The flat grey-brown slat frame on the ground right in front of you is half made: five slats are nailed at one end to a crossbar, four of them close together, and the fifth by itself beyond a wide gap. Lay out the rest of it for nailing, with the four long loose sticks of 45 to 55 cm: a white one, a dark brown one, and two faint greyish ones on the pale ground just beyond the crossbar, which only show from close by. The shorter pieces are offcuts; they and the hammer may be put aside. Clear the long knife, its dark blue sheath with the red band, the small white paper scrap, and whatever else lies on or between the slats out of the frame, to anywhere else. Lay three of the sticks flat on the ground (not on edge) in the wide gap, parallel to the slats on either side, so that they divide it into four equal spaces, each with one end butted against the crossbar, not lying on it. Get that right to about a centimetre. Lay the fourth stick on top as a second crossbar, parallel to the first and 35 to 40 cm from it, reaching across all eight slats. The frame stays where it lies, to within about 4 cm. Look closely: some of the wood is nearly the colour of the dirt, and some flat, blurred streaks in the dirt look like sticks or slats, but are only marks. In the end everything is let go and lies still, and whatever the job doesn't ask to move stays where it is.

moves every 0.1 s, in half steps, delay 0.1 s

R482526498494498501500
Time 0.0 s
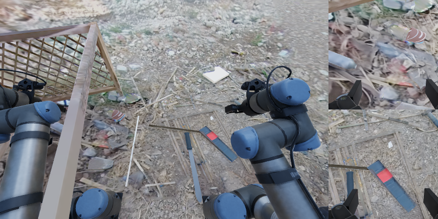C552 R584638353501589545600501495088 L359635358500588548600500499087

R464552497490498500500
R440588494482496500474
R430606494480494500474
R420618492476492499475
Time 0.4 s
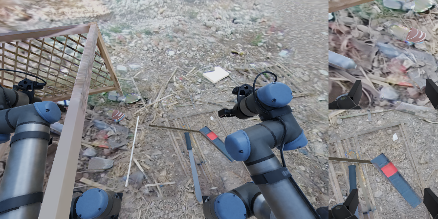C552 R575651352500593537600501498072 L359635358500588548600500499087

R418618493476492499490
R418618493476494499500
R420618494478494499500
R420618492478494499500
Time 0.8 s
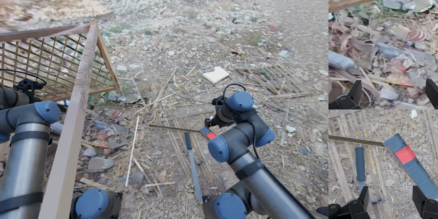C552 R560673351499598522600500502062 L359635358500588548600500499087

R420616492476494499500
R420616492476494499500
R420616492476494499500
R432600492480494498500
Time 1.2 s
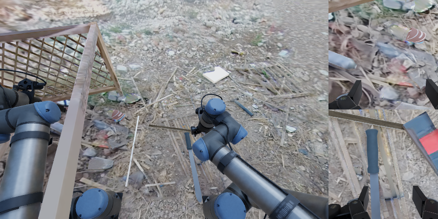C552 R546695349499600507600500506062 L359635358500588548600500499087

R444582495482494498500
R468544497492496498500
R486518499
hold
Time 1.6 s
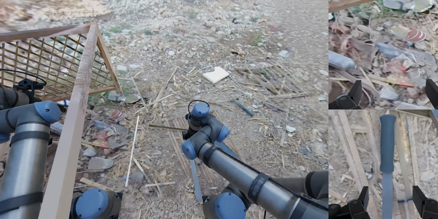C552 R539705348501600500600499509062 L359635358500588548600500499087

hold
hold
R498518508
R499536514500502502500
R500572520
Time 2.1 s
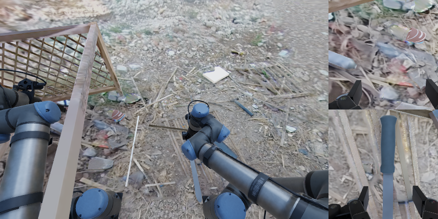C552 R538708350500600500600500509062 L359635358500588548600500499087

R499590524
R498602520
R500596512
R501586504
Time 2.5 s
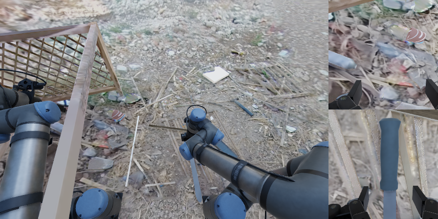C552 R538725353500600500600500508062 L359635358500588548600500499087

R502580500
R502558500
R502540498
R500520500
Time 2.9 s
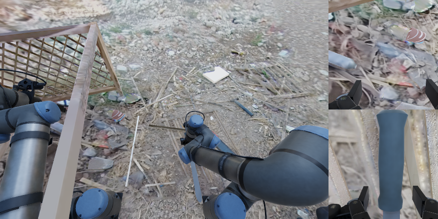C552 R538736353500600500600500508062 L359635358500588548600500499087

R500514498
R500508500
R500506500
R500504500498502500460
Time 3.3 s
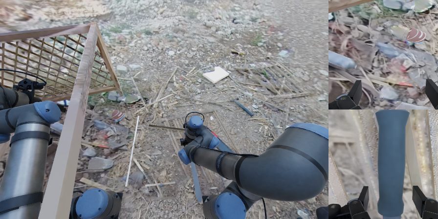C552 R538738353500600500600500508062 L359635358500588548600500499087

R500502500500502500460
R500502500500502500460
R500502500500500500460
R500496498500500500465
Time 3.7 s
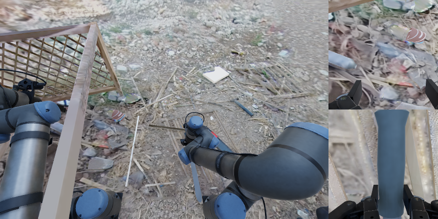C552 R538738353500600500600500507035 L359635358500588548600500499087

R500498500500500500465
R500496500500500500465
hold
hold
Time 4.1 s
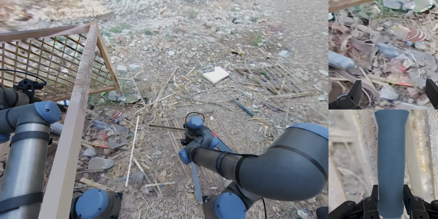C552 R539738353500600500600500507035 L359635358500588548600500499087

hold
hold
R500478500
R500456500
R500438502
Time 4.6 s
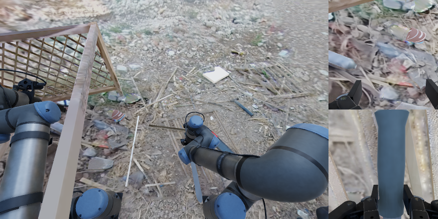C552 R539734353500600500600500507035 L359635358500588548600500499087

R500438502
R500460500
R500482500
hold
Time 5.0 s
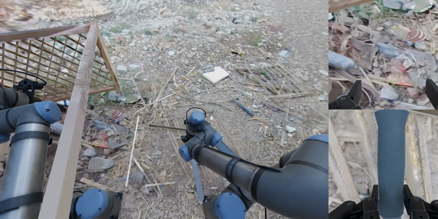C552 R538726353500600500600500507035 L359635358500588548600500499087

hold
R506496522
R513492544
R536484581
R555480599500496498490
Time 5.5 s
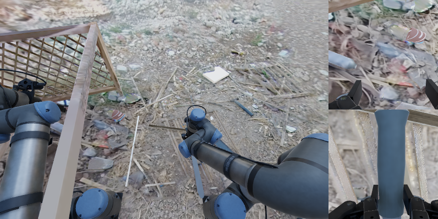C552 R541725360500600500600500507035 L359635358500588548600500499087

R588480600500492500490
R607486583498488500490
R630492553498488500490
R636496534500486500490
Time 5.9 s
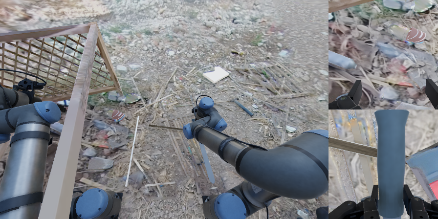C552 R559721377500600499599500514035 L359635358500588548600500499087

R644500514500484500490
R645500512500482500490
R643502509500482500490
R643502509500482500490
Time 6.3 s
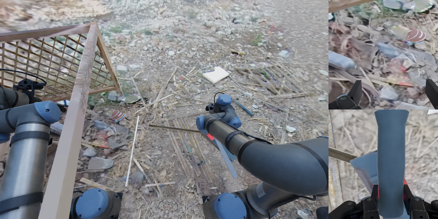C552 R586721379500600500597500524035 L359635358500588548600500499087

R644502507500484500490
R644502507500484500490
R644502507500484500490
R643502509498482500490
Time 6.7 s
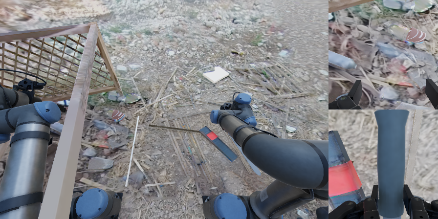C552 R612721381500600500594500535035 L359635358500588548600500499087

R638506516498486500490
R634512524500492500490
R605540524
R579564521
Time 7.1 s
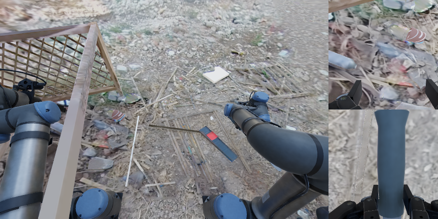C552 R637723384500600500591500541035 L359635358500588548600500499087

R540574512
R521566506
R504546501
R500534498
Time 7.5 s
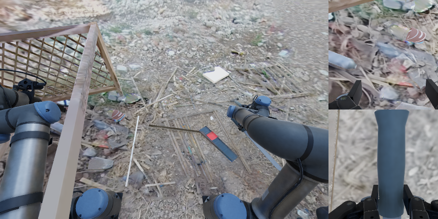C552 R642735386500600500591500541035 L359635358500588548600500499087

R500516498498500500523
R500510498498500500523
R500504498500500500523
R498504500500500500519
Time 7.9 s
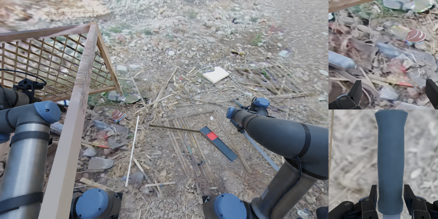C552 R642737386500600500591500541053 L359635358500588548600500499087

R498504500500500500505
hold
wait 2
R500480502
R500460502
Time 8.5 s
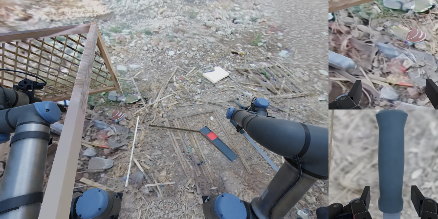C552 R642737386500600499591500541058 L359635358500588548600500499087

R487422495500498500500
R472400486500496500500
R437404467502490500530
R410424451502488500530
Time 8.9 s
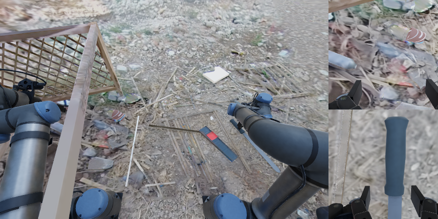C552 R637722384500600499590500543058 L359635358500588548600500499087

R390446440500486500529
R388450440500486500517
R388456438500484500500
R387454436502484500500
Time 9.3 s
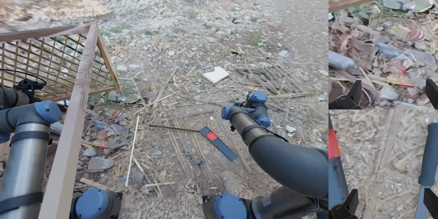C552 R616712372500600499586500552088 L359635358500588548600500499087

R388456438500486500500
R390456438500486500500
R411464449500488500500
R429470459500490500500
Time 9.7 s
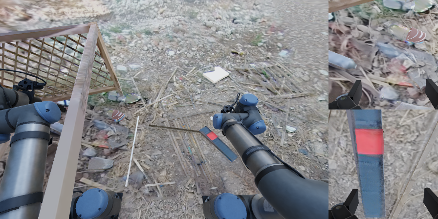C552 R597705361500600500581500559088 L359635358500588548600500499087

R464484478
R486494491
hold
hold
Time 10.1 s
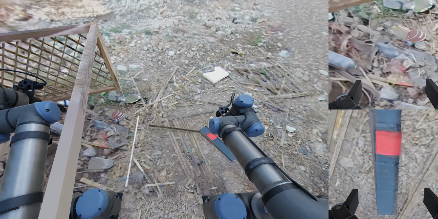C552 R592703359500600499579500561088 L359635358500588548600500499087

R501522496500502500500
R501544494
R502580492500504500500
R504602493500504500500
R504612493
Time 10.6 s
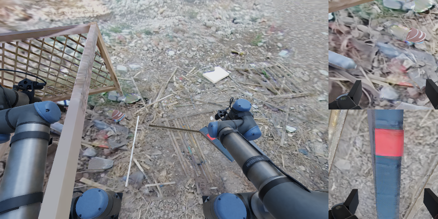C552 R592715358500600500580500559088 L359635358500588548600500499087

R503606495500504500500
R501592496
R500584498
R500558498
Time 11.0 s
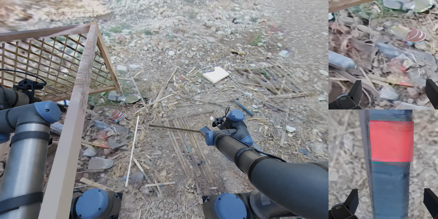C552 R592733358500600500581500558088 L359635358500588548600500499087

R500540498
R500520498
R500516500
R500508500
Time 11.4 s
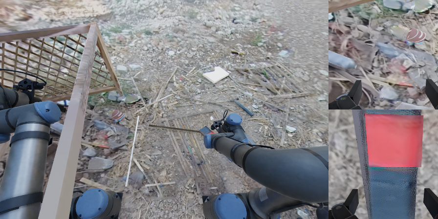C552 R592738357500600500581500558088 L359635358500588548600500499087

R500504500
R500502498500500500460
R500502498500500500460
R500500498500500500460
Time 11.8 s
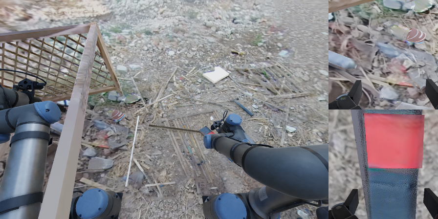C552 R592739357500600500581500558072 L359635358500588548600500499087

R500500500500500500460
R500500500500500500460
R500500500500500500460
R500500500500500500460
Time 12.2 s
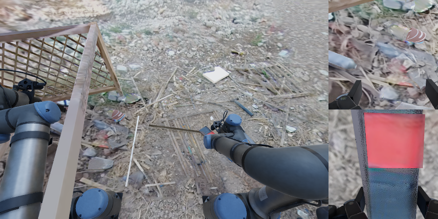C552 R592739357500600500581500558069 L359635358500588548600500499087

hold
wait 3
R502478500
R502454500
R502436502
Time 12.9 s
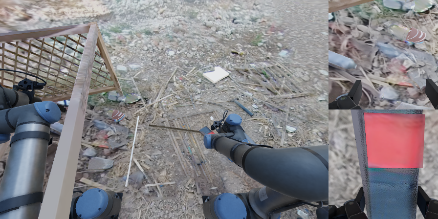C552 R593736357500600499581500558069 L359635358500588548600500499087

R500436502
R500460502
R500482502
hold
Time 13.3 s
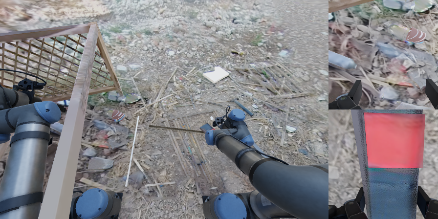C552 R593728357500600499581500558069 L359635358500588548600500499087

hold
R516484510
R533468519
R571462541500502500490
R598468557500506500490
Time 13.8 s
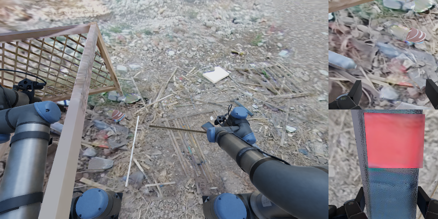C552 R598723361500600500582500558069 L359635358500588548600500499087

R623484568500512500490
R627494569500514500490
R630502572500514500490
R630502572500512500490
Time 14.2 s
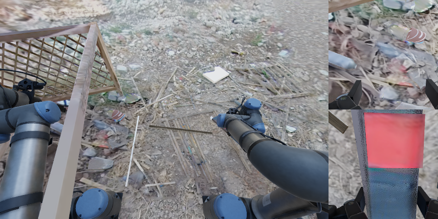C552 R621721374500600500586500551069 L359635358500588548600500499087

R630502572500514500490
R631502570500514502490
R627510569498510502490
R623518566
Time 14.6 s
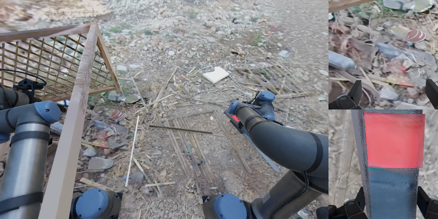C552 R645721387500600500590500544069 L359635358500588548600500499087

R591546552
R568570537
R531578517
R517566508
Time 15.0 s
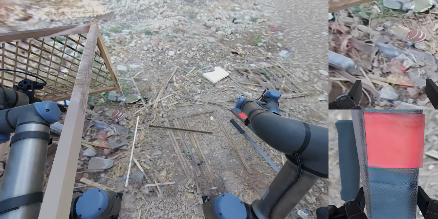C552 R659733396500600500590500544069 L359635358500588548600500499087

R502546498
R502534498
R500518498500502500519
R500510498500502500519
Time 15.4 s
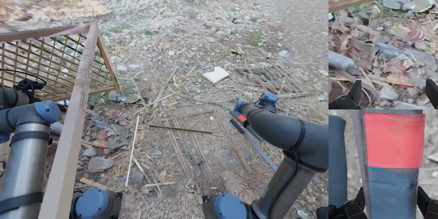C552 R659738396500600500590500544069 L359635358500588548600500499087

R500504498500502500519
R500502498500500500516
hold
hold
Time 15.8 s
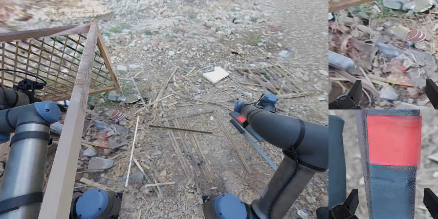C552 R659739396500600500590500543087 L359635358500588548600500499087

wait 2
R500478500
R500454500
R476418507500502500500
R452400513500506498500
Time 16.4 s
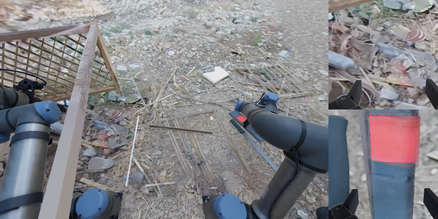C552 R659732395499600499590501543088 L359635358500588548600500499087

R405422525500512498460
R379456530502518498460
R358484534502520500460
R358484534502520500470
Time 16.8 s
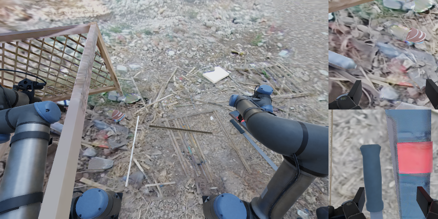C552 R639722400500600500594500533056 L359635358500588548600500499087

R356484535500520500485
R356484534500520500494
R359486532500520500500
R361488530500518500500
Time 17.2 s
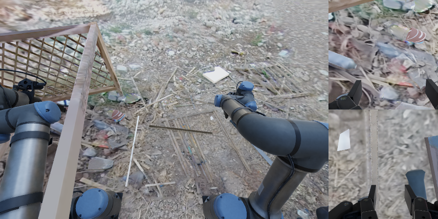C552 R612720406500600499598500521041 L359635358500588548600500499087

R382488527500516500500
R404490521500512500500
R449490512502506500500
R478492508
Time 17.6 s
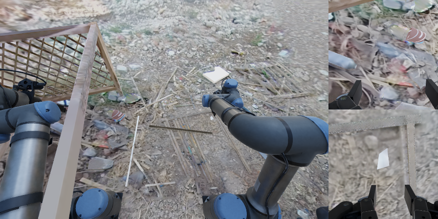C552 R594719410500600499599500513041 L359635358500588548600500499087

R498494502
hold
hold
R500496502
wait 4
R498512510
R496526518
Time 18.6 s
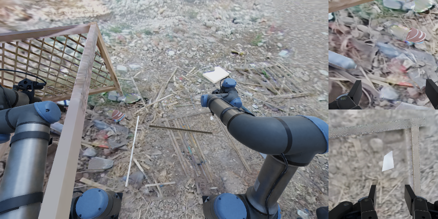C552 R594719411500600500599500513041 L359635358500588548600500499087

R496556530
R495576532
R497586526
R497582514
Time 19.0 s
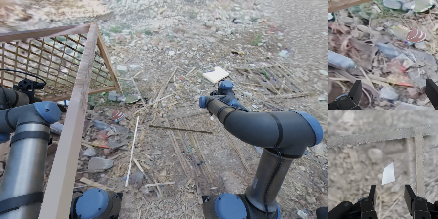C552 R594730416500600500599500513041 L359635358500588548600500499087

R497562504
R498544498
R498526498
R498520498
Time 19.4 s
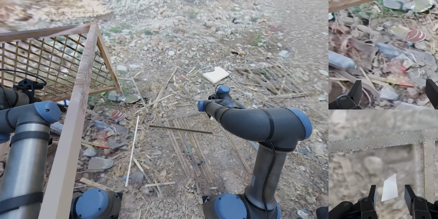C552 R593738417500600501599500513041 L359635358500588548600500499087

R498514498
R498512498
R500508498498500500460
R500508498498500500460
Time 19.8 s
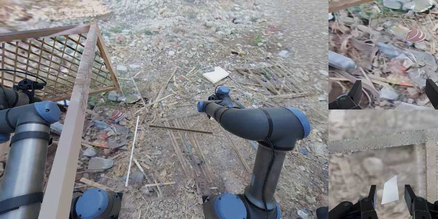C552 R593739417500600500599500513041 L359635358500588548600500499087

R501506496498500500460
R498506498498500500475
R500504498500500500478
R500504498500500500478
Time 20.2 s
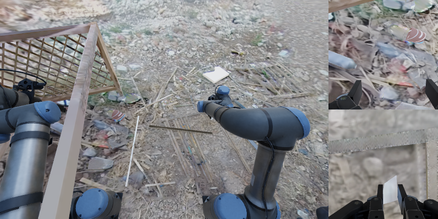C552 R593739417500600500599500513022 L359635358500588548600500499087

R500504498500500500478
R498504498
R500504498
R500504498
R500504498
R500482498
R500460498
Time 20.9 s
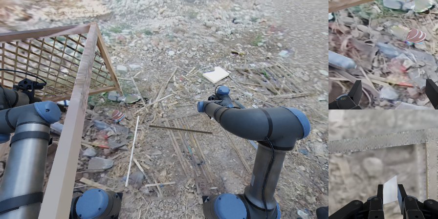C552 R593738417500600500599500513022 L359635358500588548600500499087

R500440498
R500434502
R500456502
R500480502
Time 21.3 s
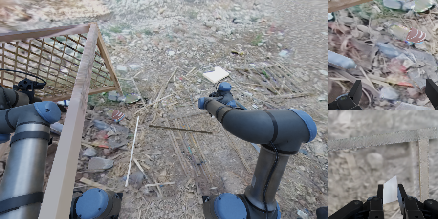C552 R593729417500600500599500513022 L359635358500588548600500499087

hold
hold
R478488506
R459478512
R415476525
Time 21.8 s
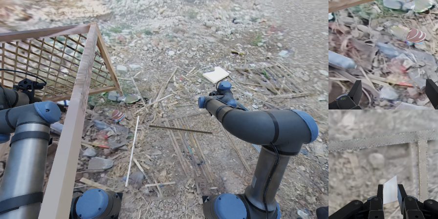C552 R590728417500600500599500513022 L359635358500588548600500499087

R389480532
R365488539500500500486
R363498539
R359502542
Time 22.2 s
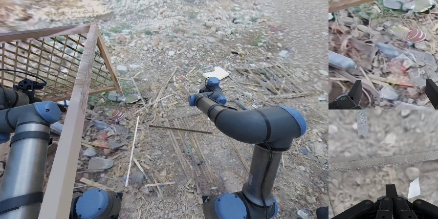C552 R568725424500600500599500513000 L359635358500588548600500499087

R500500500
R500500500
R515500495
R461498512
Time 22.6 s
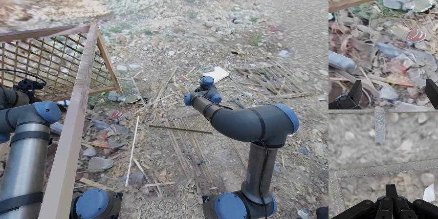C552 R561725426500600500599500513000 L359635358500588548600500499087

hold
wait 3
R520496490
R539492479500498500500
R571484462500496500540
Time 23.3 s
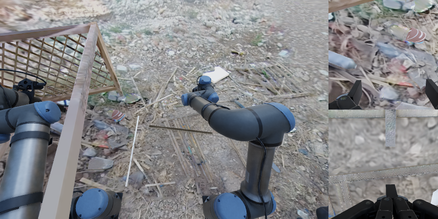C552 R566724423500600500599500514000 L359635358500588548600500499087

R589478453500494500540
R601476447500496500540
R601476447500496500529
R583480456500496500516
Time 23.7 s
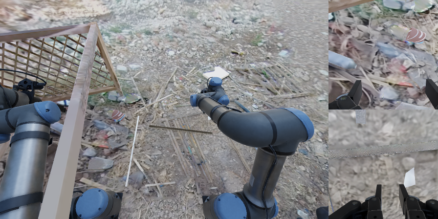C552 R581721415500600499599500516039 L359635358500588548600500499087

R566482467
R532490482
R514494493
hold
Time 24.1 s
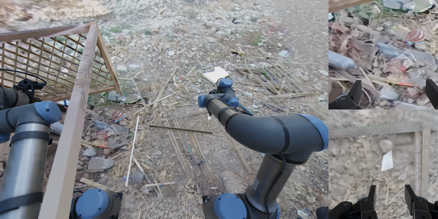C552 R590720411500600499598500517042 L359635358500588548600500499087

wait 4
R496510511
R494522521502502500500
R494552531502506500500
R494574531500508500500
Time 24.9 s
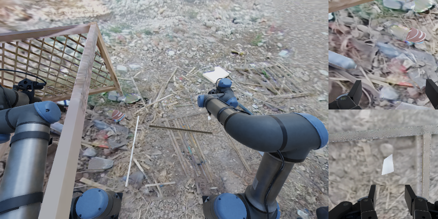C552 R589723414500600500599500516042 L359635358500588548600500499087

R495584524
R495580515
R499560506
R500546500
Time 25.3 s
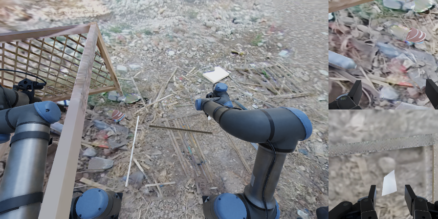C552 R588736418500600500599500514042 L359635358500588548600500499087

R500526498
R500520498
R500512498
R500510498
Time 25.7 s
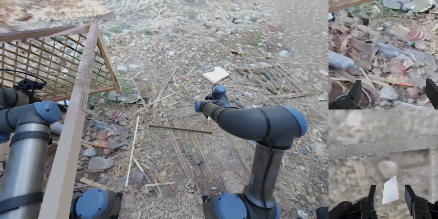C552 R588739418500600500599500514042 L359635358500588548600500499087

R500508498500502500460
R500506498500502500460
R501506496500500500460
R500504498500500500474
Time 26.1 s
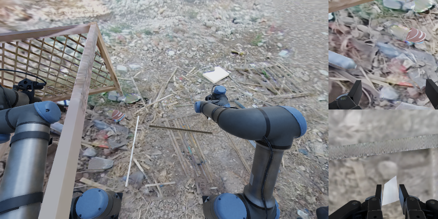C552 R588740418500600500599500513022 L359635358500588548600500499087

R500504498500500500478
R500504498500500500478
R500504498500500500478
R500504498
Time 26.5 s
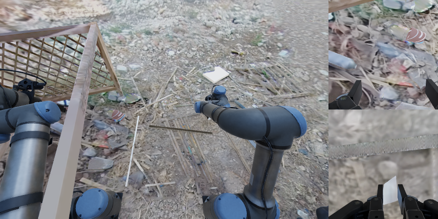C552 R588740418500600501599500514022 L359635358500588548600500499087

R500504498
R500504498
R500504498
R500480498
R500458498
R500438498
R500436502
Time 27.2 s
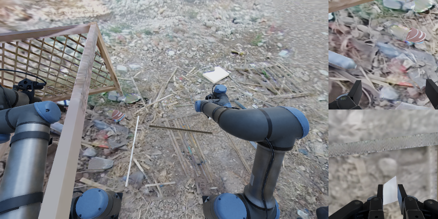C552 R588734417500600500599500513022 L359635358500588548600500499087

R500458502
R500480502
hold
hold
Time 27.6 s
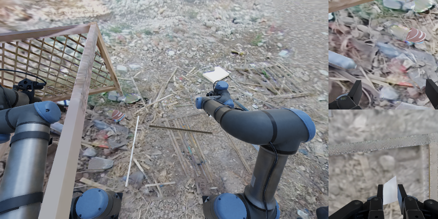C552 R588729417500600500599500513022 L359635358500588548600500499087

hold
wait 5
R482490507
R463482513
R421478525
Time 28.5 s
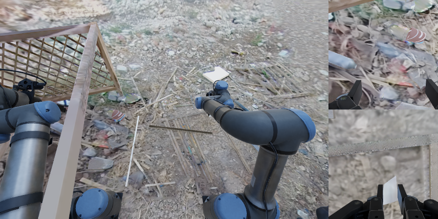C552 R585728418500600500599500513022 L359635358500588548600500499087

R395480531
R373490539
R370500538
R365506539
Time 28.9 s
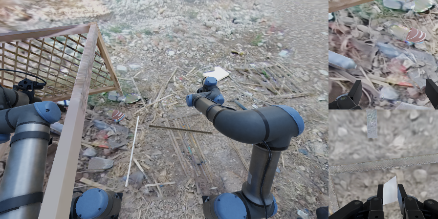C552 R564725425500600501599500513022 L359635358500588548600500499087

R365504539
R365506539
R365504539
R365506539
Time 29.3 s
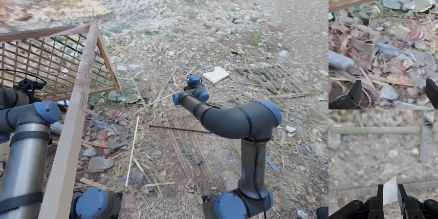C552 R539724432500600501599500513022 L359635358500588548600500499087

R367506540
R367510540
R370512538
R393538531
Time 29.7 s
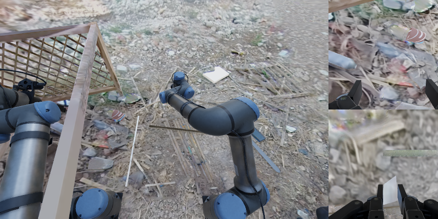C552 R514725440500600501599500513022 L359635358500588548600500499087

R417560524
R454572513
R476564507
R498548502
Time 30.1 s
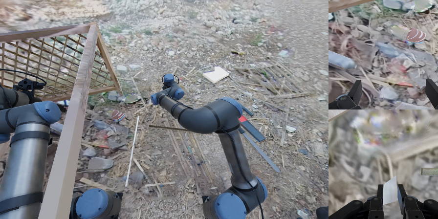C552 R503735443500600501599500513022 L359635358500588548600500499087

R500536500
R500520498498500500526
R500514498498500500526
R500508498498500500526
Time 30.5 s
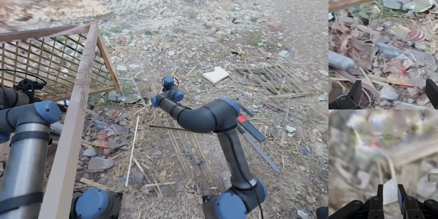C552 R503739443500600501599500513029 L359635358500588548600500499087

R502506500498500500519
R502506500498500500506
R502506500
hold
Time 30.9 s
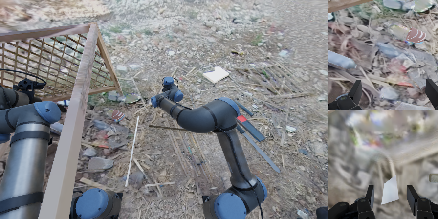C552 R503739443500600500599500513048 L359635358500588548600500499087

hold
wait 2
R500480500
R500458500
R516422503
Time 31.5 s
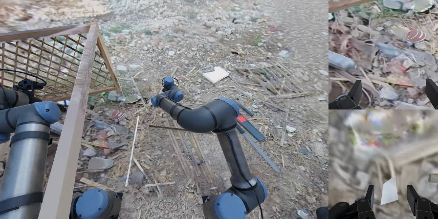C552 R503738443500600499599500513048 L359635358500588548600500499087

R529398506
R571408513502500500494
R601432517502500500494
R625454520500500500494
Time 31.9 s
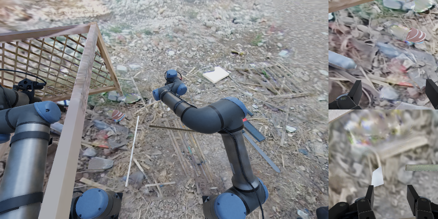C552 R514723445500600500599500513043 L359635358500588548600500499087

R627460518
R629464519
R629462520
R625462520502498500500
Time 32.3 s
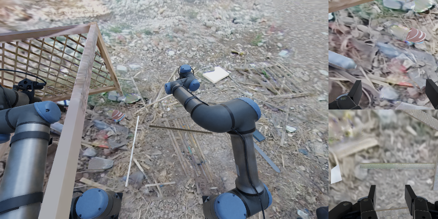C552 R538717448500600499599500513042 L359635358500588548600500499087

R623462519
R601468517
R581474513
R542484507
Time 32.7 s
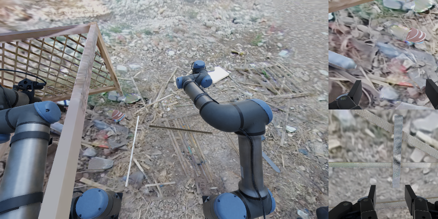C552 R557712451500600500599500514042 L359635358500588548600500499087

R518494502
hold
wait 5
R497518514
R497538526
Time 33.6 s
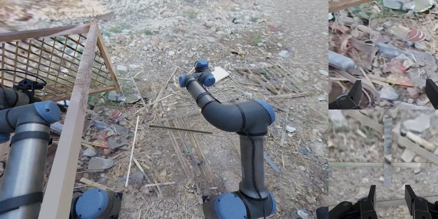C552 R559711452500600500599500514042 L359635358500588548600500499087

R493578545500504500500
R493604552
R496612540500506500500
R499606522
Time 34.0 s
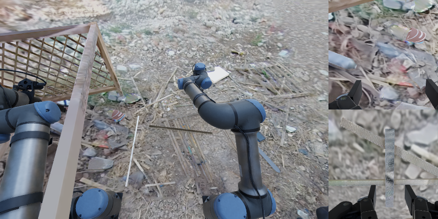C552 R557727461500600500599500512042 L359635358500588548600500499087

R503574505
R504552501
R504526499
R504524499
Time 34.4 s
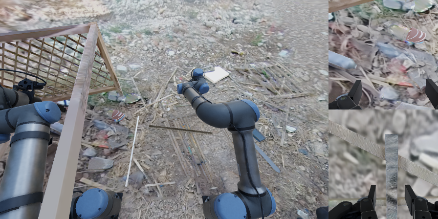C552 R557736461500600501599500511042 L359635358500588548600500499087

R504516499
R502512498
R502510498498500500460
R502508498498500500460
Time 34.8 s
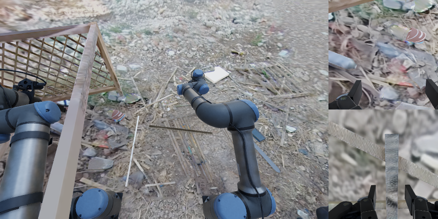C552 R557738461500600500599500511042 L359635358500588548600500499087

R502506498498500500460
R502502500500500500474
R502502500500500500484
R500500500500500500484
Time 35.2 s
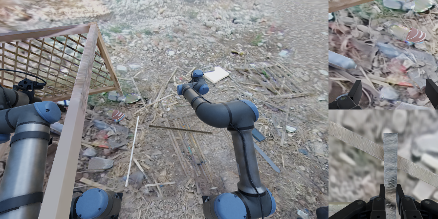C552 R558738461500600500599500511016 L359635358500588548600500499087

R500500498500500500484
hold
hold
hold
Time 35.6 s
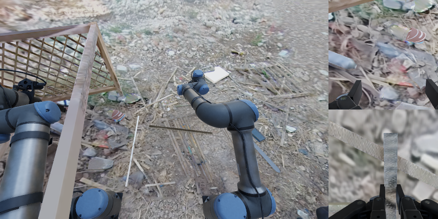C552 R558738461500600500599500511016 L359635358500588548600500499087

hold
R500478500
R500454500
R500434500
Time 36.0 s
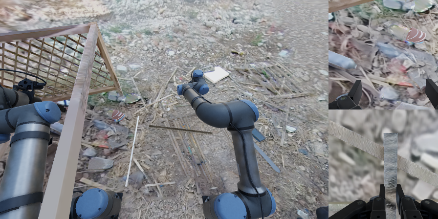C552 R558736461500600499599500511016 L359635358500588548600500499087

R500428502
R500452502
R499474504
R500492502
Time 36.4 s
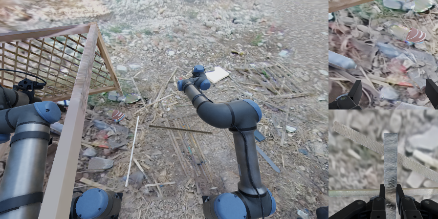C552 R558728461500600499599500511016 L359635358500588548600500499087

R500492502
R500494502
R500494502
R500494502
R500496500
hold
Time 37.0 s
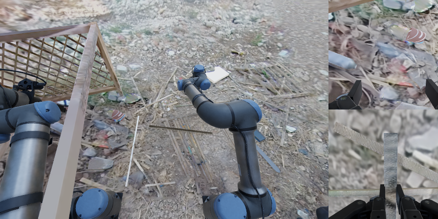C552 R558727461500600500599500511016 L359635358500588548600500499087

hold
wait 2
R476494495
R453490492500502500490
R406488482500516500490
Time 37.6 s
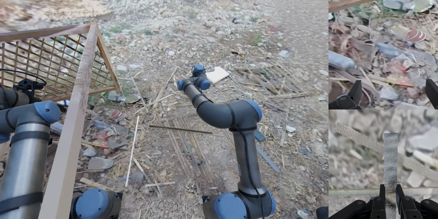C552 R554726461500600500599500511016 L359635358500588548600500499087

R378492477498528500490
R355494472500540500490
R352498474500542500490
R348500473500546500490
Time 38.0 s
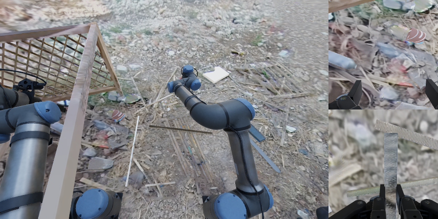C552 R531725456500600500599500489016 L359635358500588548600500499087

R350500473500546500490
R351506471500540500490
R351508471498534500490
R368530475498518500490
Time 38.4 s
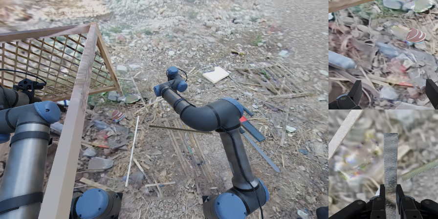C552 R500725451500600500592500462016 L359635358500588548600500499087

R388550477498508500490
R433568486
R463570492
R490556498
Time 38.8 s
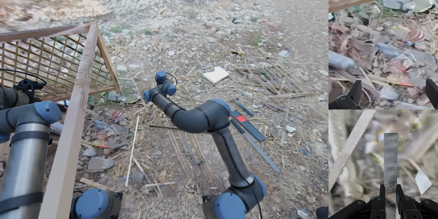C552 R489734449500600500592500460016 L359635358500588548600500499087

R495542495
R498522498500500500524
R498516498500500500524
R498510498498500498524
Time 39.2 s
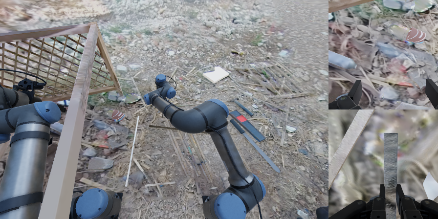C552 R488738449500600500592500460024 L359635358500588548600500499087

R498508498498500498516
R498506498
R498506498
R498506498
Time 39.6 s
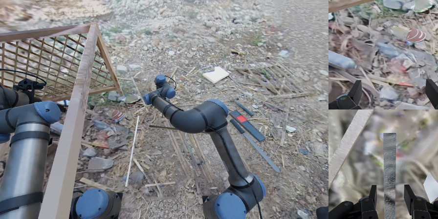C552 R488738449500600500592500460040 L359635358500588548600500499087

R498504498
hold
hold
hold
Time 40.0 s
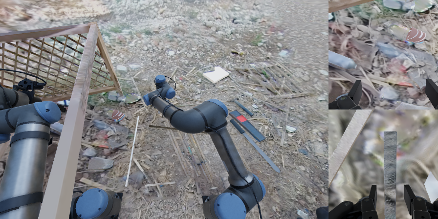C552 R488739448501600500592499460040 L359635358500588548600500499087

hold
R500478500
R500454500
R521414506500488502500
R542388513502478502500
R588404520502454502500
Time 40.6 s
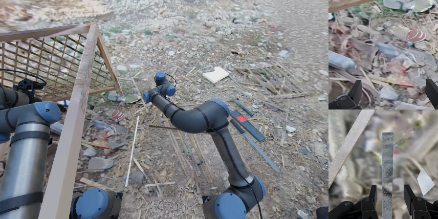C552 R491728449501600499594499466040 L359635358500588548600500499087

R618432524502440500500
R641456529502428500500
R639458529500428500500
R639458527500428500500
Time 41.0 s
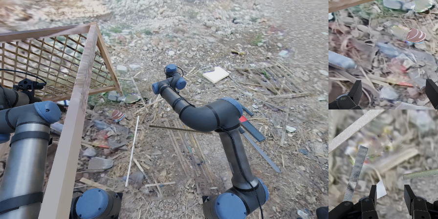C552 R514718453501600499600499507040 L359635358500588548600500499087

R639458527500428500500
R641456529502428502500
R639458529502428502500
R639456529502428500500
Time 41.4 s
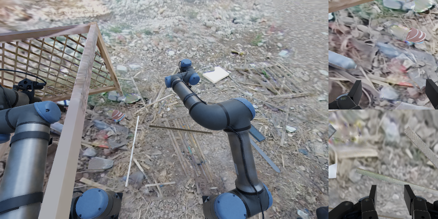C552 R540712458500600499586500552040 L359635358500588548600500499087

R639456527502428500500
R639458529502428500500
R639466527500428500500
R618472524500438500500
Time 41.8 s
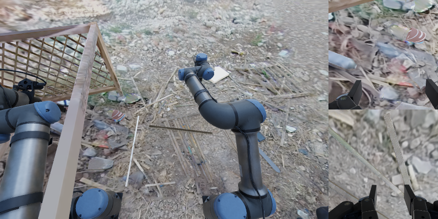C552 R565705463500600500553500585040 L359635358500588548600500499087

R600476519500450500500
R555486511500472500500
R524494503500488500500
R502500500
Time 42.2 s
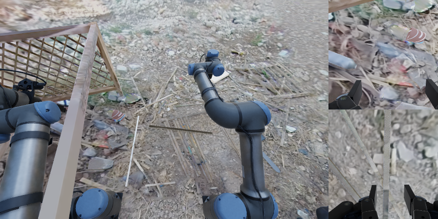C552 R577702466500600500533500595040 L359635358500588548600500499087

hold
hold
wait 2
R493518503
R487540505500502500500
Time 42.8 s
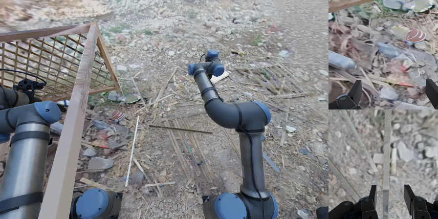C552 R577702466500600500533500595040 L359635358500588548600500499087

R472580508
R463604511498504500500
R463620511
R468618508500504500500
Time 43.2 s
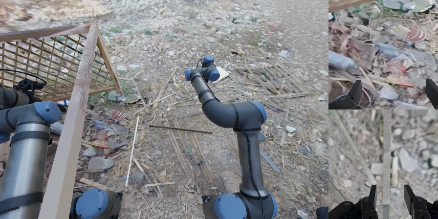C552 R572718468500600500535500594040 L359635358500588548600500499087

R479608504
R487596501
R496568499
R498546498
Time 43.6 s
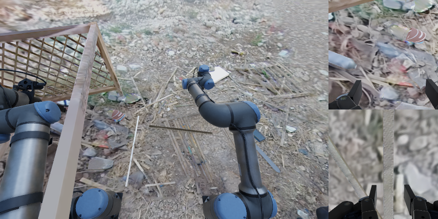C552 R569736469500600501535499593040 L359635358500588548600500499087

R498524498
R498518498
R498512498
R498510498
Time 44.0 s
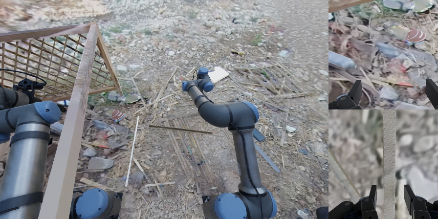C552 R569738469500600501535499593040 L359635358500588548600500499087

R498506500498500500460
R498504498498500500460
R498504498498500500460
R500502498500500500476
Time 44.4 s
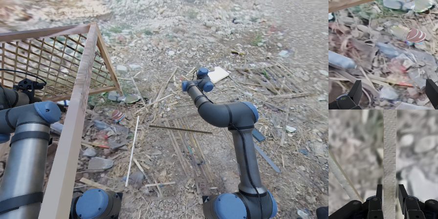C552 R569739469500600500535500593016 L359635358500588548600500499087

R500500500500500500485
R500500500500500500485
R500500500500500500485
hold
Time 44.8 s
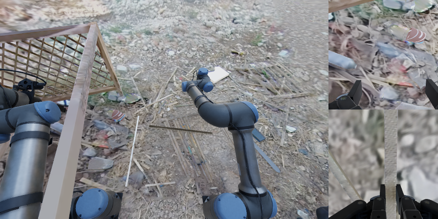C552 R569739469500600500536500593016 L359635358500588548600500499087

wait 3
R500478500
R500456500
R500436500
R500430502
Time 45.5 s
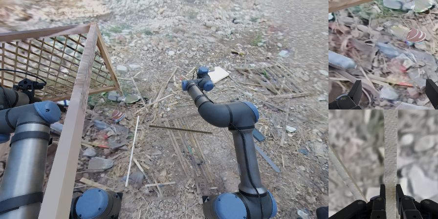C552 R569734468500600500536500593016 L359635358500588548600500499087

R500452502
R500476502
R500492502
R500494502
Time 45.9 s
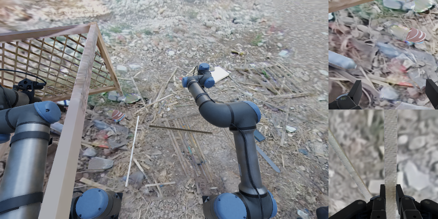C552 R569729469500600500536500593016 L359635358500588548600500499087

R500494502
R500494500
R500494500
R500496500
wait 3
R505486485
R511472468
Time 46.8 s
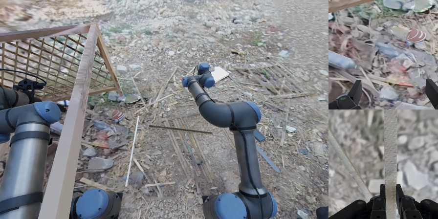C552 R569728468500600500535500593016 L359635358500588548600500499087

R527464428500516500490
R541466402500532500490
R550478378500554500490
R551490374500562500490
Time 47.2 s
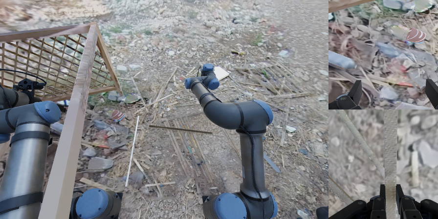C552 R575722452500600500551500586016 L359635358500588548600500499087

R552500368500568500490
R552498368500566500490
R552498368500568500490
R552498366500568500490
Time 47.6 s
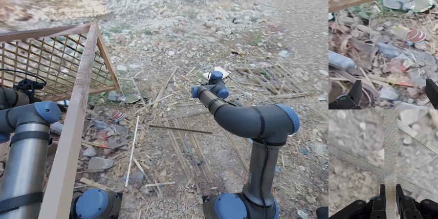C552 R584722427500600499582500557016 L359635358500588548600500499087

R550500367500564500490
R550500367500558500490
R547516379496536499490
R544534389492516498490
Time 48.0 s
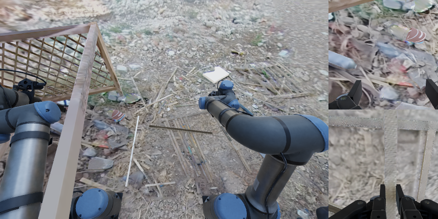C552 R593722403500600499597500523016 L359635358500588548600500499087

R530560425492500498490
R520576453
R508570483
R504560489
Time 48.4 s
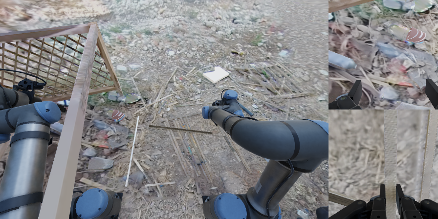C552 R597734393501600496597500523016 L359635358500588548600500499087

R502540498
R500532500
R499516506
R498508512
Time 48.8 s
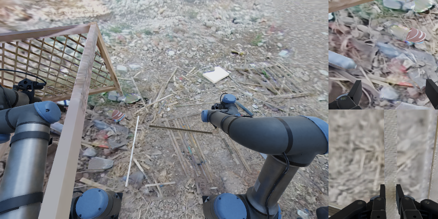C552 R597739393501600496597500523016 L359635358500588548600500499087

R498504510498500500520
R500506502498500500520
R500506498500500500520
R500506498500500500512
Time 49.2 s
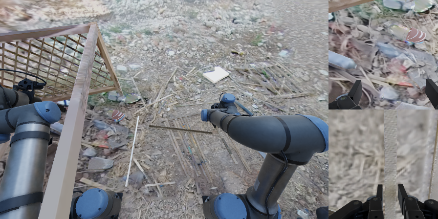C552 R597739395501600496597500523035 L359635358500588548600500499087

R500506498
R500504498
hold
hold
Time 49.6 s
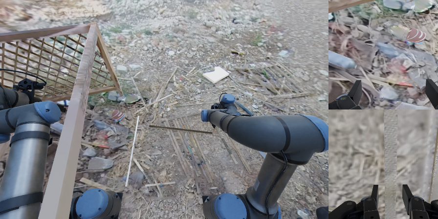C552 R597739394501600496597500523035 L359635358500588548600500499087

hold
R500478500
R500454500504500501500
R487416493506480501500
R472396486508458502500
R455408472505432503507
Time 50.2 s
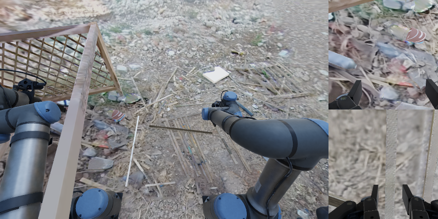C552 R595727393501600498594500534035 L359635358500588548600500499087

R447434469504420503507
R442458464502412500507
R442462465500412500500
R444464464500412500500
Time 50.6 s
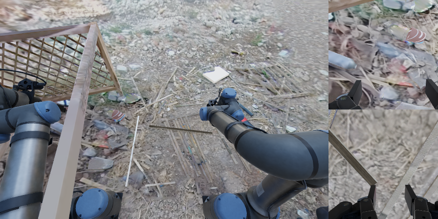C552 R585717387500600500563500578042 L359635358500588548600500499087

R444464466500412500500
R453470470502426500500
R462476476500442500500
R480486486500470500500
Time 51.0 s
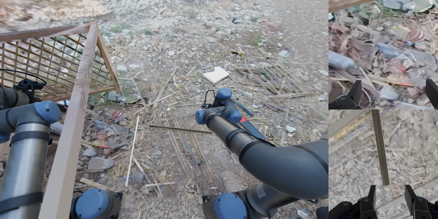C552 R577712382500600500520500598042 L359635358500588548600500499087

R491494494500488500500
hold
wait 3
R479518502
R460538506
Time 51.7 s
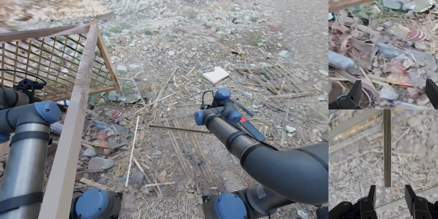C552 R575712381500600500515500599042 L359635358500588548600500499087

R431574510
R420596512
R437608509
R462604504
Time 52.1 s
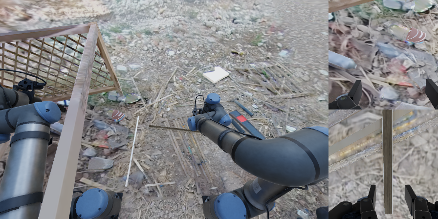C552 R562727383500600500515500599042 L359635358500588548600500499087

R487574501
R494546499
R500520500
R500516498
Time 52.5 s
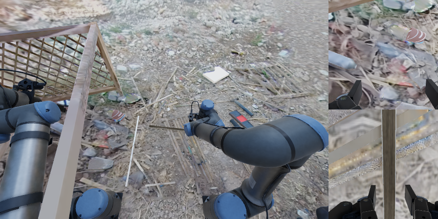C552 R560738384500600500515500599042 L359635358500588548600500499087

R500508500
R500506500
R500504500500500500460
R500502500500498500460
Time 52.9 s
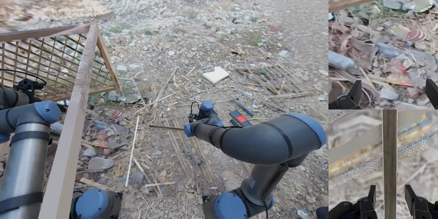C552 R560739383500600500515500599042 L359635358500588548600500499087

R500502500500498500460
R500502500500500500473
R500502500500500500482
R500500500500500500482
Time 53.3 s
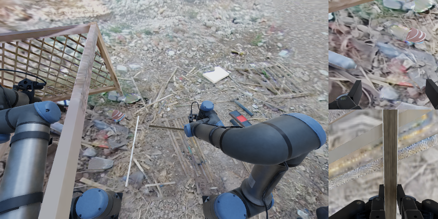C552 R560739384500600500514500599018 L359635358500588548600500499087

R500500500500500500482
hold
hold
hold
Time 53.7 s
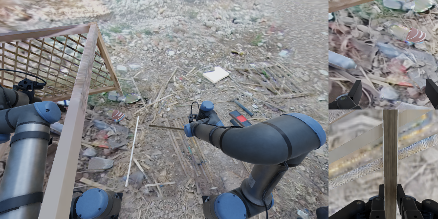C552 R560739384500600500514500599018 L359635358500588548600500499087

hold
R500478500
R500456500
R500436502
R500434502
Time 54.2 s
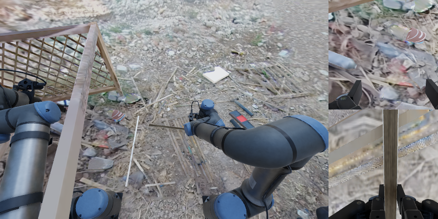C552 R561733383500600500514500599018 L359635358500588548600500499087

R500456502
R500480502
hold
hold
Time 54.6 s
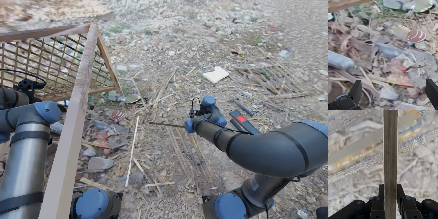C552 R561728383500600500514500599018 L359635358500588548600500499087

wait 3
R510482484
R521468468
R544464434500528500490
R559472412498556500490
R568484400500582500490
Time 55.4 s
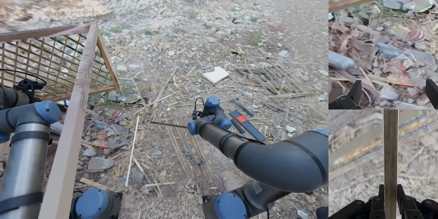C552 R567722373500600500530500595018 L359635358500588548600500499087

R565492403500588500490
R563500405500592500490
R563500405500592500490
R563500403500592500490
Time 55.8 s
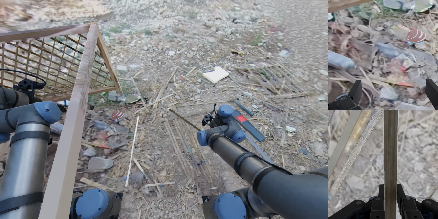C552 R579722355500600500577500564018 L359635358500588548600500499087

R563500405500592500490
R568510400496564499490
R571520394492534498490
R554548415492508498490
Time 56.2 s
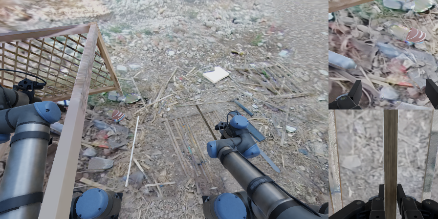C552 R591723337500600498597500525019 L359635358500588548600500499087

R537572440494504499490
R518578473
R509566486
R502544498
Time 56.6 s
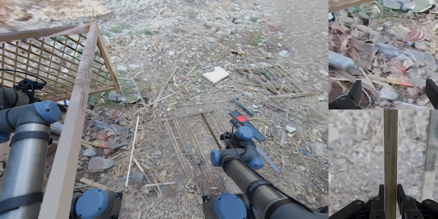C552 R596735330501600496597500524019 L359635358500588548600500499087

R500532500
R498516508
R496508511
R498502510500500500519
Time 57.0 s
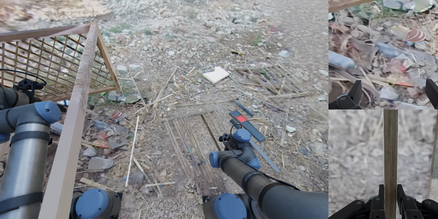C552 R596739331501600495597500524019 L359635358500588548600500499087

R499500506500500500519
R500500500500500500519
R500500500500500500513
hold
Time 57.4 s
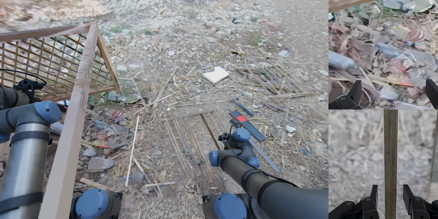C552 R596739331501600496597500524037 L359635358500588548600500499087

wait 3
R500478500
R500454500502500500500
R475418501506500501500
R451402500510502502500
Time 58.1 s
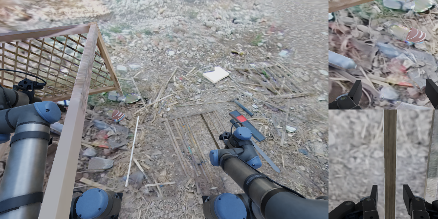C552 R595732331501600497597500524037 L359635358500588548600500499087

R404420509508504502500
R378452518504506501500
R357476519500506500500
R356476513500506500500
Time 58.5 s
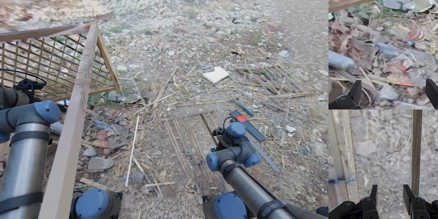C552 R575721333500600500598500520037 L359635358500588548600500499087

R355478501500506500505
R357478489500506500505
R360478475500506500505
R360478465500506500500
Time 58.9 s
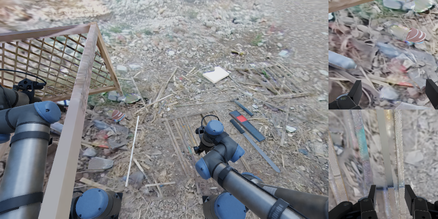C552 R549717332500600499599500516042 L359635358500588548600500499087

R359478471502506500500
R357476483502506500500
R357478491500506500500
R355478492500506500500
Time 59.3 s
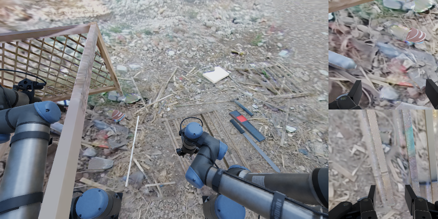C552 R523713327500600500599500513042 L359635358500588548600500499087

R355480492500506500500
R355478492500508500500
R355478492500508500500
R355478490500506500500
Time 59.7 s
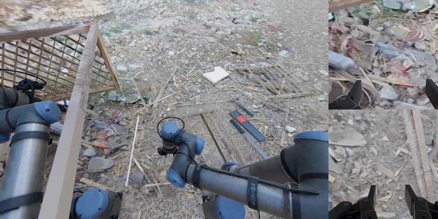C552 R496710326500600500600500508042 L359635358500588548600500499087

R357480491500506500500
R357480491500506500500
R356480493500506500500
R355480490500506500500
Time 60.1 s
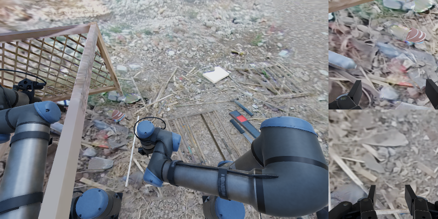C552 R469706324500600500600500504042 L359635358500588548600500499087

R357480491500506500500
R357480491500506500500
R371482492500506500500
R385484493
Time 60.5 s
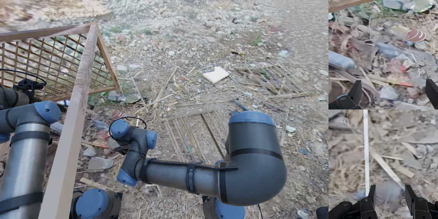C552 R443702323500600500600500500042 L359635358500588548600500499087

R436492495
R474498499
hold
hold
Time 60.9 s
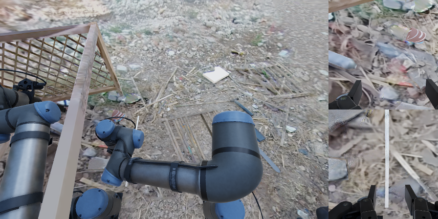C552 R435701323500600500600500499042 L359635358500588548600500499087

hold
R498520518
R499542535
R501580564500502500500
R504600580
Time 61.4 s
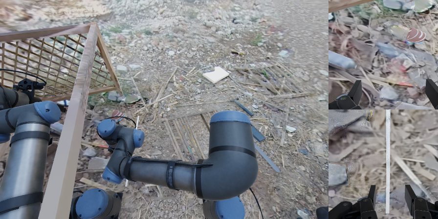C552 R435707328500600500600500499042 L359635358500588548600500499087

R505616587
R504616578
R504612552
R502604529
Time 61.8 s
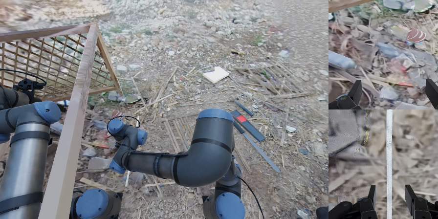C552 R435728342500600500600500498042 L359635358500588548600500499087

R502574509
R501546504
R502522500
R502516500
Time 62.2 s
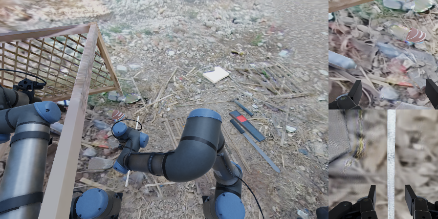C552 R435738343500600500600500499042 L359635358500588548600500499087

R502510500
R502506500
R502504500500500498460
R502502500500500498460
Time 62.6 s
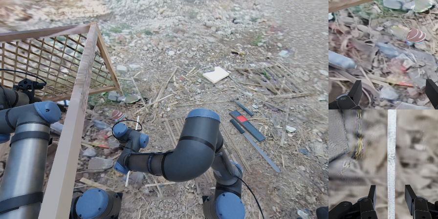C552 R436739343500600500600500499042 L359635358500588548600500499087

R502502500500500500460
R500502498500500500474
R500502498500500500490
R500500498500500500490
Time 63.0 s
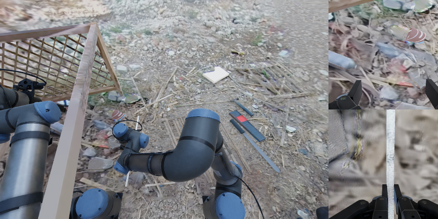C552 R436740344500600500600500498010 L359635358500588548600500499087

R500500498500500500490
R500500498
R502500498
R500500498
R500500498
R500476498
R502454498
R500436500
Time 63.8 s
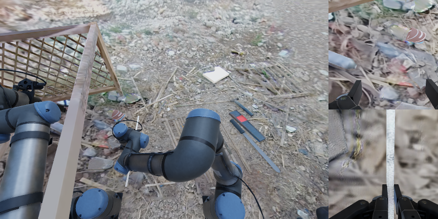C552 R436736343500600500600500498010 L359635358500588548600500499087

R498434502
R498456502
R498478500
hold
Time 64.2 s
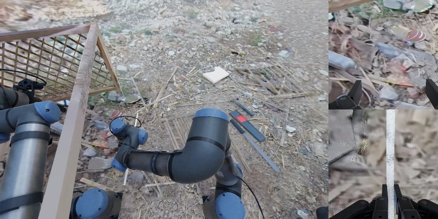C552 R436729343500600500600500498011 L359635358500588548600500499087

hold
R518482500
R535466501
R579458502500498500490
R608462502500496500490
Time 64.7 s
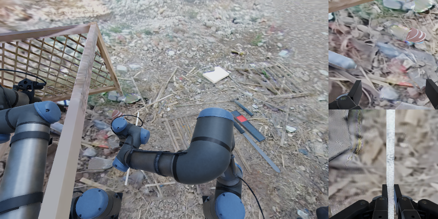C552 R442724343500600500600500499011 L359635358500588548600500499087

R639478500500494500490
R641490501500492500490
R647498502500490500490
R645496501500490500490
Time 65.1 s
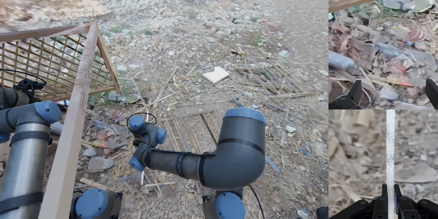C552 R468722343500600500600500504011 L359635358500588548600500499087

R647496502500492500490
R647498502500492500490
R647498502500490500490
R647498502500490500490
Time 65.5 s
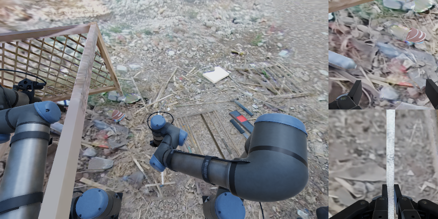C552 R495722343500600500600500510011 L359635358500588548600500499087

R645498501500490500490
R647498502500492500490
R647500500500492500490
R647500500500492500490
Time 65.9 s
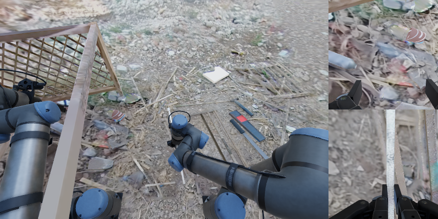C552 R522721344500600500599500516011 L359635358500588548600500499087

R647500500500490500490
R647498500500490500490
R647498500500490500490
R647500498500490500490
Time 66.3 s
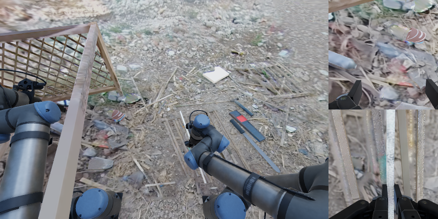C552 R549721344500600500598500522011 L359635358500588548600500499087

R639512498498494500490
R631524499496498499490
R594552499
R564574499
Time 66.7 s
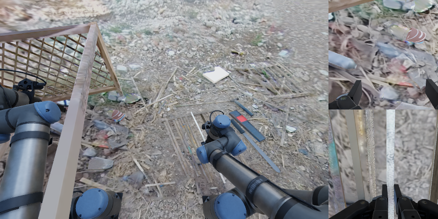C552 R573725344500600499597500524011 L359635358500588548600500499087

R527574497
R513560499
R502540500
R502530502
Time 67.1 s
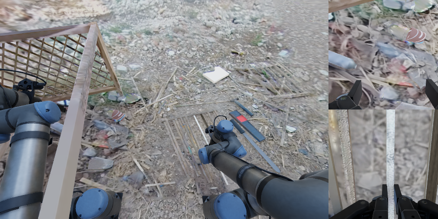C552 R576737344500600498597500524011 L359635358500588548600500499087

R500514508
R497506514
R498500512498500500520
R499500506498500500520
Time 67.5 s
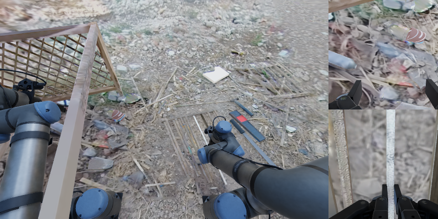C552 R575739346500600498597500524011 L359635358500588548600500499087

R502500500498500500520
R502502500500500500512
hold
hold
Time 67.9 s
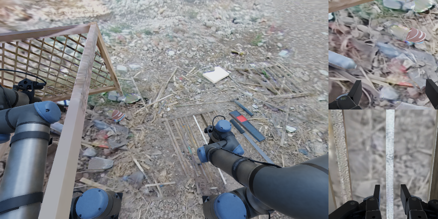C552 R576739346500600498597500524030 L359635358500588548600500499087

hold
hold
R500474500
R500448500
R504412531504490501500
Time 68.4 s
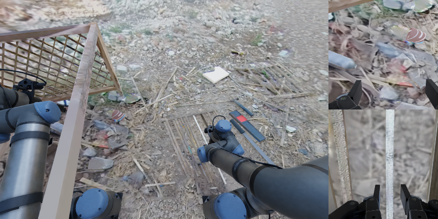C552 R576735345501600497597500524030 L359635358500588548600500499087

R508398559506480501500
R515416607506462501500
R518448632502452500500
R520472651500444500512
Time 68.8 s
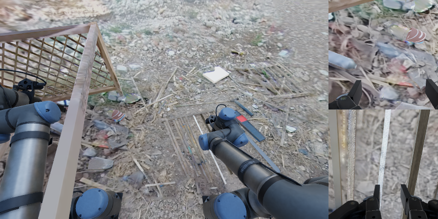C552 R578720362500600500590500544030 L359635358500588548600500499087

R520472649500446500512
R521472647500446500512
R521474647500446500500
R520474649500444500500
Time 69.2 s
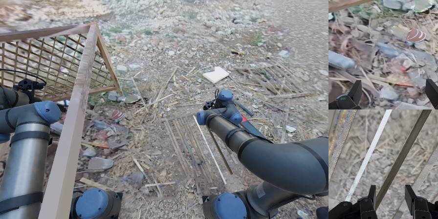C552 R581715389500600500569500572042 L359635358500588548600500499087

R522474650500444500500
R520474649500446500500
R520474649500446500500
R520474649500446500500
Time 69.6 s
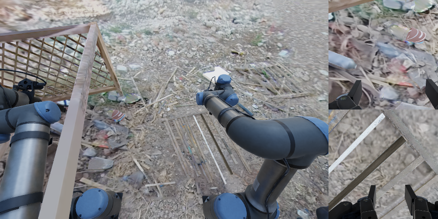C552 R585710417500600500540500592042 L359635358500588548600500499087

R523474648500446500500
R523474648500446500500
R521474647500446500500
R518478630500452500500
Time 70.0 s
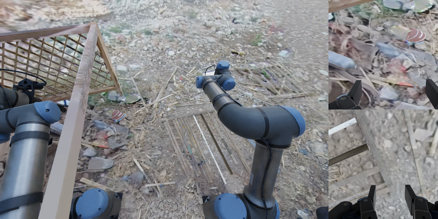C552 R589705445500600500506500600042 L359635358500588548600500499087

R516482612500458500500
R508492561500476500500
R503498525500490500500
hold
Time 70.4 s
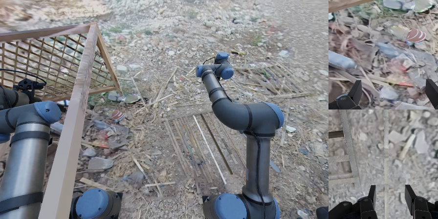C552 R591703459500600500487500599042 L359635358500588548600500499087

hold
hold
R490518500
R482538500
R466576495
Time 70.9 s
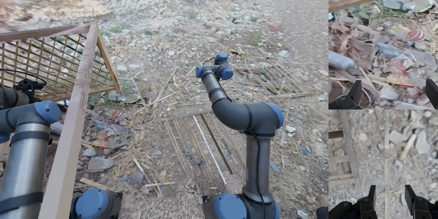C552 R590706459500600500488500599042 L359635358500588548600500499087

R456596495
R455616493
R458616493
R475608495
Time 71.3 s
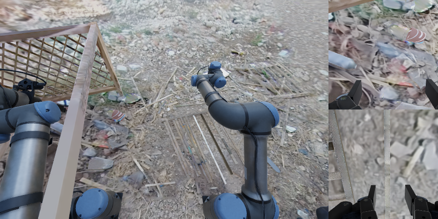C552 R583724458500600500488500599042 L359635358500588548600500499087

R484596497
R494566499
R496546497
R498524498
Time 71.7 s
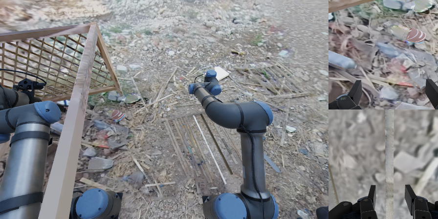C552 R581737457500600500488500599042 L359635358500588548600500499087

R498518500
R498512500
R498510500
R498506500500500500460
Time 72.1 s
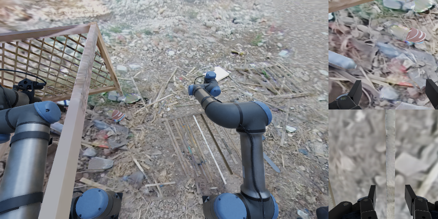C552 R581739457500600500488500599042 L359635358500588548600500499087

R498504500498500500460
R498504500498500500460
R498504500498500500474
R498504498500500500489
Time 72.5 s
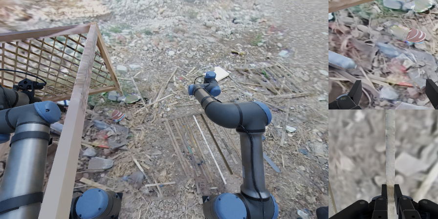C552 R581739457500600500488500599012 L359635358500588548600500499087

R498504498500500500489
R498504498500500500489
hold
hold
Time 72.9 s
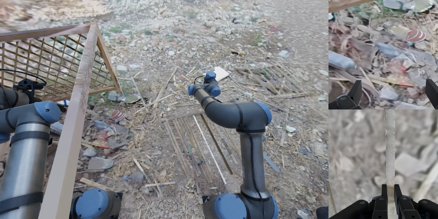C552 R581739457500600500488500599012 L359635358500588548600500499087

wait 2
R498480498
R498458498
R500438500
R499430504
R500452502
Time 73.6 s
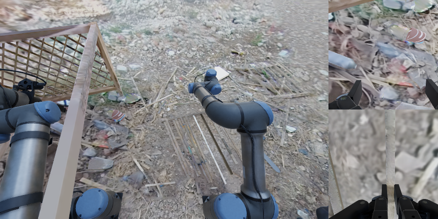C552 R581732457500600500488500599011 L359635358500588548600500499087

R500476502
R500492502
R500494502
R500494500
R500494500
R500496500
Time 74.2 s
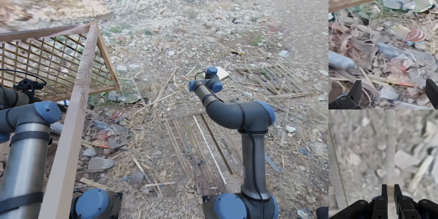C552 R581729457500600500488500599011 L359635358500588548600500499087

hold
hold
R500482482
R499464463
R497458418500498500490
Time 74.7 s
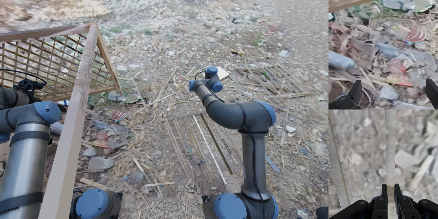C552 R581726454500600500488500599011 L359635358500588548600500499087

R497466387
R495482358500496500490
R496492354500494500490
R494500350500494500490
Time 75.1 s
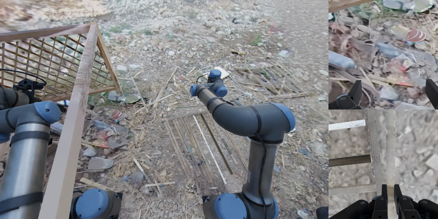C552 R580722431500600500485500599011 L359635358500588548600500499087

R497500348500494500490
R497500348
R497500348500496500490
R496500350500496500490
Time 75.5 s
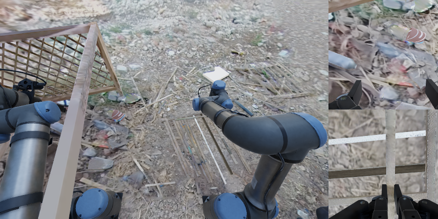C552 R579721403500600500483500598011 L359635358500588548600500499087

R494500350500494500490
R494500350500494500490
R495500348500494500490
R497500348
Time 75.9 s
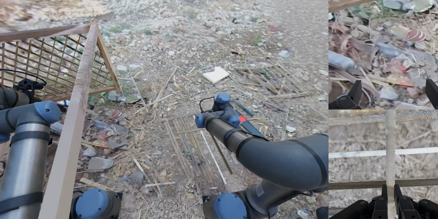C552 R578721375500600499479501598011 L359635358500588548600500499087

R497502348502496500490
R496504350502496500490
R496506352
R497534379
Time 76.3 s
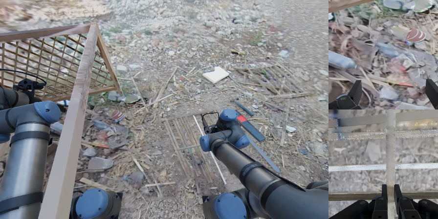C552 R578721347500600500477500597011 L359635358500588548600500499087

R498560402
R499574447
R500568471
R499552494
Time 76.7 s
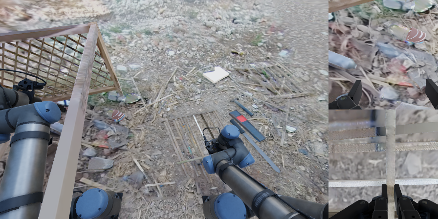C552 R577732334500600501477499597011 L359635358500588548600500499087

R501538494
R500518498498500500522
R500510498498498500522
R500504498498500500522
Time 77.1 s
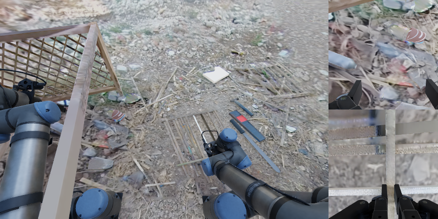C552 R577737334500600500476500597020 L359635358500588548600500499087

R500502498500500500513
hold
hold
hold
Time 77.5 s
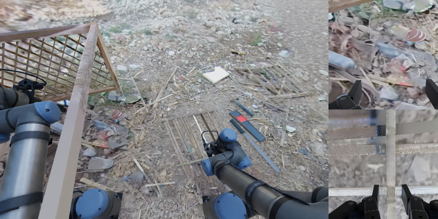C552 R577737334500600500476500597033 L359635358500588548600500499087

hold
R500482498
R500464500
R500422510500508498500
R498396520500514498500
R497378546500536500500
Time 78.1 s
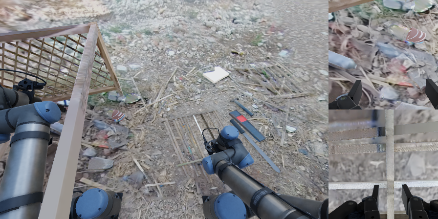C552 R577725335501600500480500598033 L359635358500588548600500499087

R494384566500554500500
R495390583500570500540
R495394585500572500540
R496394587500574500540
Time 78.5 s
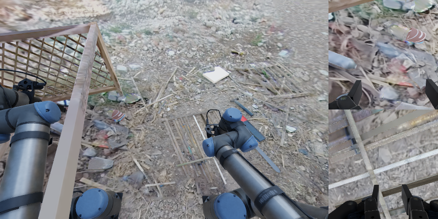C552 R576702350500600500525500597052 L359635358500588548600500499087

R496394587500574500540
R496394587500574500529
R496396587500574500516
R494396587500574500500
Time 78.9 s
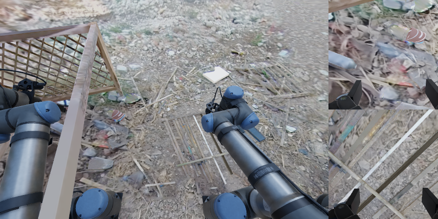C552 R575685365500600500562500579087 L359635358500588548600500499087

R494396587500574500500
R494396587500572500500
R497396585500572500500
R498414571500560500500
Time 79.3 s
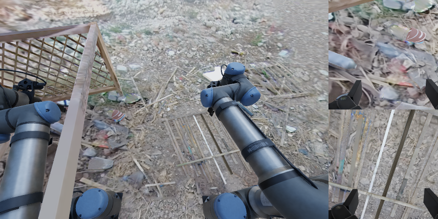C552 R574666381500600500591500542088 L359635358500588548600500499087

R498428559500550500500
R498464530500528500500
R499484514500512500500
hold
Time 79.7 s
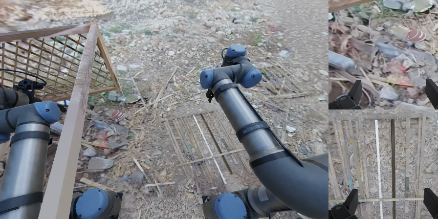C552 R573657388500600500598500521088 L359635358500588548600500499087

hold
hold
hold
hold
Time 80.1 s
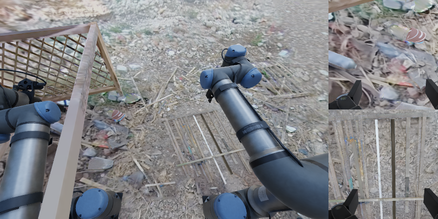C552 R573657388500600500598500521088 L359635358500588548600500499087

hold
hold
hold
hold
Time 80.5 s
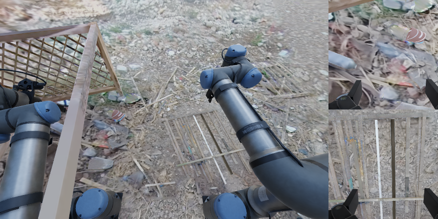C552 R574657388500600500598500521088 L359635358500588548600500499087

hold
hold
hold
hold
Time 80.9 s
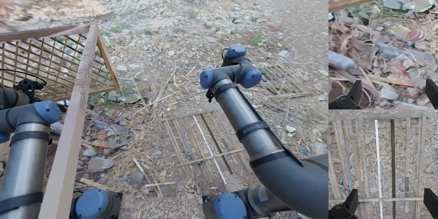C552 R574657388500600500598500521088 L359635358500588548600500499087

hold
hold
hold
hold
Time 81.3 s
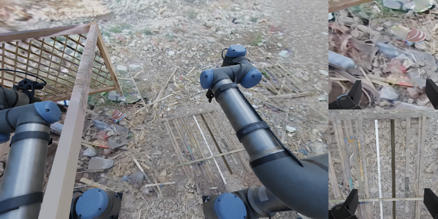C552 R574657388500600500598500521088 L359635358500588548600500499087

done
